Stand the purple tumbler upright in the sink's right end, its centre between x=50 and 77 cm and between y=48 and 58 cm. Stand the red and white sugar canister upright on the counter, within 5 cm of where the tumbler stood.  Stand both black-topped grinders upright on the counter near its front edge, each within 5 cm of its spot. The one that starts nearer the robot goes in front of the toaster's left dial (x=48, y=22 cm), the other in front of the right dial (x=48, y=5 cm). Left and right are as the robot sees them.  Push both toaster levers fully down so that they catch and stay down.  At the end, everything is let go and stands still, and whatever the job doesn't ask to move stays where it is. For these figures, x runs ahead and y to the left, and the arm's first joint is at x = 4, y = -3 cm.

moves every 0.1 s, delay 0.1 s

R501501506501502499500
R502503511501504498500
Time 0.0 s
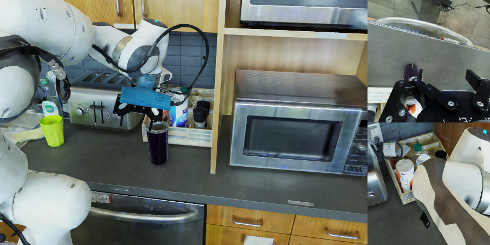C529 R461624461476597510403477492087e426532350

R504505523503508495489
R505508533503512493489
R505511540503515491484
R506512543503516491492
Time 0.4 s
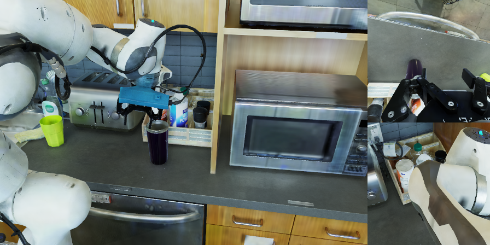C529 R463625469483597517402482500075e425532352

R507513543502516490485
R509513539502515490492
R509510530501512492495
R510507525500511493493
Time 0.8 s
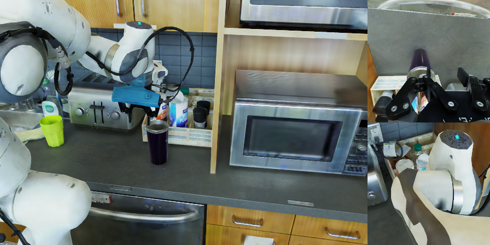C529 R463628480493597522401490513059e425530359

R511505522500510494492
R512503521500509494493
R511502520500508495500
R511501518500507495500
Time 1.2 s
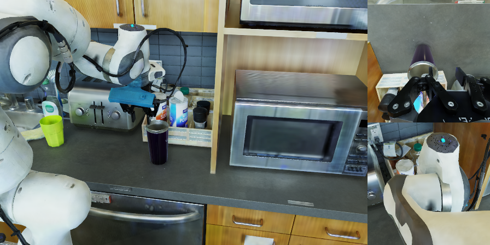C529 R464630485499597524402494521052e425530363

R510501514499506496500
R509500513499505496500
R509500513499505496500
R509500514500505496500
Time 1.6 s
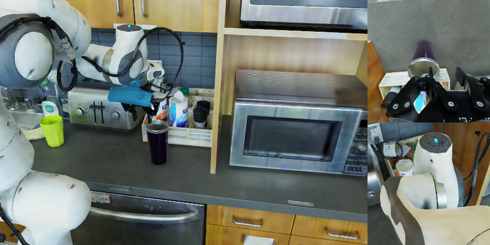C529 R465630488503597524403497525052e425530366

R509501514500505496500
R508501512499504497500
R508500509499503498500
R508499507499502498500
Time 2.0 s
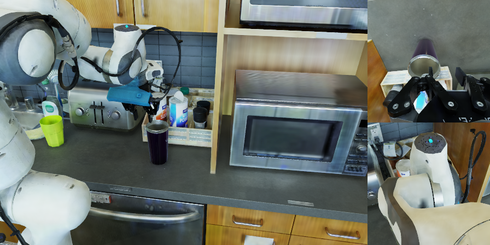C529 R465631490505597524404498527052e425530368

R508499506
R507499505
R506499505
R505499505
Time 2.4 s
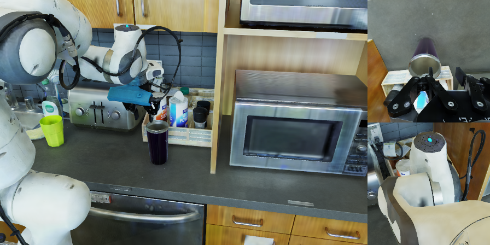C529 R466631491506597524404499528052e425530369

R504500504
R502500502
hold
hold
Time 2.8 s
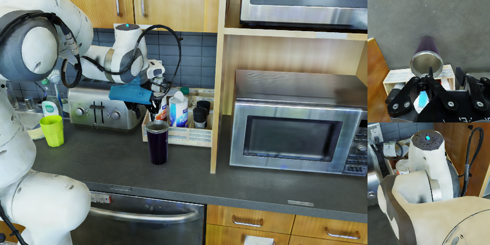C529 R467631492507597523404500529052e425530370

hold
R499499498
R499499498
R499499498
R499499498
R499499498
R499499498
R499504500500500500495
R500508501500500500495
R501519504500500500492
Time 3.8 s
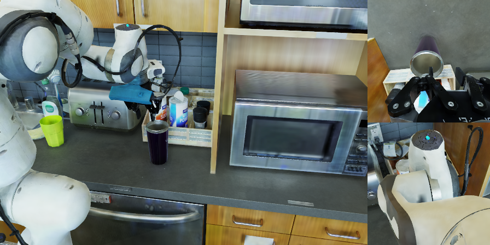C529 R467631492507597523404500529047e425530371

R502530507
R502538510500500500493
R503541511
R502534509
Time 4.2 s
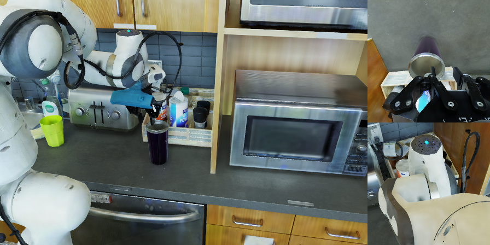C529 R468638493508597522404501529040e426530375

R501525506
R500515504502500501460
R499508502502500501460
R499504502502500501464
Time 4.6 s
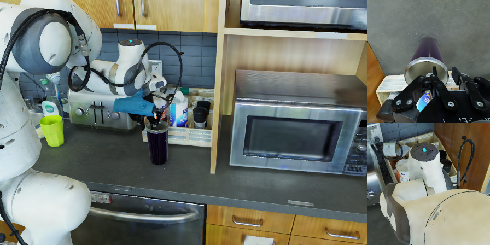C529 R468644495508597521404502528027e427530380

R499503501502500501473
R499503501502500501483
R499504501502500501492
R498504501502500501493
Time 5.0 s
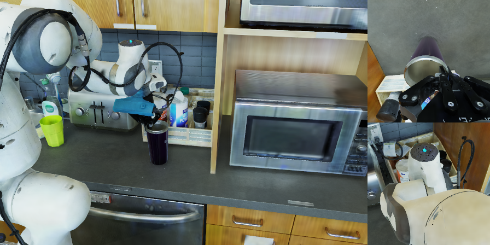C529 R468643495508597522404501529008e427530380

R498504500502500501493
R498504500
R498504499
R498504498
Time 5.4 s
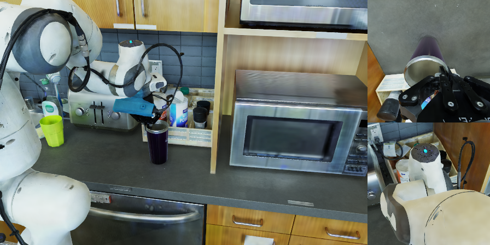C529 R468643495508597523404501530007e427530380

R498504498
R498495498
R497486497
R493473497
R490461497
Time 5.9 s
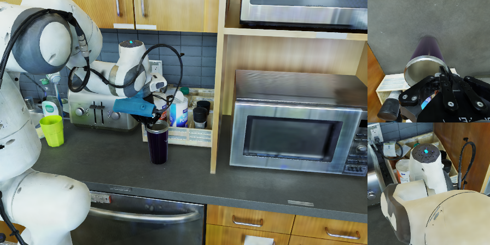C529 R468643495508597524405500530007e427530379

R486454497
R485451498
R488460499
R492472499
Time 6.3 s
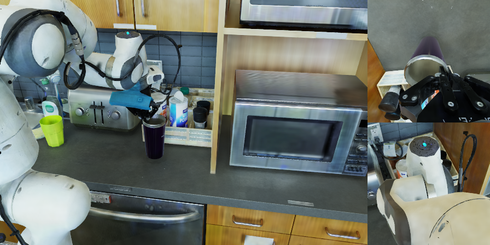C529 R465634495506597524404499528007e426530375

R496481500
R498486500
R499487500
R499487501
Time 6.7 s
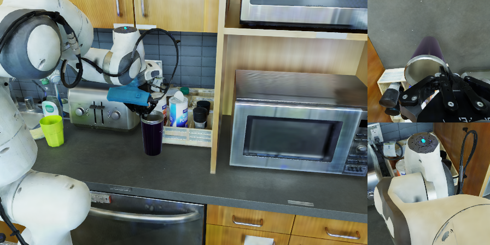C529 R464633494506597524404499528007e425530372

R499488501
R500490501
R501494500
R501498499
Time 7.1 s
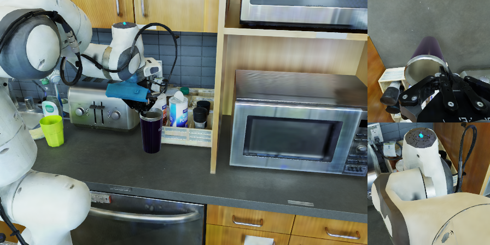C529 R464629495507597524404499529007e425530372

hold
R501502499
hold
hold
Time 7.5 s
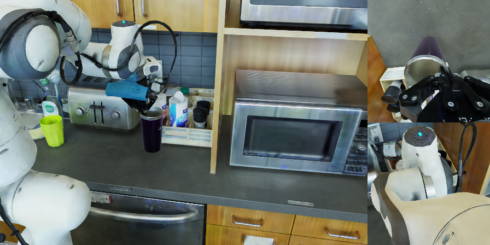C529 R464629495507597523404500529007e425530372

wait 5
R491502499500498500493
R482502498500497500493
R468501497500494500493
R458499496500492500493
R451497494501491499493
R449496491501491499493
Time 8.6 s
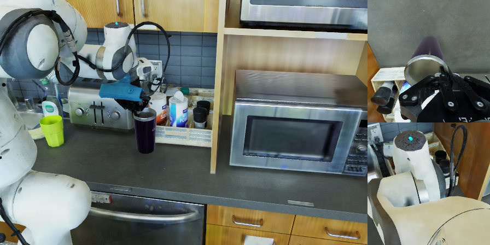C529 R454630495506597523402501522007e424530370

R450496489501491499493
R451496489501491500493
R452496489501491500493
R452497489501491500493
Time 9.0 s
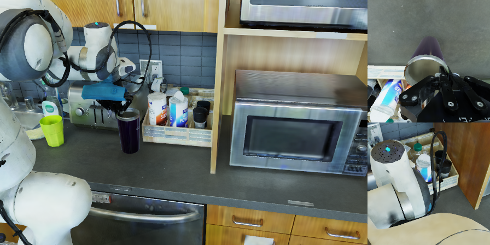C529 R439630494504597523401501512007e422530367

R451497489501491500493
R451497490501491500493
R451497490501491501493
R451497490501491501493
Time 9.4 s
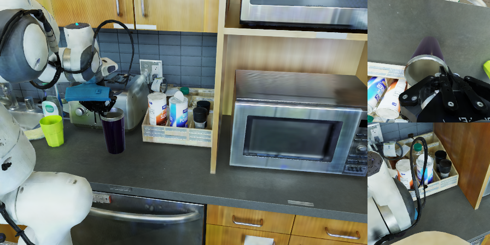C529 R425630492503597524400503502007e421530364

R450497490501491501493
R450497491500492501493
R449497491500492502493
R450498491500492502493
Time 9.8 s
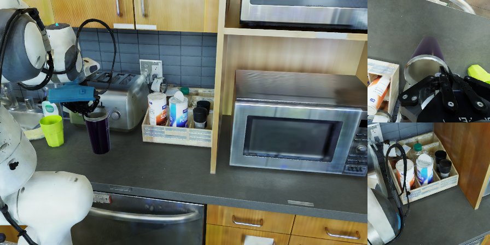C529 R410630490502597524400504492007e420530362

R450498491500491502493
R450498491500491502493
R450498492500492502493
R450498493500492501493
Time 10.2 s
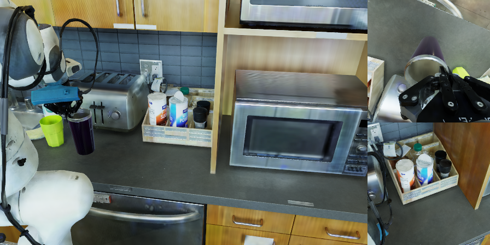C529 R396630488500597524402504482007e419530362

R450497494500492501493
R449497496500491502493
R449497499500491502493
R448497502500491502493
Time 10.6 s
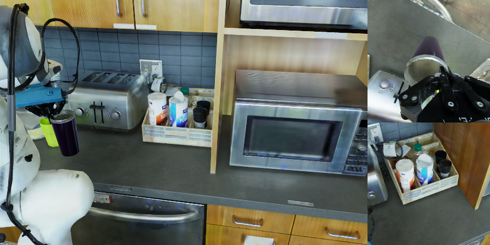C529 R382630485498597525404505473007e419530362

R447498505499492502493
R445499507499492502493
R445500509499492503493
R445501510499492502493
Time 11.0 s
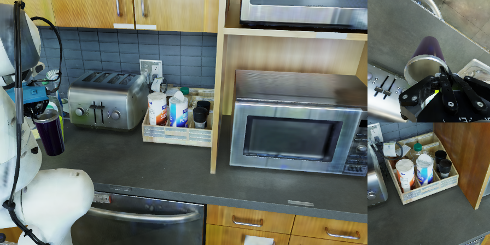C529 R368629484496597525407506464007e417530365

R445501512499492502493
R445500513499492502493
R445500516499492502493
R446500518499492502493
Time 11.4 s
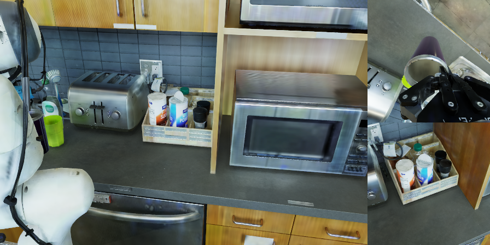C529 R353629485493597524410505456007e414530372

R447500521499494501493
R447501523499495501493
R448501525499496501493
R448502525498496501493
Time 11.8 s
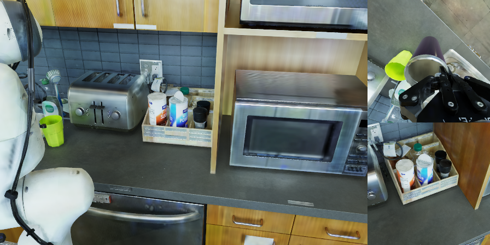C529 R339629489491597524413505451007e411531381

R449502527498497501493
R449502529
R449502530
R448502530
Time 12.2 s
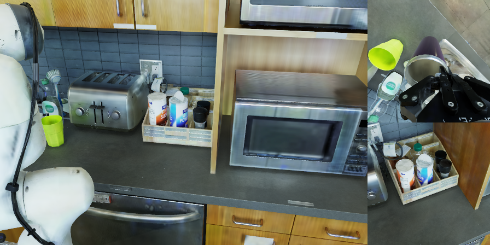C529 R326630495491597524415504448007e407534392

R448502530497500500493
R447502530497499500493
R447502530
R447503531
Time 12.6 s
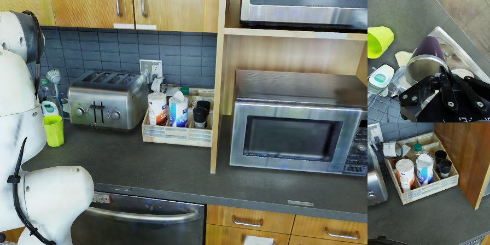C529 R314630501491597523415504447007e401539403

R448509530
R450514530
R458526526
R466536523
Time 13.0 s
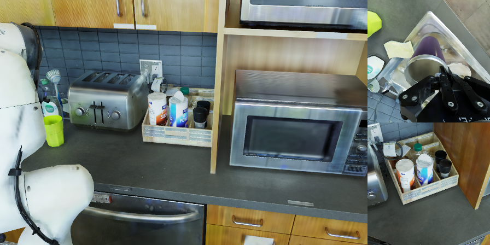C529 R301633507491597522415504447007e395546413

R478544517
R485548513
R489548511
R491547509
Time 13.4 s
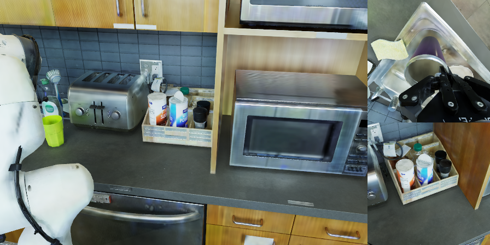C529 R298647509492598520415504447007e390553419

R492547507
R493547505
R494534503
R495531503
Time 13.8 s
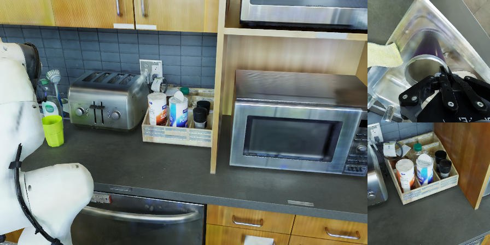C529 R297660510492598520415503447007e387558423

R496526503
R496524503
R497521502
R496519502
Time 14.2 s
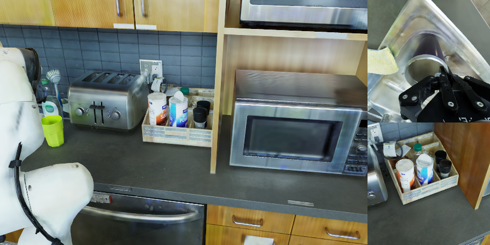C529 R296667510492598520415503447007e386561425

R496517502
R497514502
R497513502
R497512502
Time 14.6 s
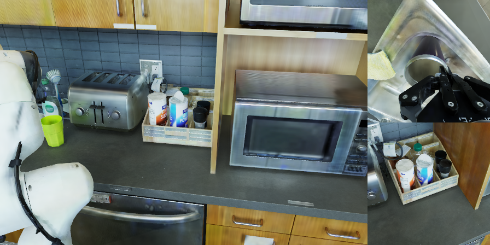C529 R296672510492598520415503447007e385563426

R497510502
R497510502
R497510502
R497508502
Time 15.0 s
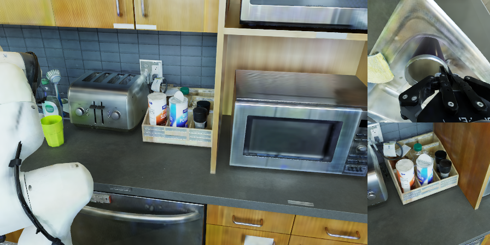C529 R296674510491598520415503447007e385564426

R497506502
R497504502
R497503502
R498503501
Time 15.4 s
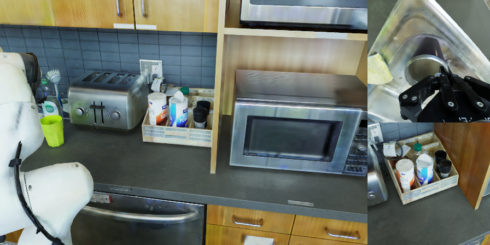C529 R296675511491597521415503447007e384564426

R499503501
R499503500
R500503500
R500503499
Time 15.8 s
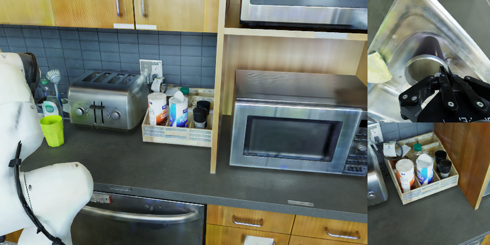C529 R295675511491597521415503447007e384564426

R500503499
R500503499
R500503499
R500503499
R500503499
R500503499
R500503499499499501533
R500503499499499501533
R501503499499500500531
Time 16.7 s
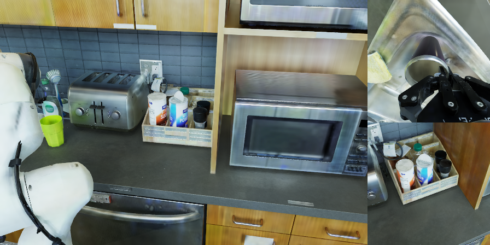C529 R295676511490597521415503447018e384564426

R501498501499500500522
R500493502500500500513
R499490502
R499491502
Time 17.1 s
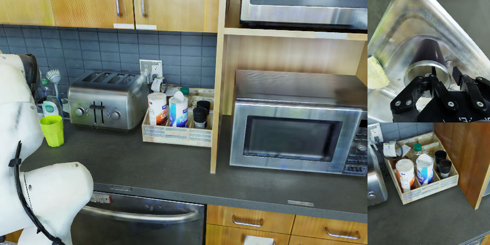C529 R296677511490597521415503447040e383565427

R500492501
R501494499
R502497498
R502499498
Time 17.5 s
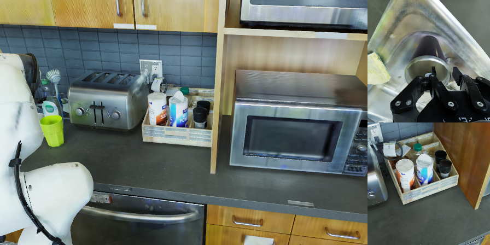C529 R295675512489597522415502448040e384565427

R502501497
R502501497
R501493497
R501484498
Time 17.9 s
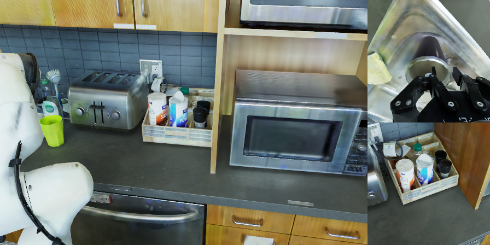C529 R296675511490597521415503447040e384564426

R501470497
R502459497
R506452497
R509450497
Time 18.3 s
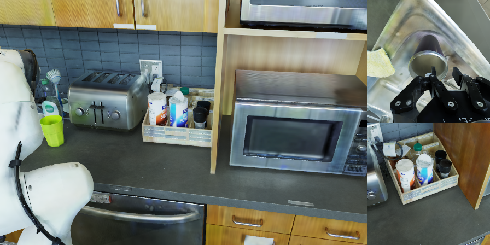C529 R295666511490597521415503447040e386560424

R517453496500501501500
R524457495501502501500
R532464493501504501500
R539468492501505501500
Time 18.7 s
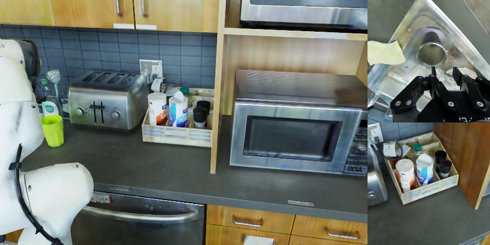C529 R300651511489597522414502449040e390553419

R543471490502505501500
R545473489502505502500
R545473489502505502500
R545474490503505503500
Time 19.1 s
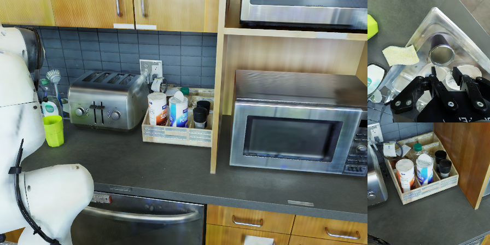C529 R311642510490597523411502454040e397545412

R545475493504506503500
R546477495504507503500
R547480497504507503495
R548482500504508502495
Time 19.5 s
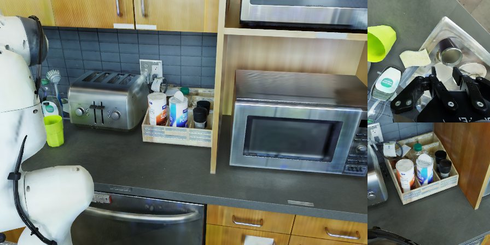C529 R324634509490596525408501460040e403539405

R549485503504508502492
R550486505504509502500
R550489508504510502493
R550491510504510502495
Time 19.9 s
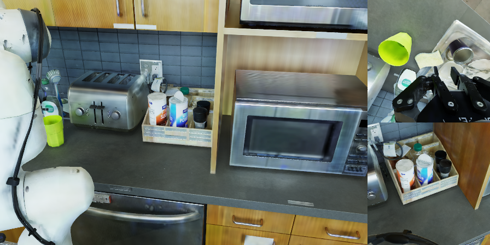C529 R338629511491596527405501468031e407535398

R550495512504510502491
R549497513504511502495
R549499514504511502491
R548499514504512502495
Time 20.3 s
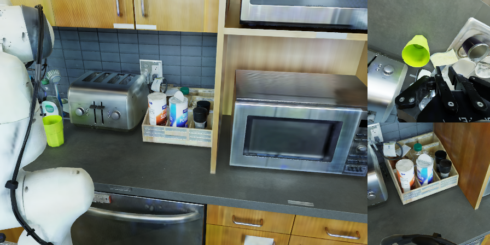C529 R352628514494595530403501477022e411534395

R547499515504512502489
R547499515504513502494
R546499516504514502490
R546500516504514501495
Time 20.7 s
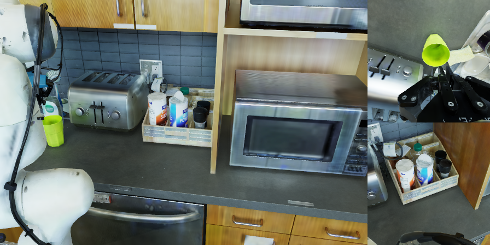C529 R367627519497595531401501487010e413533393

R546500518505513501493
R546501520505513501500
R546502523505512500495
R545504526504512500500
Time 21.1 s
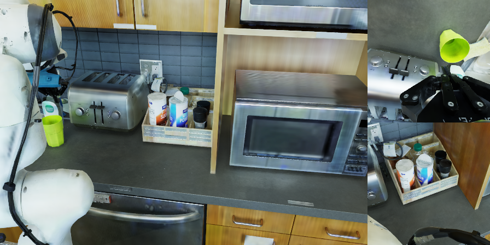C529 R380627523499594533400500498002e415533394

R543506529504511499500
R541508534504511499500
R539509538504510499500
R535510540504509500500
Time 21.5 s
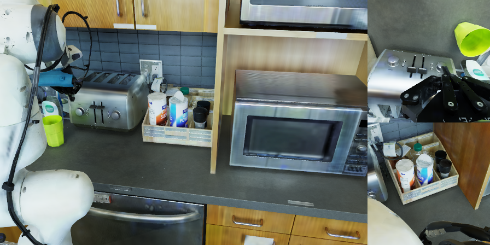C529 R393628528503594534400500507001e417534396

R527509536504508500500
R521512533504507499500
R516514529503506499500
R513515526503505499500
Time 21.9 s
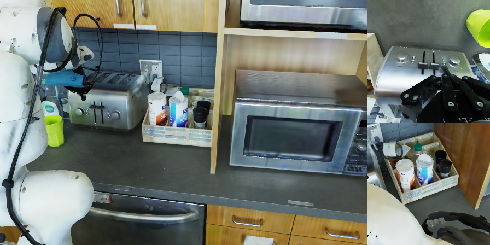C529 R400631534504594534401500513001e418535400

R512515524503504499500
R510512522503504499500
R508511519503503499500
R505511517503503499500
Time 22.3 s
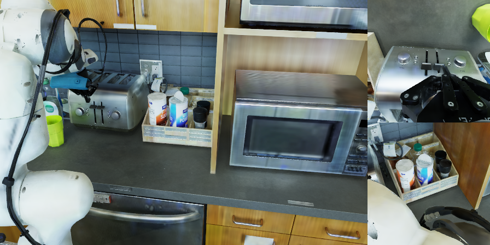C529 R402634536505594534401500514001e418536403

R504512515504503499500
R503512515504503499500
R504513513503502499500
R504511512503502499500
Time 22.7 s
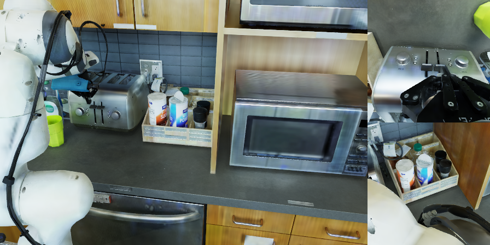C529 R402636537505594534401499515001e418537405

R504508511503502499500
R504505511503502499500
R504504511503502499500
R504504511503502499500
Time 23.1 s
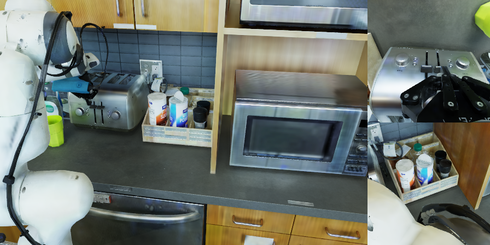C529 R403637538505594535401499515001e418538406

R503504509503502499500
R501503507
R500501505
R499499502
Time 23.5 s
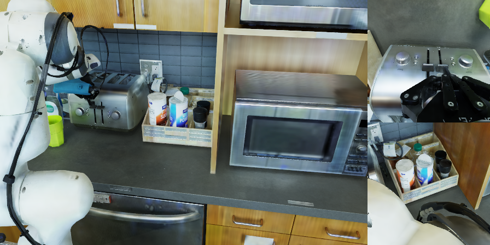C529 R404639540506593537401500516001e418538407

R499498501
R499498501
hold
hold
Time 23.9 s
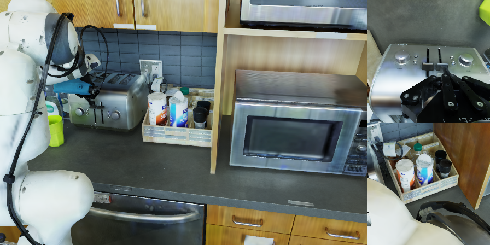C529 R403638540506593537401500517001e418538407

hold
hold
hold
hold
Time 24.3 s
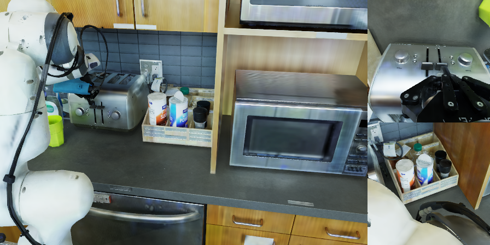C529 R403638540506593537401500517001e417538407

hold
R501509498
R501518498
R500529496
R499538495
R498543493
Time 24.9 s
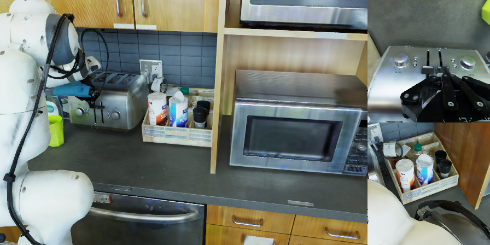C529 R403644540507593536401501517001e417540410

R498545492
R499541492
R499537493
R499530494
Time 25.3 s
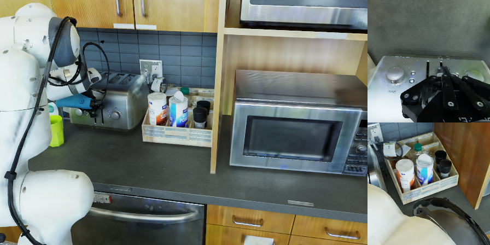C529 R403654539507593537401501517001e417541413

R499529495
R499530495
R499531496
R499530496
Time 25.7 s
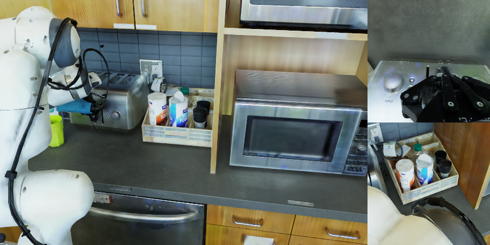C529 R403658538507593537401501517001e416542414

R500528497
R500527497
R500529497
R500529497
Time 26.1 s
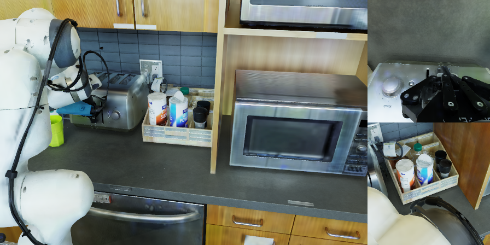C529 R403659538507592537401501517001e416543415

R500529497
R500521498
R500512499
R500498500
R500483501
R501468502
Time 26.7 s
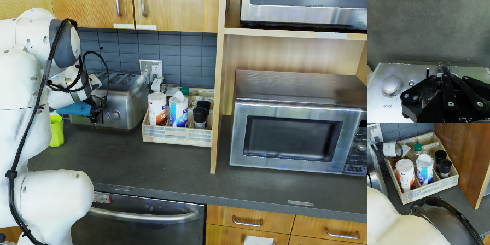C529 R403658539507592538401501517001e416542414

R501456502
R501447500
R500443497
R509450495498498501500
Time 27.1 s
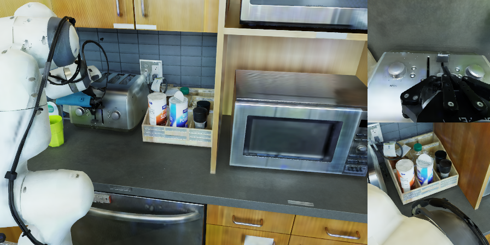C529 R404646542508592538402501519001e417541411

R518459492498498501500
R524479490498497501500
R526495488498497501500
R518513487498497502500
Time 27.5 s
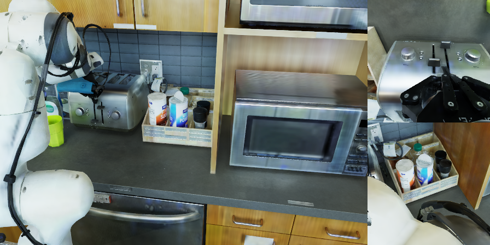C529 R410637542509592538402501519001e418538408

R508526485498497502500
R501535485499497502500
R497541487500497502500
R498543489
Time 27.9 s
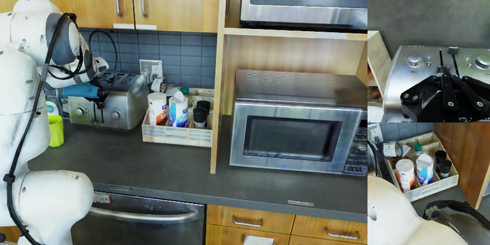C529 R412644540508593537402501518001e419539409

R498545489
R499542489
R499537490
R499531491
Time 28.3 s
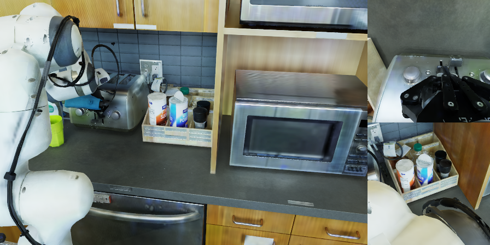C529 R412654538507593537401501516001e418541412

R499530492
R500531492
R500531493
R500530494
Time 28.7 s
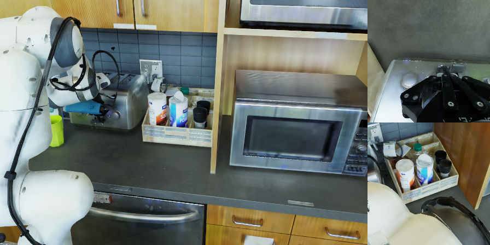C529 R412658538507592538401501516001e418542413

R500528494
R500500500500500500500
R500500500
hold
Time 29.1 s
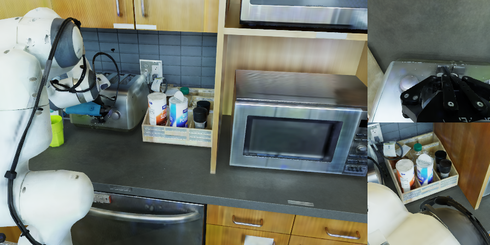C529 R411658538507592538401501516001e418542414

hold
R501490497
R502479494498500501500
R503470492
R504462488
R503468488
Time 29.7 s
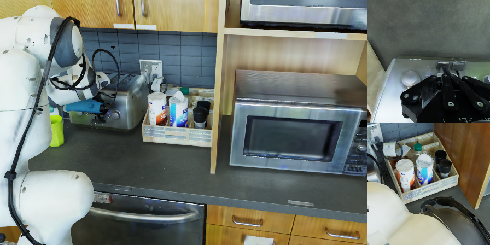C529 R412654539507592538402501518001e418541412

R501478488
R500489489
R499496489
R499498489
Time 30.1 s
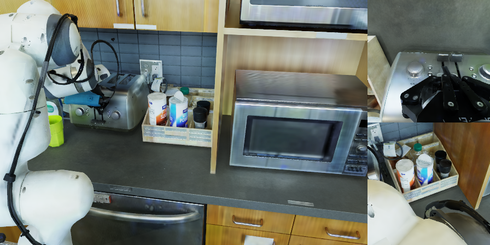C529 R413649538508592538402501518001e419539409

R499498490
R499498490
R499497492
R500497493
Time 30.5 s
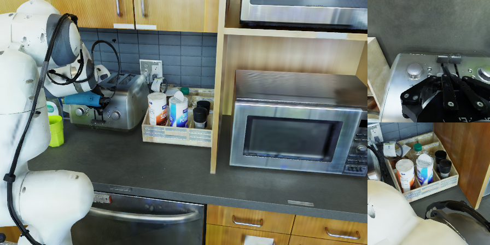C529 R412649537506593537401500516001e419539408

R500498496
R501499498
hold
hold
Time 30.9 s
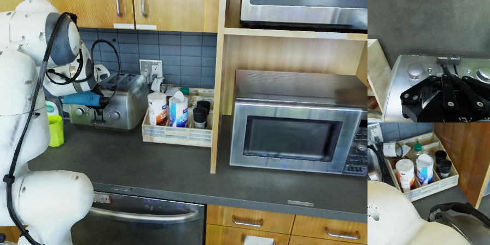C529 R413648535506593536401500516001e419538407

R500501502
R499501502
R499501502
R499501502
R500501502
R500501502
R500501502
R503496501502499500514
R506492499503498500509
R513482496506495499530
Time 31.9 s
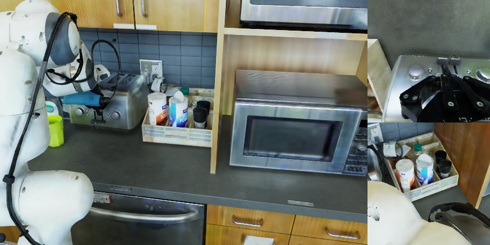C529 R413648535506593537401500516012e419537406

R519472491509492499521
R526465487511491499540
R530462482511490499532
R533464482511492499534
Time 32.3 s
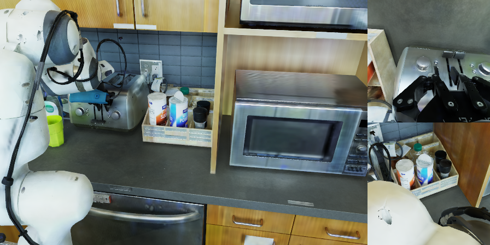C529 R419640535503590544400500508040e421535401

R535467482511493499525
R538472485511495499521
R540476487510497499512
R543479489509499499500
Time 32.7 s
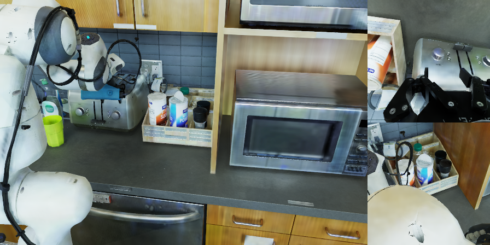C529 R430632532500585553400499502070e423533393

R545481491509500499500
R546483493509501498500
R547484494508502498500
R547485493508502498500
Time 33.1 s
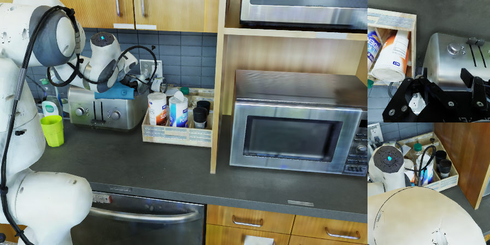C529 R443627530501581559400499503070e424532389

R548486493508503498500
R549487492508503498500
R549489490507504498500
R549491489507504498500
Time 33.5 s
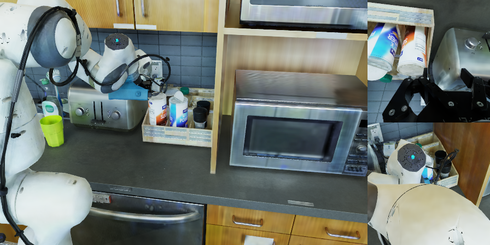C529 R457624529503577564400498506070e425531388

R549493488507505498500
R549495488507505497500
R549496488506506497500
R548498487506506497500
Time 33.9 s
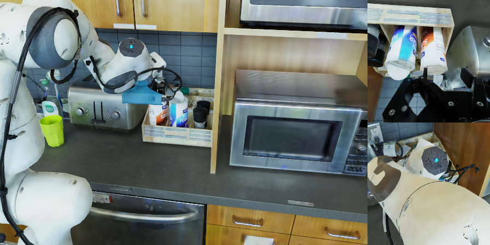C529 R471624525506573568401498511070e427531387

R548499488505507497500
R549501487505508497500
R550503487504508496500
R552505487504509496500
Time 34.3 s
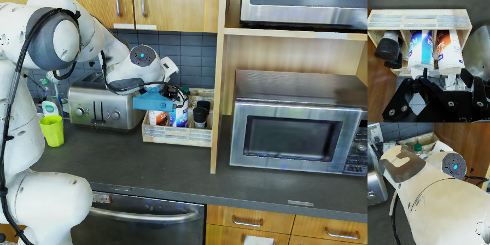C529 R483624519511569571402497517070e428532387

R553508487503509496500
R555509487503510496500
R556510487502510496500
R557511487502510496500
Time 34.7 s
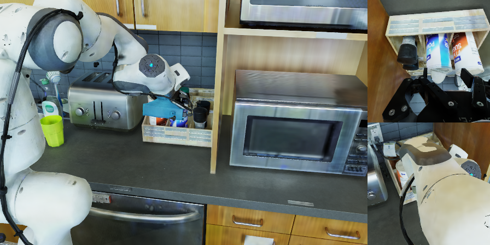C529 R495627514517566573403497525070e430532389

R554511488502509496500
R543509492501507496500
R536512501500505497500
R530513507500504497500
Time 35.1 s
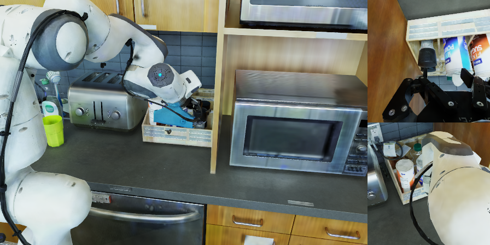C529 R506629510523564573405498532070e431533392

R527515511500503497500
R526515510499503497500
R524512508499503498500
R521510508499503498500
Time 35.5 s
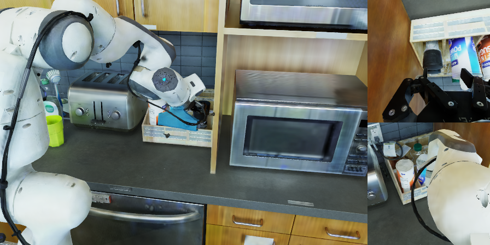C529 R509633513524564573406498533070e432535397

R518508508499502498500
R517508508
R517508507
R517508507
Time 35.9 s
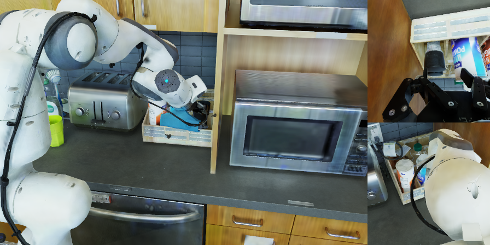C529 R511635515524564573406498533070e433536400

R517508506499502498500
R516506505499502498500
R515505503499502498500
R514503501499502498500
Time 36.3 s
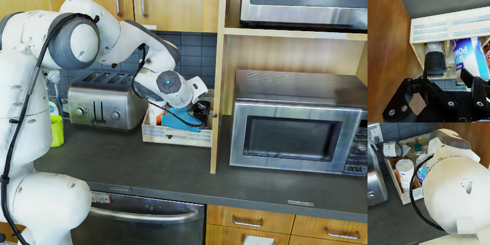C529 R511636517524564573406498533070e433537402

R513502500
R513501499
R513501499
R512502499
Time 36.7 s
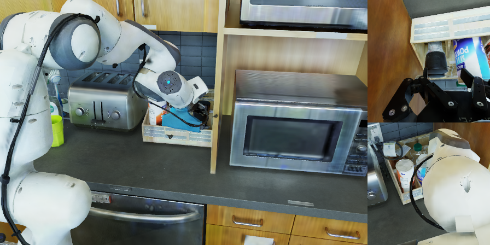C529 R513636517525564573406498534070e434537403

R508502500
R504502501
hold
hold
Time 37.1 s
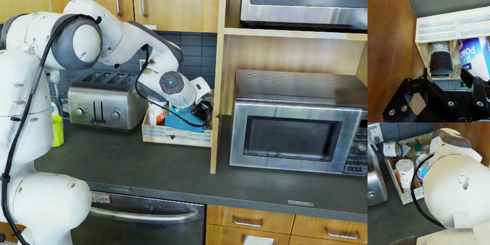C529 R515637517526564572406500535070e434538404

hold
R498499499
R498499499
R498499499
R498499499
R498499499
R498499499
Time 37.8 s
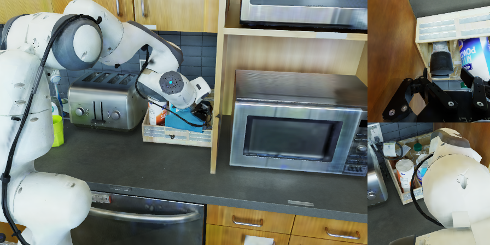C529 R515637517527564572406500535070e434538405

R499499499
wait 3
R500501501
R501503503
R503509509
R506514515
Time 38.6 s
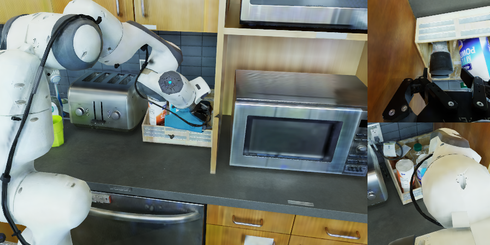C529 R515637517527564572406500535070e434539405

R508519520
R509522524
R509521524
R509519522
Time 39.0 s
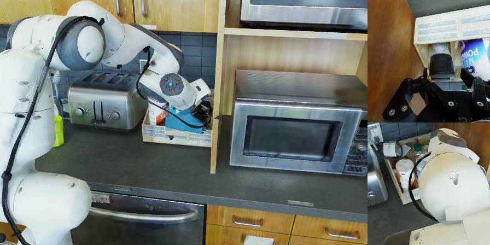C529 R516641521527564572407500536070e435541409

R508514518
R507510514
R505507511
R504505508
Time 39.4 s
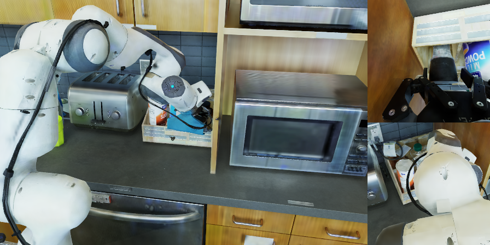C529 R517644524528564571407500536070e435543413

R504504507
R503504506
R503504506501498500460
R504504505501498500460
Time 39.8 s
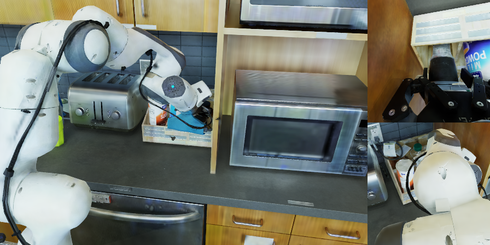C529 R517644525527564572406500535067e435544414

R504504503501499500460
R503502501501500500460
R502502500500500500460
R500502499500500500460
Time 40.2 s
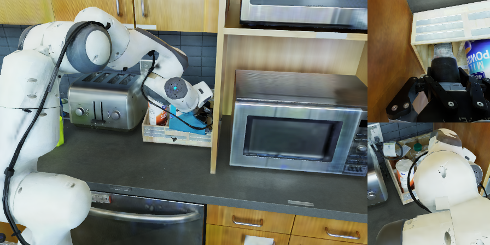C529 R518644526527563573406500535057e436544415

R500502499
R499502499
R499502499
R499502498
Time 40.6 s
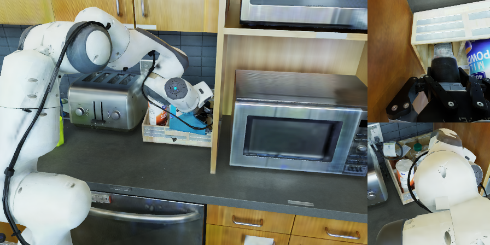C529 R518644526527563573406500534057e436544415

R499495498
R498487497
R498474496
R497462494
R495450493
R493440491
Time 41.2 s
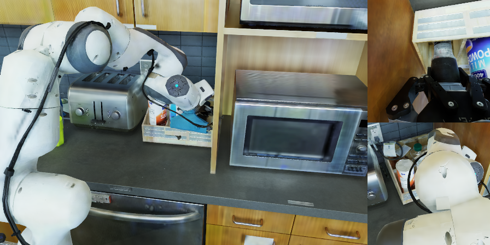C529 R519641526526564572406500534057e436543413

R493434488
R492432486
R492441486
R492450486
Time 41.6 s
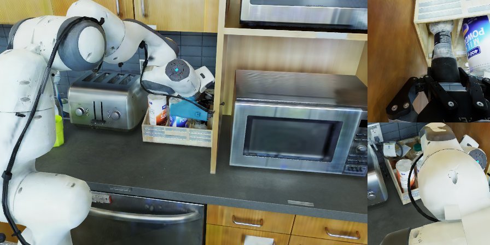C529 R518628526526564572406501533057e434540407

R492464487
R493475489
R493481490
R493484492
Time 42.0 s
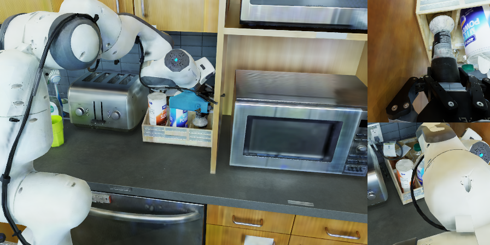C529 R518623524526564572406500533057e434537403

R493484493
R493483494
R493483495
R494487496
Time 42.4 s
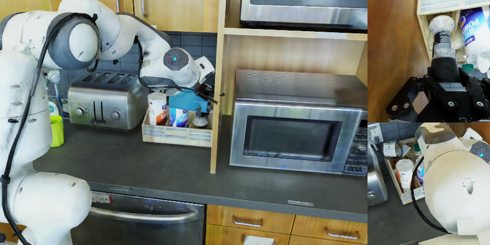C529 R518620523527564572406501534057e433536401

R495493497
R498498499
R500502500
R502503502
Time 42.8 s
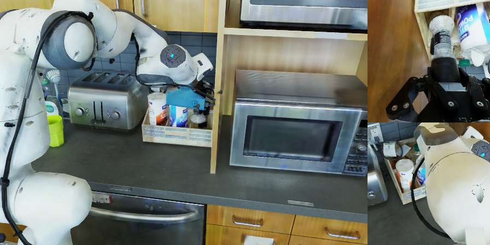C529 R516618522526563573406499534057e433535398

R502503502
R503502503
R503502503
R503502503
R503502503
R503501503
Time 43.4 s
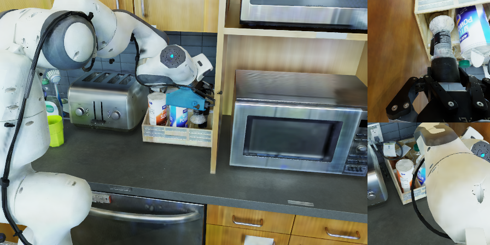C529 R516618522526563573406500534057e433535398

R503500503
R503499503
R503498503
R502498503
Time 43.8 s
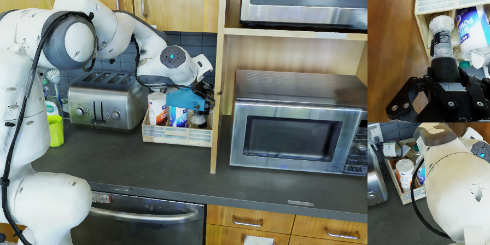C529 R516619522527563573406500534057e433535399

R502499502
hold
hold
hold
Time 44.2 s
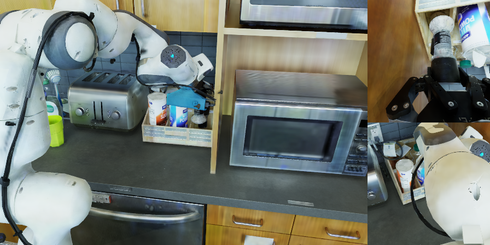C529 R517619523527563573406500534057e433536399

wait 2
R495500491
R491500483500499500490
R484500470500498500490
R477500458500497501490
R468498450500495501490
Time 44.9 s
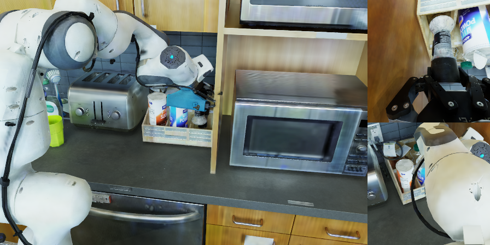C529 R517620519528564572406501535057e432535396

R460496447501493501490
R451496452501490500490
R443497458501488500490
R436498468501486500490
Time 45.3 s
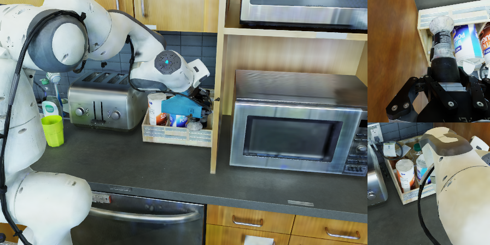C529 R509620508524564573405500531057e431532386

R433500476501485500490
R432501482501484500490
R433502486501483500490
R434502487501483500490
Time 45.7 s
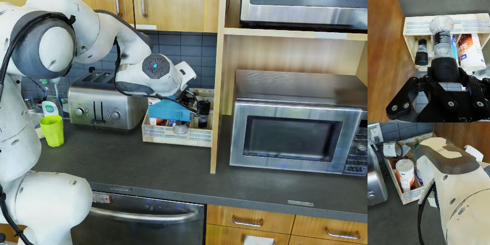C529 R494620505515564575402500520057e429530376

R434502488501483500490
R435502488502483500490
R435501488502483500490
R435501488502483500490
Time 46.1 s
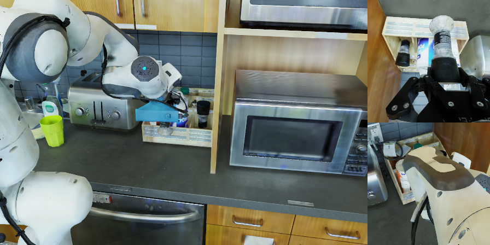C529 R479622504506565576400501507057e428530370

R435501487502483501490
R436502487502482501490
R436502486502482500490
R438503486502483500490
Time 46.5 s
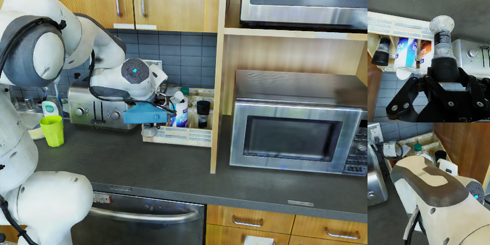C529 R464623504495565576400500493057e428530366

R437503486502483500490
R437504485502483500490
R438504485502482501490
R439504485502482501490
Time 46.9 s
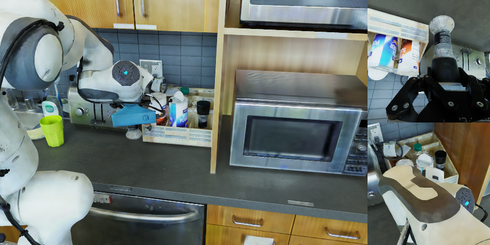C529 R448625503484565575402500479057e428530363

R440504484502482501490
R440505484502483500490
R440506484502483500490
R440506483502483500490
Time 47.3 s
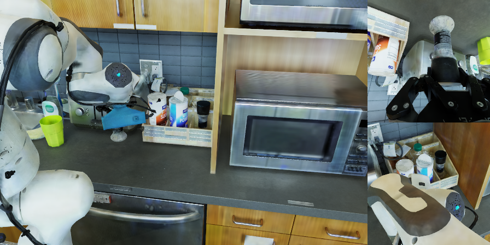C529 R433627502474565571406500465057e428530361

R441507483502482501490
R442507483503482501490
R443507483503482501490
R443508483502483501490
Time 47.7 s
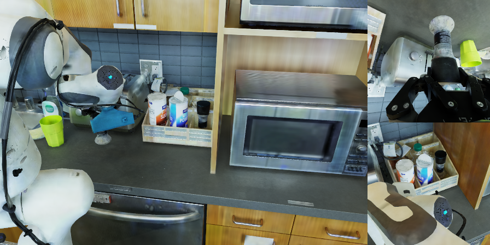C529 R418629500463564567412500452057e428530362

R443509483502483501490
R444510483502482500490
R444512484502482500490
R445514485501482500490
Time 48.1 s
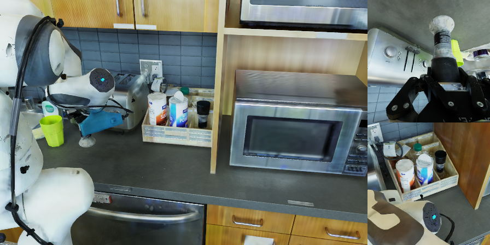C529 R403631498453563561421500439057e428530363

R446515486501483500490
R446514487501483500490
R447513489501483501490
R460508493501487501490
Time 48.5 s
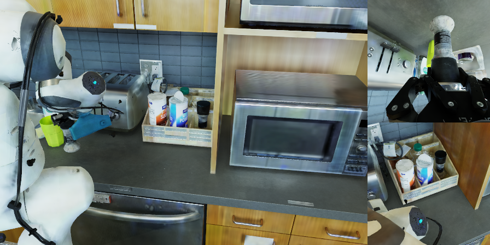C529 R388635494444564553431500428057e427530366

R465510495502489501490
R470511495502490501490
R470513495502490501490
R477510495501492501490
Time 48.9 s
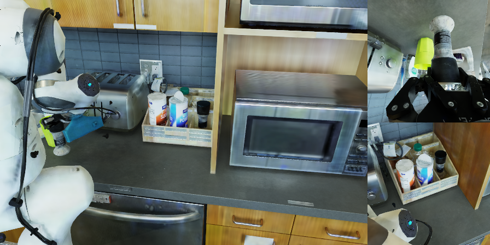C529 R380638493440564548438500422057e425530370

R483511496501494501490
R488512497502496501490
R491512497502497501490
R492512497502497501490
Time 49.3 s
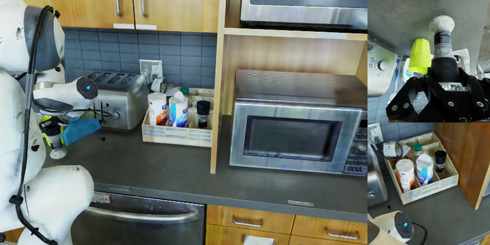C529 R378642493439564547439500420057e424530374

R492511497501497501490
R492508497501497501490
R492507497502497501490
R492507497502497501490
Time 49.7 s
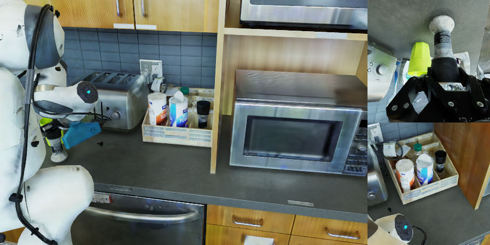C529 R378645493439564546440500420057e423530376

R492506496502497502490
R492504496502497502490
R493502496502497502490
R494501496501498501490
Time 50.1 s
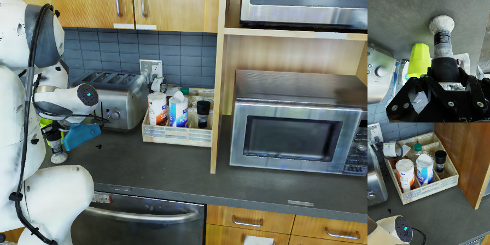C529 R377646494438564546440500420057e422530378

R494501496
R494501496
R494501496
R494501496
R496501496
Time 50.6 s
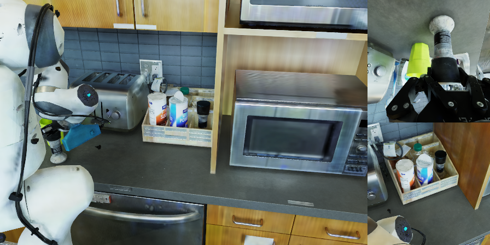C529 R377646493438563546441500419057e422530378

R497501496
R499501497
R500501497
R500501497
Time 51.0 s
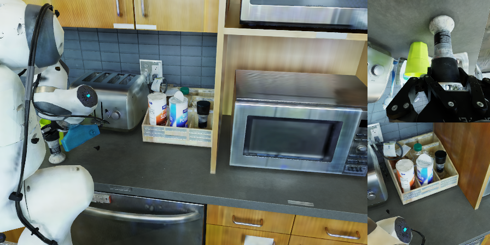C529 R376646493437563546441500419057e422530378

R501501497
R501501497
R501501497
R501501497
R501501497
R501501497
R501501497
R501501497500500500526
R501501498500500500526
R501501498500500500526
R501499500500500500518
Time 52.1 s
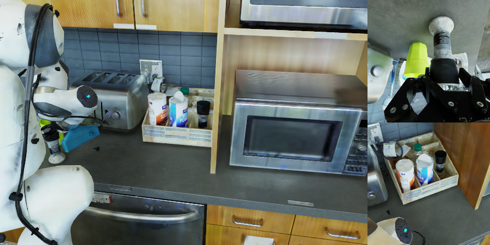C529 R376647492437563545442500419073e422530378

R500497502501500500509
R500496503
R500496503
R500497503
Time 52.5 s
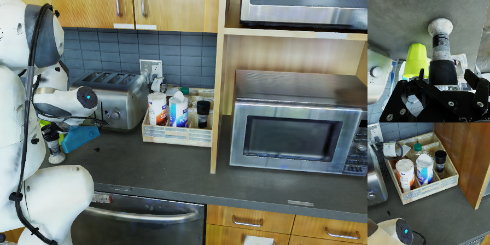C529 R376647492437563545442500419082e422530378

R500498503
R500499502
R500500502
R500500502
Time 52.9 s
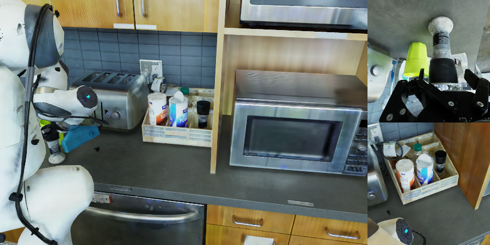C529 R376646492437563546442501419082e423530376

R505494499
R510488495
R518478490
R525470482
R533468483497502499500
R537468486496504498500
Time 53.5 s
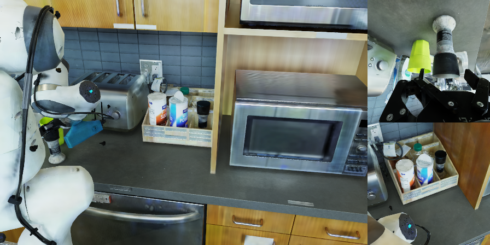C529 R381640492438563546442503419082e424530371

R540476498493507496500
R540484508491509495500
R539493517490510493500
R538498525489511492500
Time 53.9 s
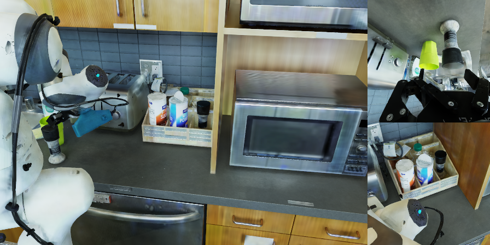C529 R394632493445569548436502423082e426530363

R537500532489511491495
R537502536488512491495
R538504539488512491495
R539505540487513491500
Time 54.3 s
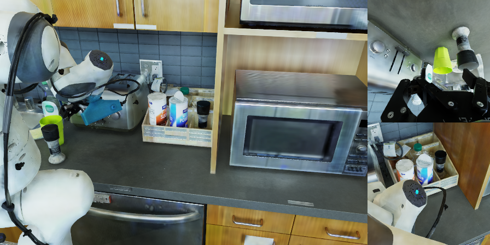C529 R405630500456577547429502430077e425530366

R540505539487513492500
R540504538487514493500
R541503536488515494500
R542501534489516495500
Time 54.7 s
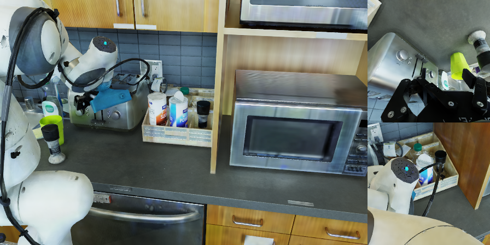C529 R417629509468584544421502439076e423530374

R543500531489517496500
R544499529490518496500
R545498526491519497500
R546497524492521498500
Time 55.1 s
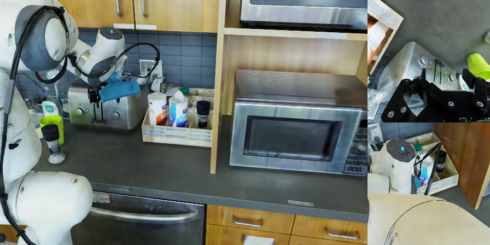C529 R430627517479588543412502453076e424530380

R547497519493522499495
R549496516495523500495
R550495512496524500500
R551494510497526500500
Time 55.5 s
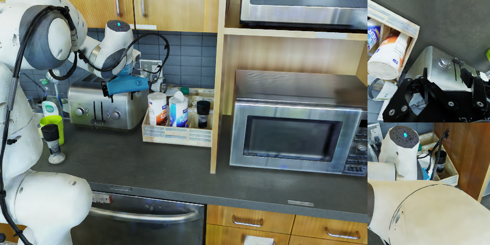C529 R444625520488589543404501473070e425531383

R552493509498526500500
R552493509499526500500
R552493510500527500500
R553494510500527500500
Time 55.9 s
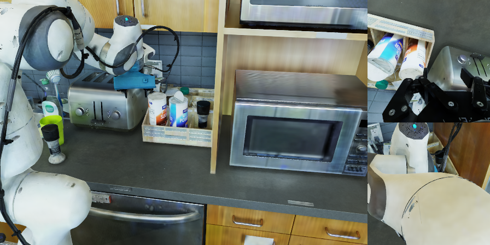C529 R458621521498589545400499497070e426531384

R552494511500527499500
R553494511500527499500
R553493512500527499500
R553493512500526499500
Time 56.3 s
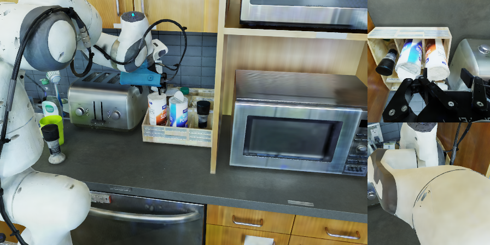C529 R473618521509589544403499522070e428531386

R554493512500526499500
R554494511500527499500
R554494510499527499500
R554494510499527499500
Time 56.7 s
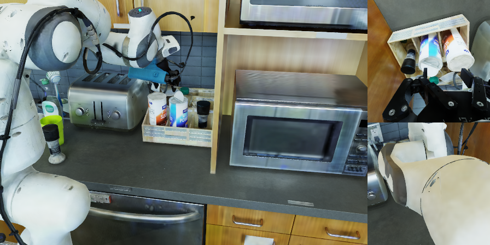C529 R488614522520588543411498546071e430532389

R554497512499526499500
R554499514499524498500
R551510519500520497500
R549518524501515496500
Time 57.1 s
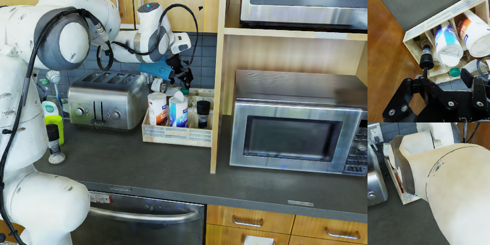C529 R502612524530588538423498564071e432534395

R544528529501511495500
R540531532502507494500
R531526528502505495500
R525525525502503496500
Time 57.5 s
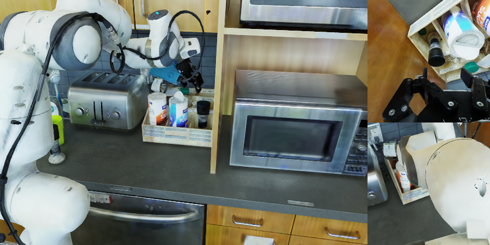C529 R512619529535586537428499570071e436538403

R521522521501503496500
R518520519501503497500
R516519518501503497500
R513514515501502498500
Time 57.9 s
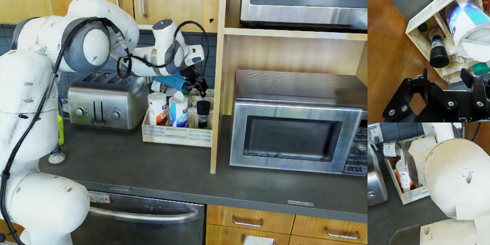C529 R516625532536585538429499570071e438541408

R511513513501502498500
R509512512
R508512512
R508512512
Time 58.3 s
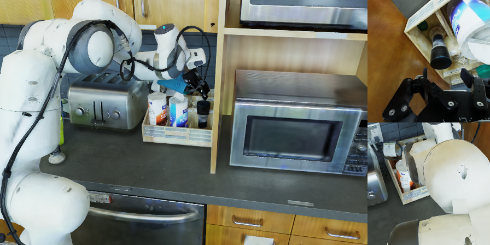C529 R517628534537585538429499570071e439542411

R508513512
R508513512
R507510511
R505508510
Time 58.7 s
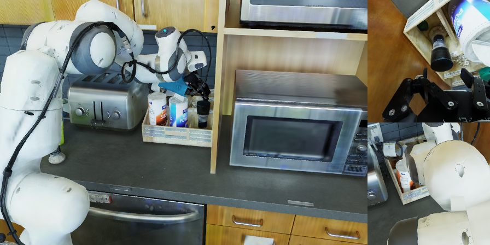C529 R518631534537585538429500570071e439543412

R504505509
R504504509
R504503509
R504504509
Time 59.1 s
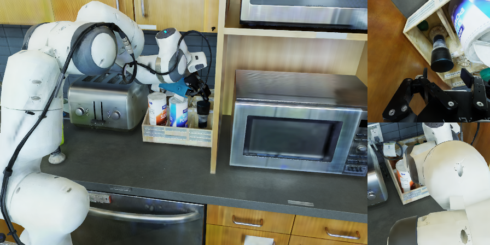C529 R519631535537585538429500570071e440544413

R503504508
R503504506
R502502503
hold
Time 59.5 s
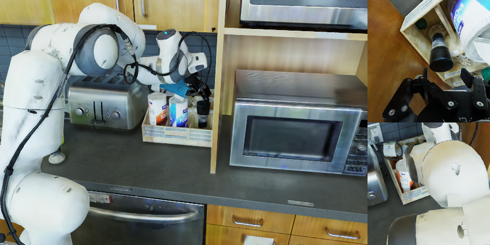C529 R519632537538584538430499571071e440545415

R500498499
R499498499
R499498498
R498499498
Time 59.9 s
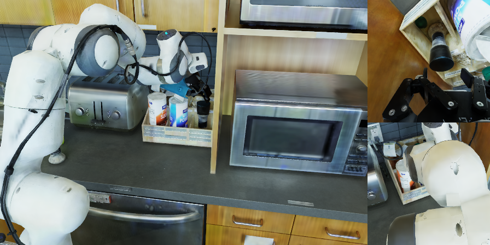C529 R520632537538584538430499572071e440546415

R499499498
R499499498
R499499497
R499499497
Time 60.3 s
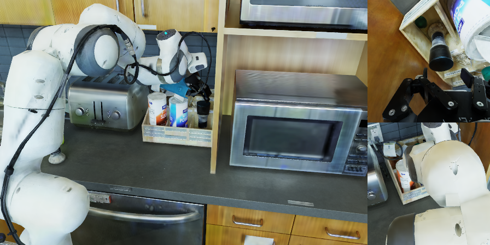C529 R520632537538584538430500571071e440546415

R499499498
R498500498
R498500498
R499503498
R500506499
R503513501
R505520503
R507525506
R510527509
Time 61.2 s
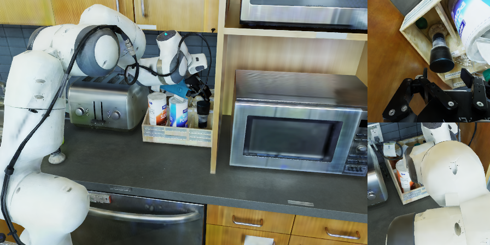C529 R520635537538585537430500571071e440546416

R510524510
R511519511
R511513511
R510509511
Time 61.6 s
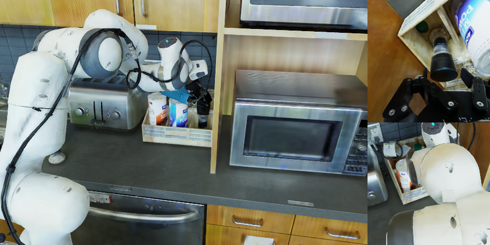C529 R521640538539585536430501571071e441548419

R509506510
R507505509
R506504509
R506504508
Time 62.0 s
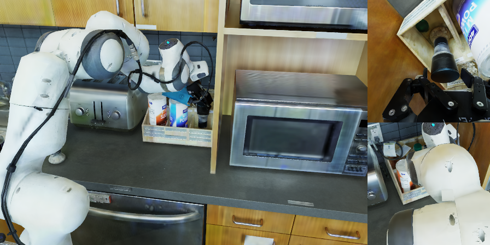C529 R522641538539585536430501571071e442549420

R506504508502500501460
R505505507501500501460
R503504506501499500460
R501503504500499500460
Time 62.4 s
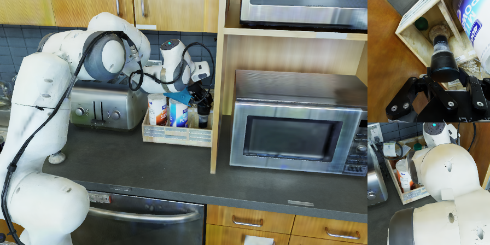C529 R523641540539584537431500572058e442550420

R499503502500499500460
R498503501499499501460
R498503501
R498503500
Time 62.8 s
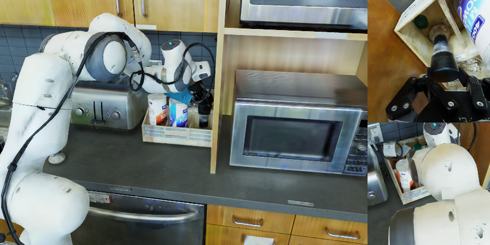C529 R524641540539584538430500572058e443551421

R497503500
R497503500
R497497499
R496490499
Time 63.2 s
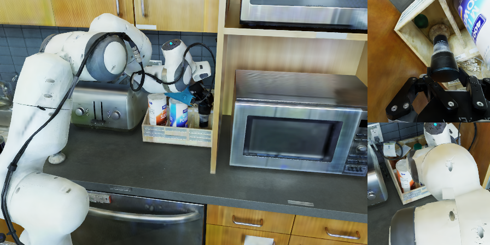C529 R524641540539584538430500571058e443551421

R495477495
R494463491
R494450484
R494440476
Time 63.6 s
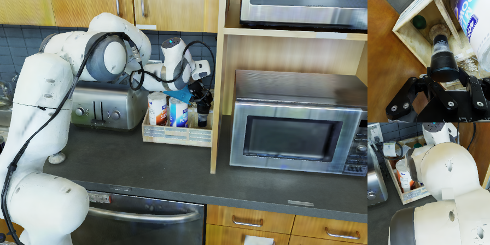C529 R523639541538585537430500572058e442550419

R492435469
R489436463
R488445462
R488454463
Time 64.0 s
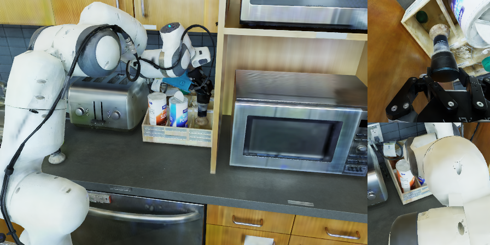C529 R521624537537585538430499572058e440545414

R491468468
R494479473
R497486478
R498489480
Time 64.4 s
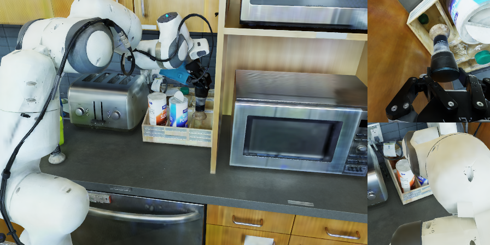C529 R519619534536585538430498572058e439541409

R499488482
R500487483
R499486484
R499488488
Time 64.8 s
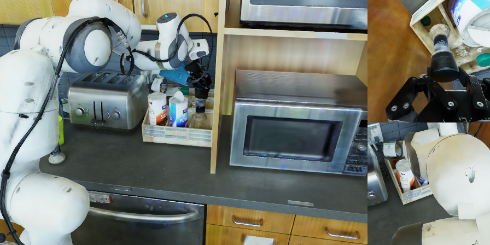C529 R520618531538585537430500571058e438540407

R498491492
R498496497
hold
R500503503
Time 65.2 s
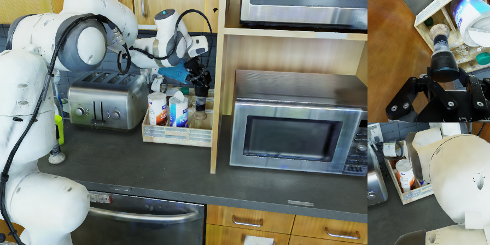C529 R519615528538585537430500571058e437538404

R502503503
R503502504
R503501504
R503501504
R503501504
R503501504
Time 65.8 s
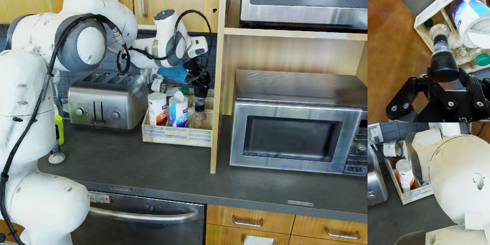C529 R518616528538585537430500571058e437538404

R503500504
R503499504
R503498504
R502498503
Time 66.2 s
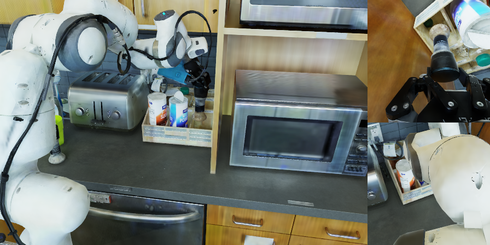C529 R519616529538585537430500572058e437539405

R502499501
hold
hold
hold
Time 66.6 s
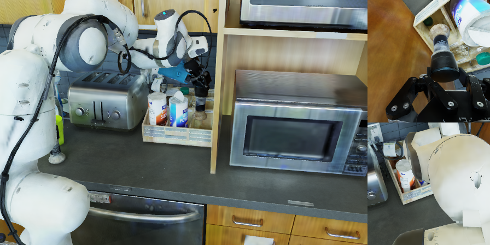C529 R519616529538585537430500572058e437539405

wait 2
R496500492
R493500483
R487500470
R480500458
R473499450
R467498445
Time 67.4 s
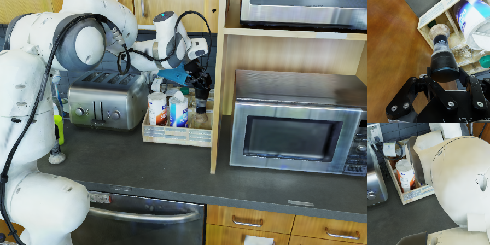C529 R519616523540584536431502572058e436537400

R460499446
R455501448
R448504454502498502490
R444507459502498502490
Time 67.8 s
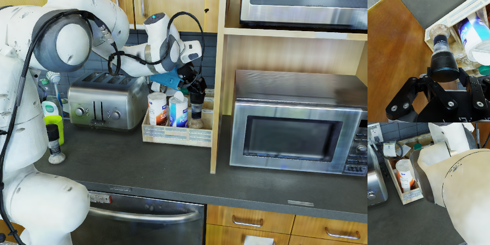C529 R512616511540584535431502573058e432533389

R440509466502498502490
R438510472502498502490
R438510476502498502490
R438510478502498501490
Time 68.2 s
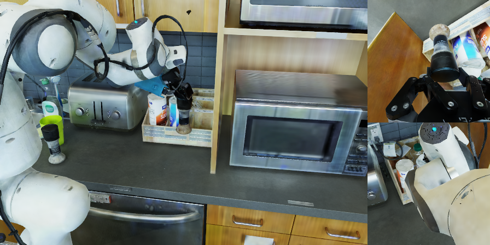C529 R498619505540584536431502572058e429530379

R439509479
R440509479
R441510478
R443510477
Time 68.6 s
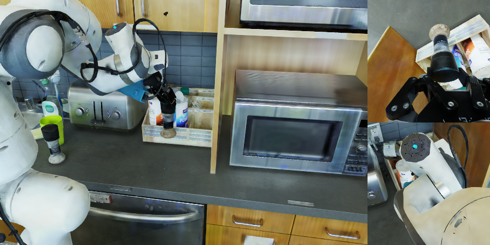C529 R484621502540584537431501572058e425530373

R444510477
R444510476
R444511476
R445511475
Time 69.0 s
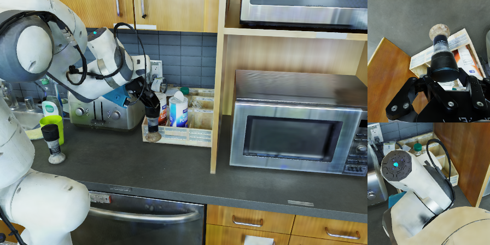C529 R469624500539584538430500571058e422530368

R446511474
R447511474
R448511474
R449512474
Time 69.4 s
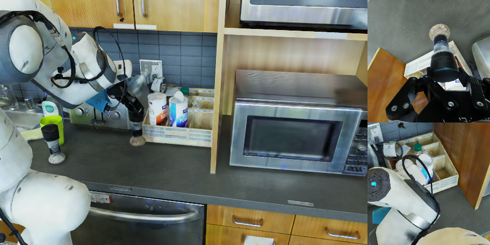C529 R455627497538584539430499571058e419530364

R451512473
R452512473
R452512473
R453512474
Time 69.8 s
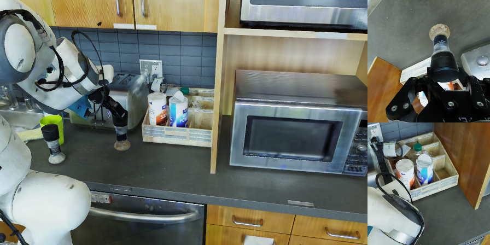C529 R440630494538584539430499571058e417530361

R453513474
R455513474
R468510477
R474513478
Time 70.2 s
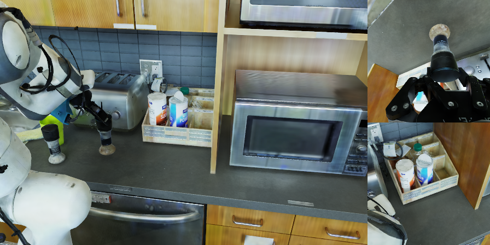C529 R426633491538584539429499571058e415530359

R479514479
R480516479
R485514481
R491516483
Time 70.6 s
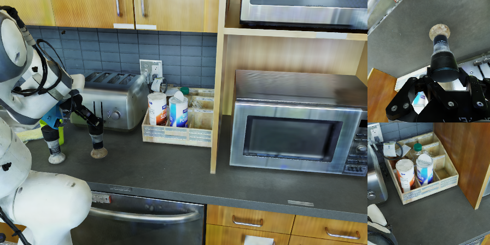C529 R420636489538584539429499571058e414530359

R497517486
R500518487
R500519489
R500519490
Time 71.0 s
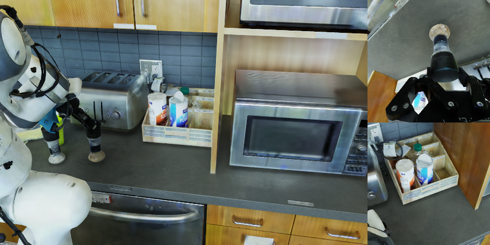C529 R420638488539584538430499572058e414530360

R500517491
R500516492
R500516492
R500515492
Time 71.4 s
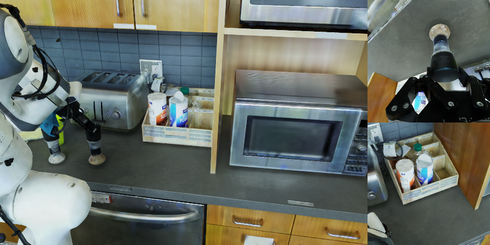C529 R419641488539584538430500572058e414530362

R500513492
R501510491
R501508491
R501507491
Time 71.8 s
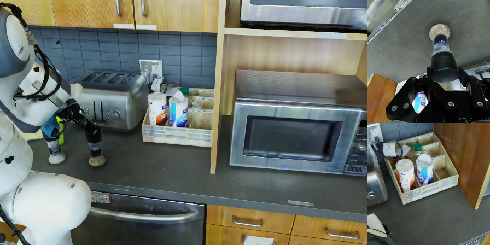C529 R419642488539584538430500572058e414530363

R500507491
R501506492
R501503494
R501503494
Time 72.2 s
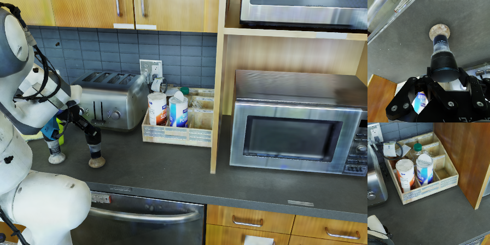C529 R419643487539584538430500571058e413530363

R501503495
R501503495
R501503496
R501503497
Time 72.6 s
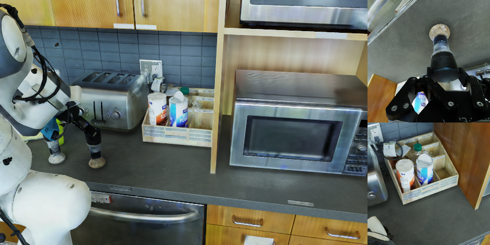C529 R419643486539584539430500571058e413530362

R500503498
R500503499
R500503499
R500503499
R500503500
R500503500
R500502500
R500502500
R500502500
R500502500
R500502500500501500529
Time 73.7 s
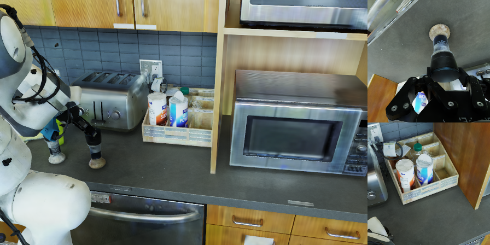C529 R420643486539584539430500571058e413530361

R500502500500501500529
R500502500500501500529
R499499502501500500521
R498493506502499499512
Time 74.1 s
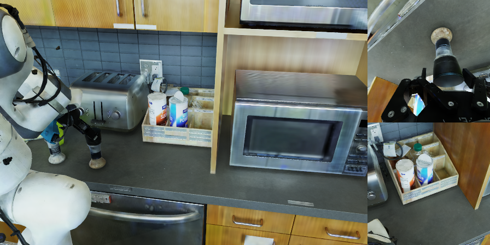C529 R420646484539585536431501572084e413530362

R498491506
R499491506
R500492506
R501493504
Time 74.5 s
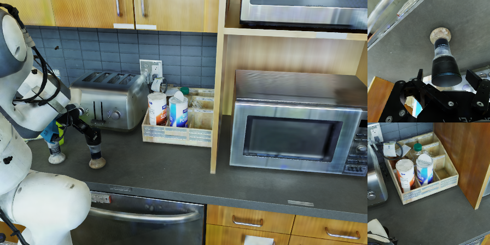C529 R419645485539584538430500572087e413530362

R501496502
R500498500
hold
hold
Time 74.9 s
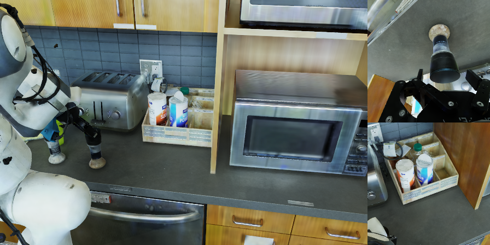C529 R419644486539583539430500571087e413530362

R500493498
R499486497
R499472496
R499462495
R506458501498501499500
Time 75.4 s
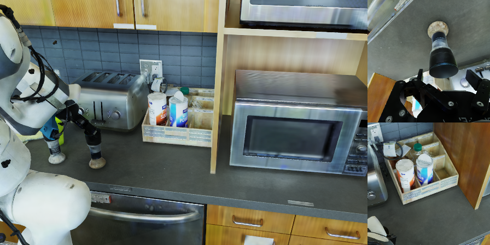C529 R419639487540583540431499572087e412531359

R513459508
R522470516498501499500
R527480522498502500500
R531488526498502499500
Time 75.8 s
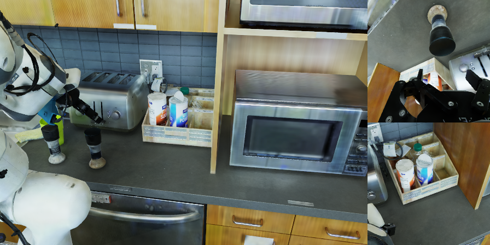C529 R424626490542580542432497573087e412531355

R534492530497502499500
R535494534497501498500
R535496537497501499500
R534497539497500499500
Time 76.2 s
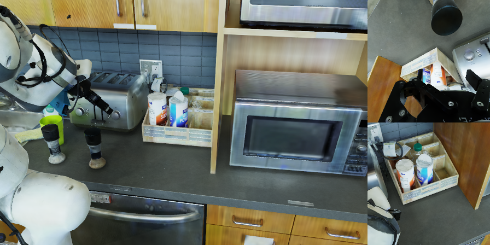C529 R434622498546579541435498576087e413531360

R534499541497499499500
R533500542497498500500
R533502543497497500500
R533503544497497500500
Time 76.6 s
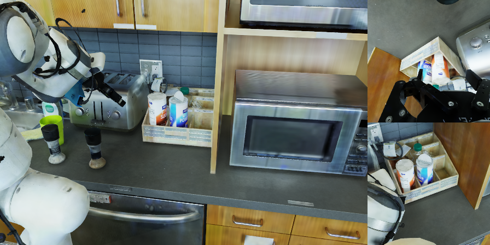C529 R444619507547578541436498577087e416530369

R533503544497496500500
R533503545497496500500
R533503545497496500500
R534504545498496500500
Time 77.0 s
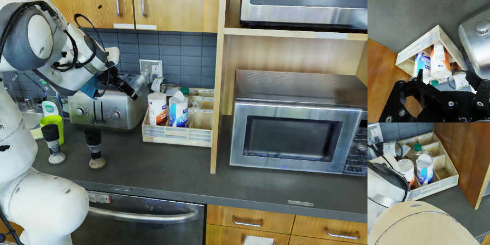C529 R454618517547578541435499576087e420530379

R532506543498496500500
R524507535498496500500
R520513530497497500500
R516516526497497500500
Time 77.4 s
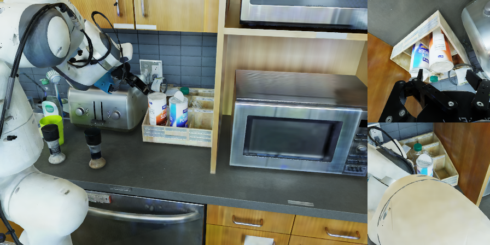C529 R462618526547578542435498576087e424531387

R514518523498497500500
R514517521498497500500
R511514517498497500500
R509513515498497500500
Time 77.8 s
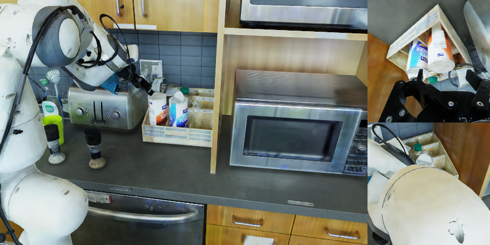C529 R465621530546578542434498575087e426533392

R507513513498497499500
R507513512498497499500
R507514511498498500500
R507515511
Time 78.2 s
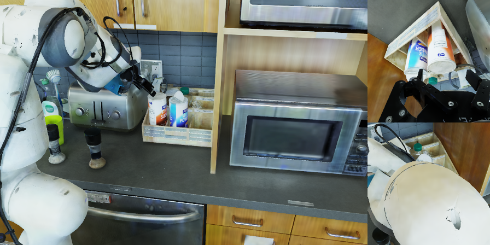C529 R467623531546578542434499575087e427533395

R507514511
R505512510
R504509509
R503507508
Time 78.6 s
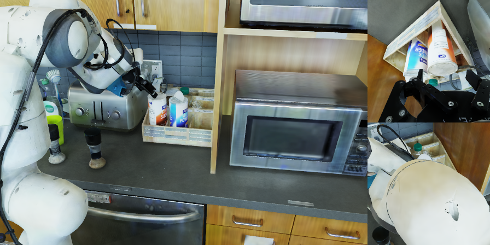C529 R468625532546579541434499575087e428534396

R503506507
R502506507
R502507506
R502507506
R501505505
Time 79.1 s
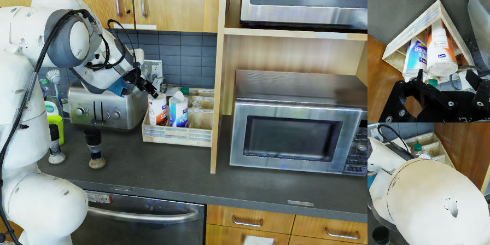C529 R469626533546579541434499575087e429534397

R499502503
R498500502
R498498500
R499498499
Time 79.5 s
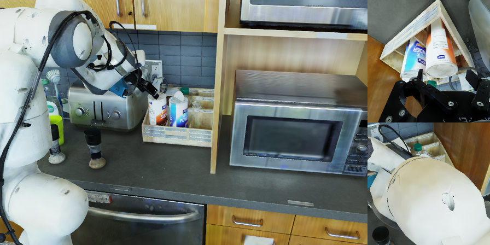C529 R468627535545579542433500574087e429535399

R500499498
R500499497
R500500497
R500500497
R500500497
R500500497
R500500497
R501502498
R502504500
R506510503
R509517506
R511522510
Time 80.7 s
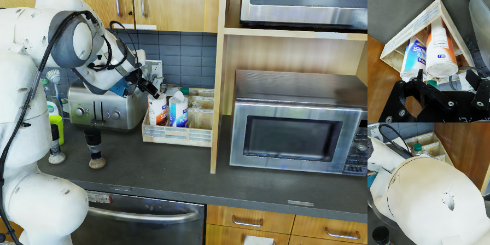C529 R470628535546579541433500574087e430535400

R512525514
R512524517
R512523519
R510519519
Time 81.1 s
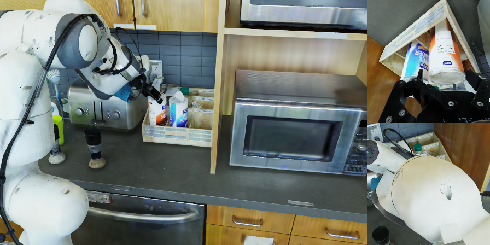C529 R473634536545580540432502573087e431537403

R509516517
R508512515
R506509513
R504505511
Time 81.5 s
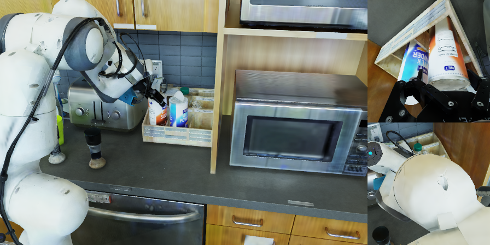C529 R475638538545580540432502573087e433539407

R502504509
R501502508
R501502508
R501502508503501500460
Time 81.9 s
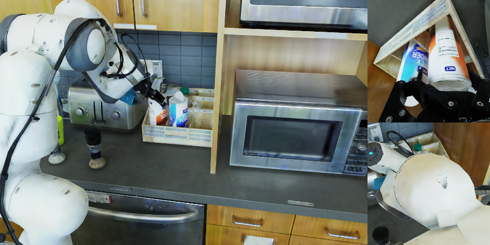C529 R475638538545580540432502573087e433539408

R501502508503501500460
R501503507502501500460
R502504504501501500460
R501504503501500501460
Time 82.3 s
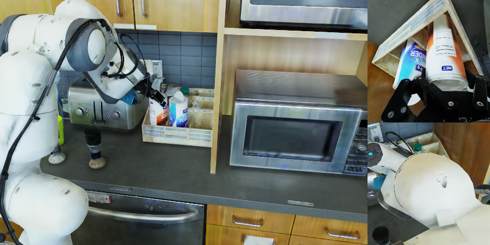C529 R475638540546579541432501574076e433540408

R500504502500500501460
R499504501
R499504501
R498504500
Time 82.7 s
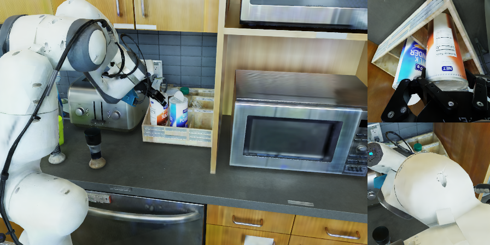C529 R476638540546578541433500574076e434540408

R498504500
R498498499
R497493499
R497480497
R496466495
R496453492
R495440488
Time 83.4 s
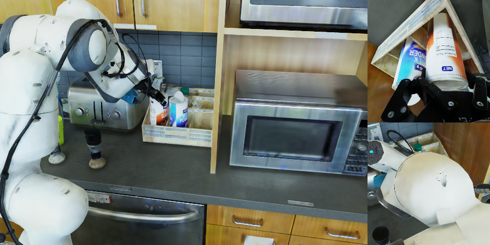C529 R475636541544580541433498575076e433539407

R496431483499499497490
R496427479499499497490
R495433477498499497490
R495442477498498497490
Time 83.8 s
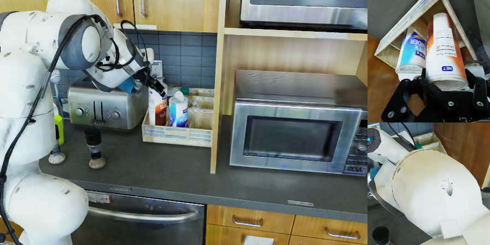C529 R475623540544579542434497575076e431537403

R496457480498498497490
R496470482498498498490
R496478483497498498490
R496482484497498499490
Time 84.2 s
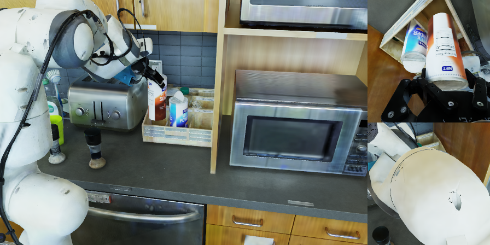C529 R475617539545578543433497575076e430535399

R496482484497499498490
R496481485498499498490
R496481486
R497482489
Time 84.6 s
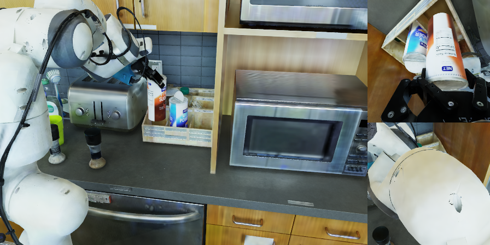C529 R474615537545579541433500574076e429535398

R499487491
R501493495
R502499499
R502503502
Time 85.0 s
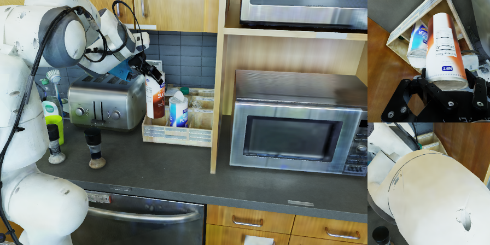C529 R474611534546578541433500574076e428533394

R501504504
R500503505
R500501506
R500501506
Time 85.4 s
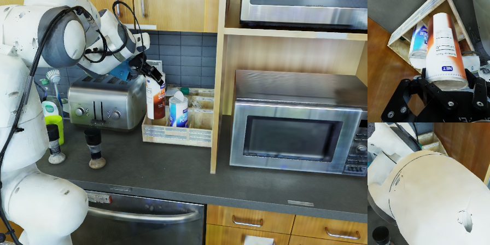C529 R474612534546579541433501574076e428533394

R500501506
R501501506
R501500505
R501498505
R501498505
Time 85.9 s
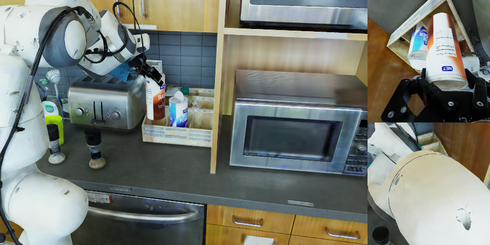C529 R474613534546579541433501574076e428533395

R501498503
R501499502
hold
hold
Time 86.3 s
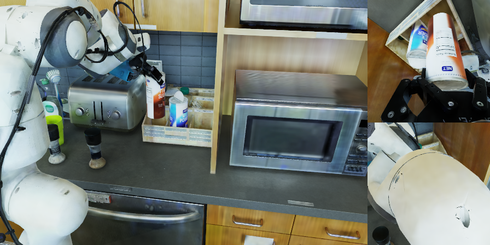C529 R474612535546579542433500574076e428534395

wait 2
R501500491
R501500482
R502500468
R501501455
R501500443
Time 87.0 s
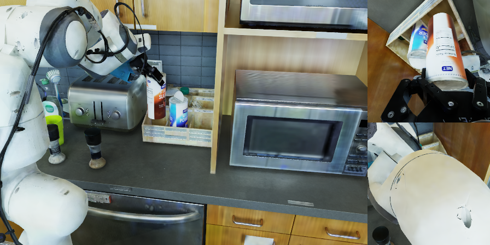C529 R475613533546579542433500574076e427533392

R500499437
R499501434
R498505434
R498512436
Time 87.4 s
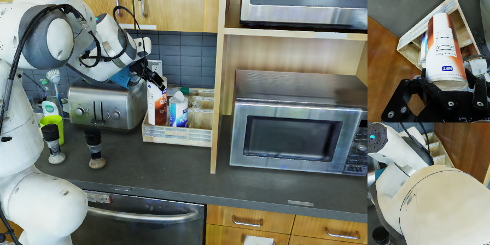C529 R476613520546578541434499575076e425531383

R499518438
R500525443
R501530447
R501534451
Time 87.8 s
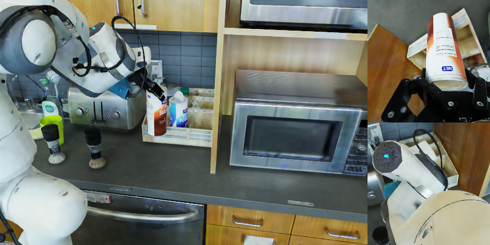C529 R477619507546579541433500574076e422530375

R501535455
R499525465
R498523471
R498520475
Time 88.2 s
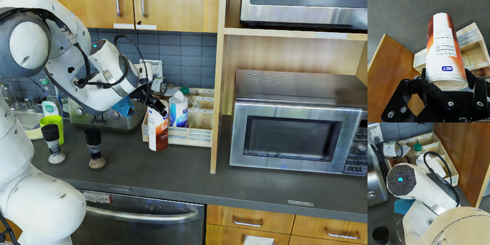C529 R478629499545579541432501574076e421529373

R498520477
R497516480
R496516485
R495514489
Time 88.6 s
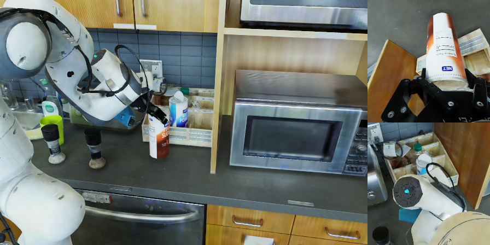C529 R479634495546579541432501574076e421529373

R495514492
R495515493
R496515493
R496512493
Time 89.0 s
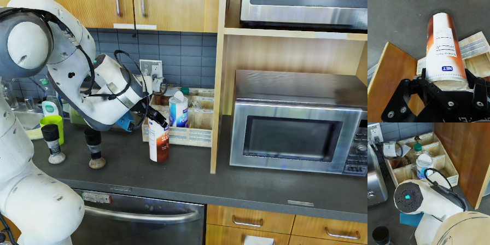C529 R479637494546578541433501574076e422530374

R496512494
R496511494
R496509495
R496507495
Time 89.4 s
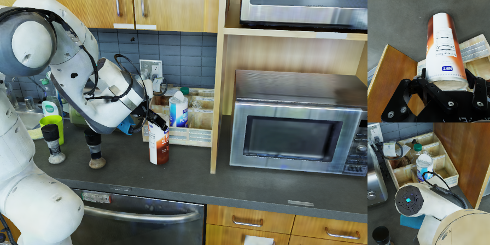C529 R479640494546579541433501574076e422530376

R496504495
R496504495
R496504495
R496504495
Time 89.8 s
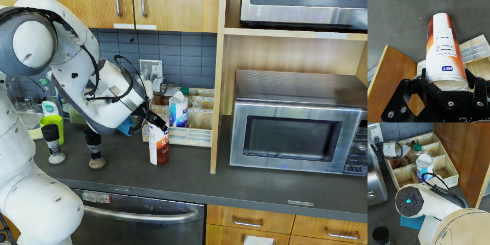C529 R479640494546578542433500574076e422530376

R496504495
R496504495
R497504495
R497504495
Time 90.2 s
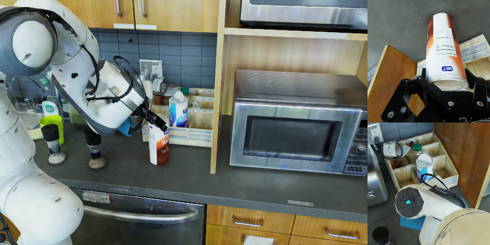C529 R479640494546578542433500574076e422530376

R497504495
R497504495
R497504496
R498504496
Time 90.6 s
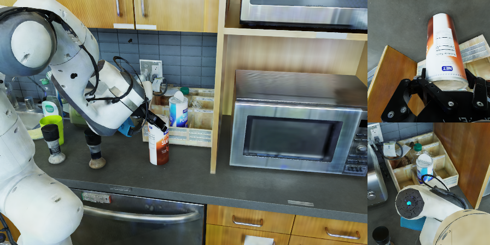C529 R478640494546578542432500574076e422530376

R498504497
R499504497
R499504498
R500504498
R500504498
R500504498
R500504498
R500503498
R500503498
R500503498
R500503498
R500503498499500500514
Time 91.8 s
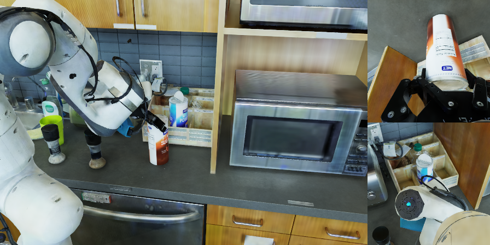C529 R478640493546578542433500574076e422530375

R500503498499500500511
R500503498499500500511
R501500500500500500505
R504493506
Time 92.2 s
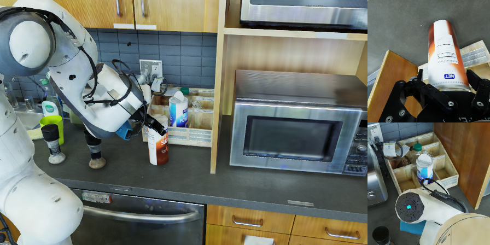C529 R477643491545579541433500574087e422530375

R505491508
R505491508
R505491507
R504494505
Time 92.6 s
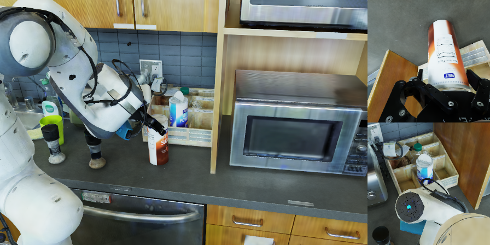C529 R477641492545579542433500574087e422530375

R503497503
R502499501
R499493498
R497487495
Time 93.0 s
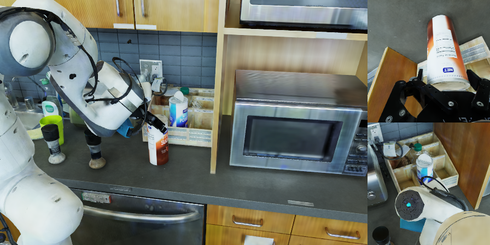C529 R478640493546578542433499574087e421530374

R492474491
R488462487
R483455482
R480453477
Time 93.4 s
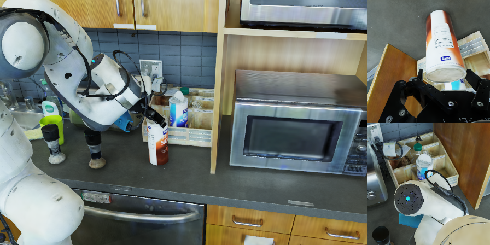C529 R477632494546578542434498575087e419530369

R480461476
R482469476
R486483480498498500500
R490494483497498501500
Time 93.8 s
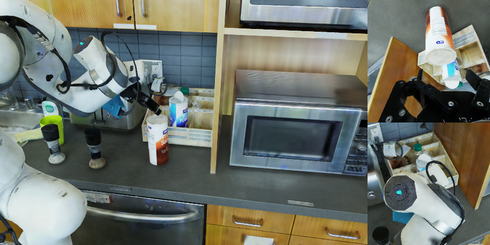C529 R473619490547577543434499575087e415531359

R493502487497498501500
R494506489497498501500
R494506491497498501500
R494506492497498501500
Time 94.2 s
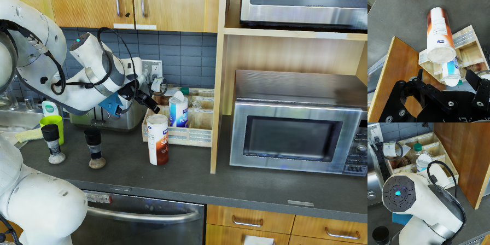C529 R473619489547577543433499575087e414531356

R495503493
R497501495
R498499496
R499499498
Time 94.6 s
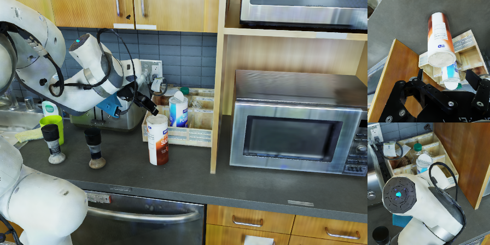C529 R472620487546579542432500574087e415531354

hold
hold
hold
hold
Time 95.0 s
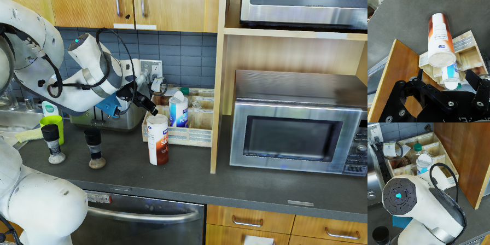C529 R471620487546578542432500574087e414531354

hold
hold
hold
hold
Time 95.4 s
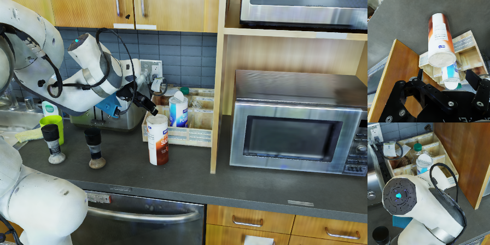C529 R471620487546578542432500574087e414531354

hold
hold
hold
hold
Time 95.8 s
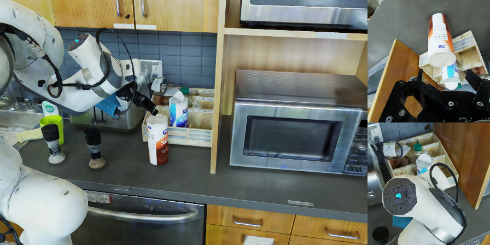C529 R471620487546578542432500574087e414531354

hold
hold
hold
hold
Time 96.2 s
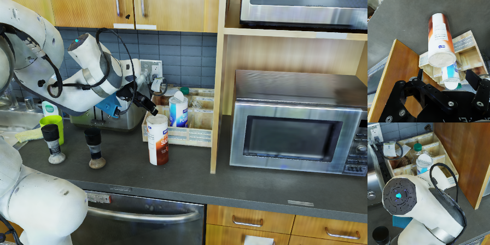C529 R471620487546578542432500574087e414531354

done
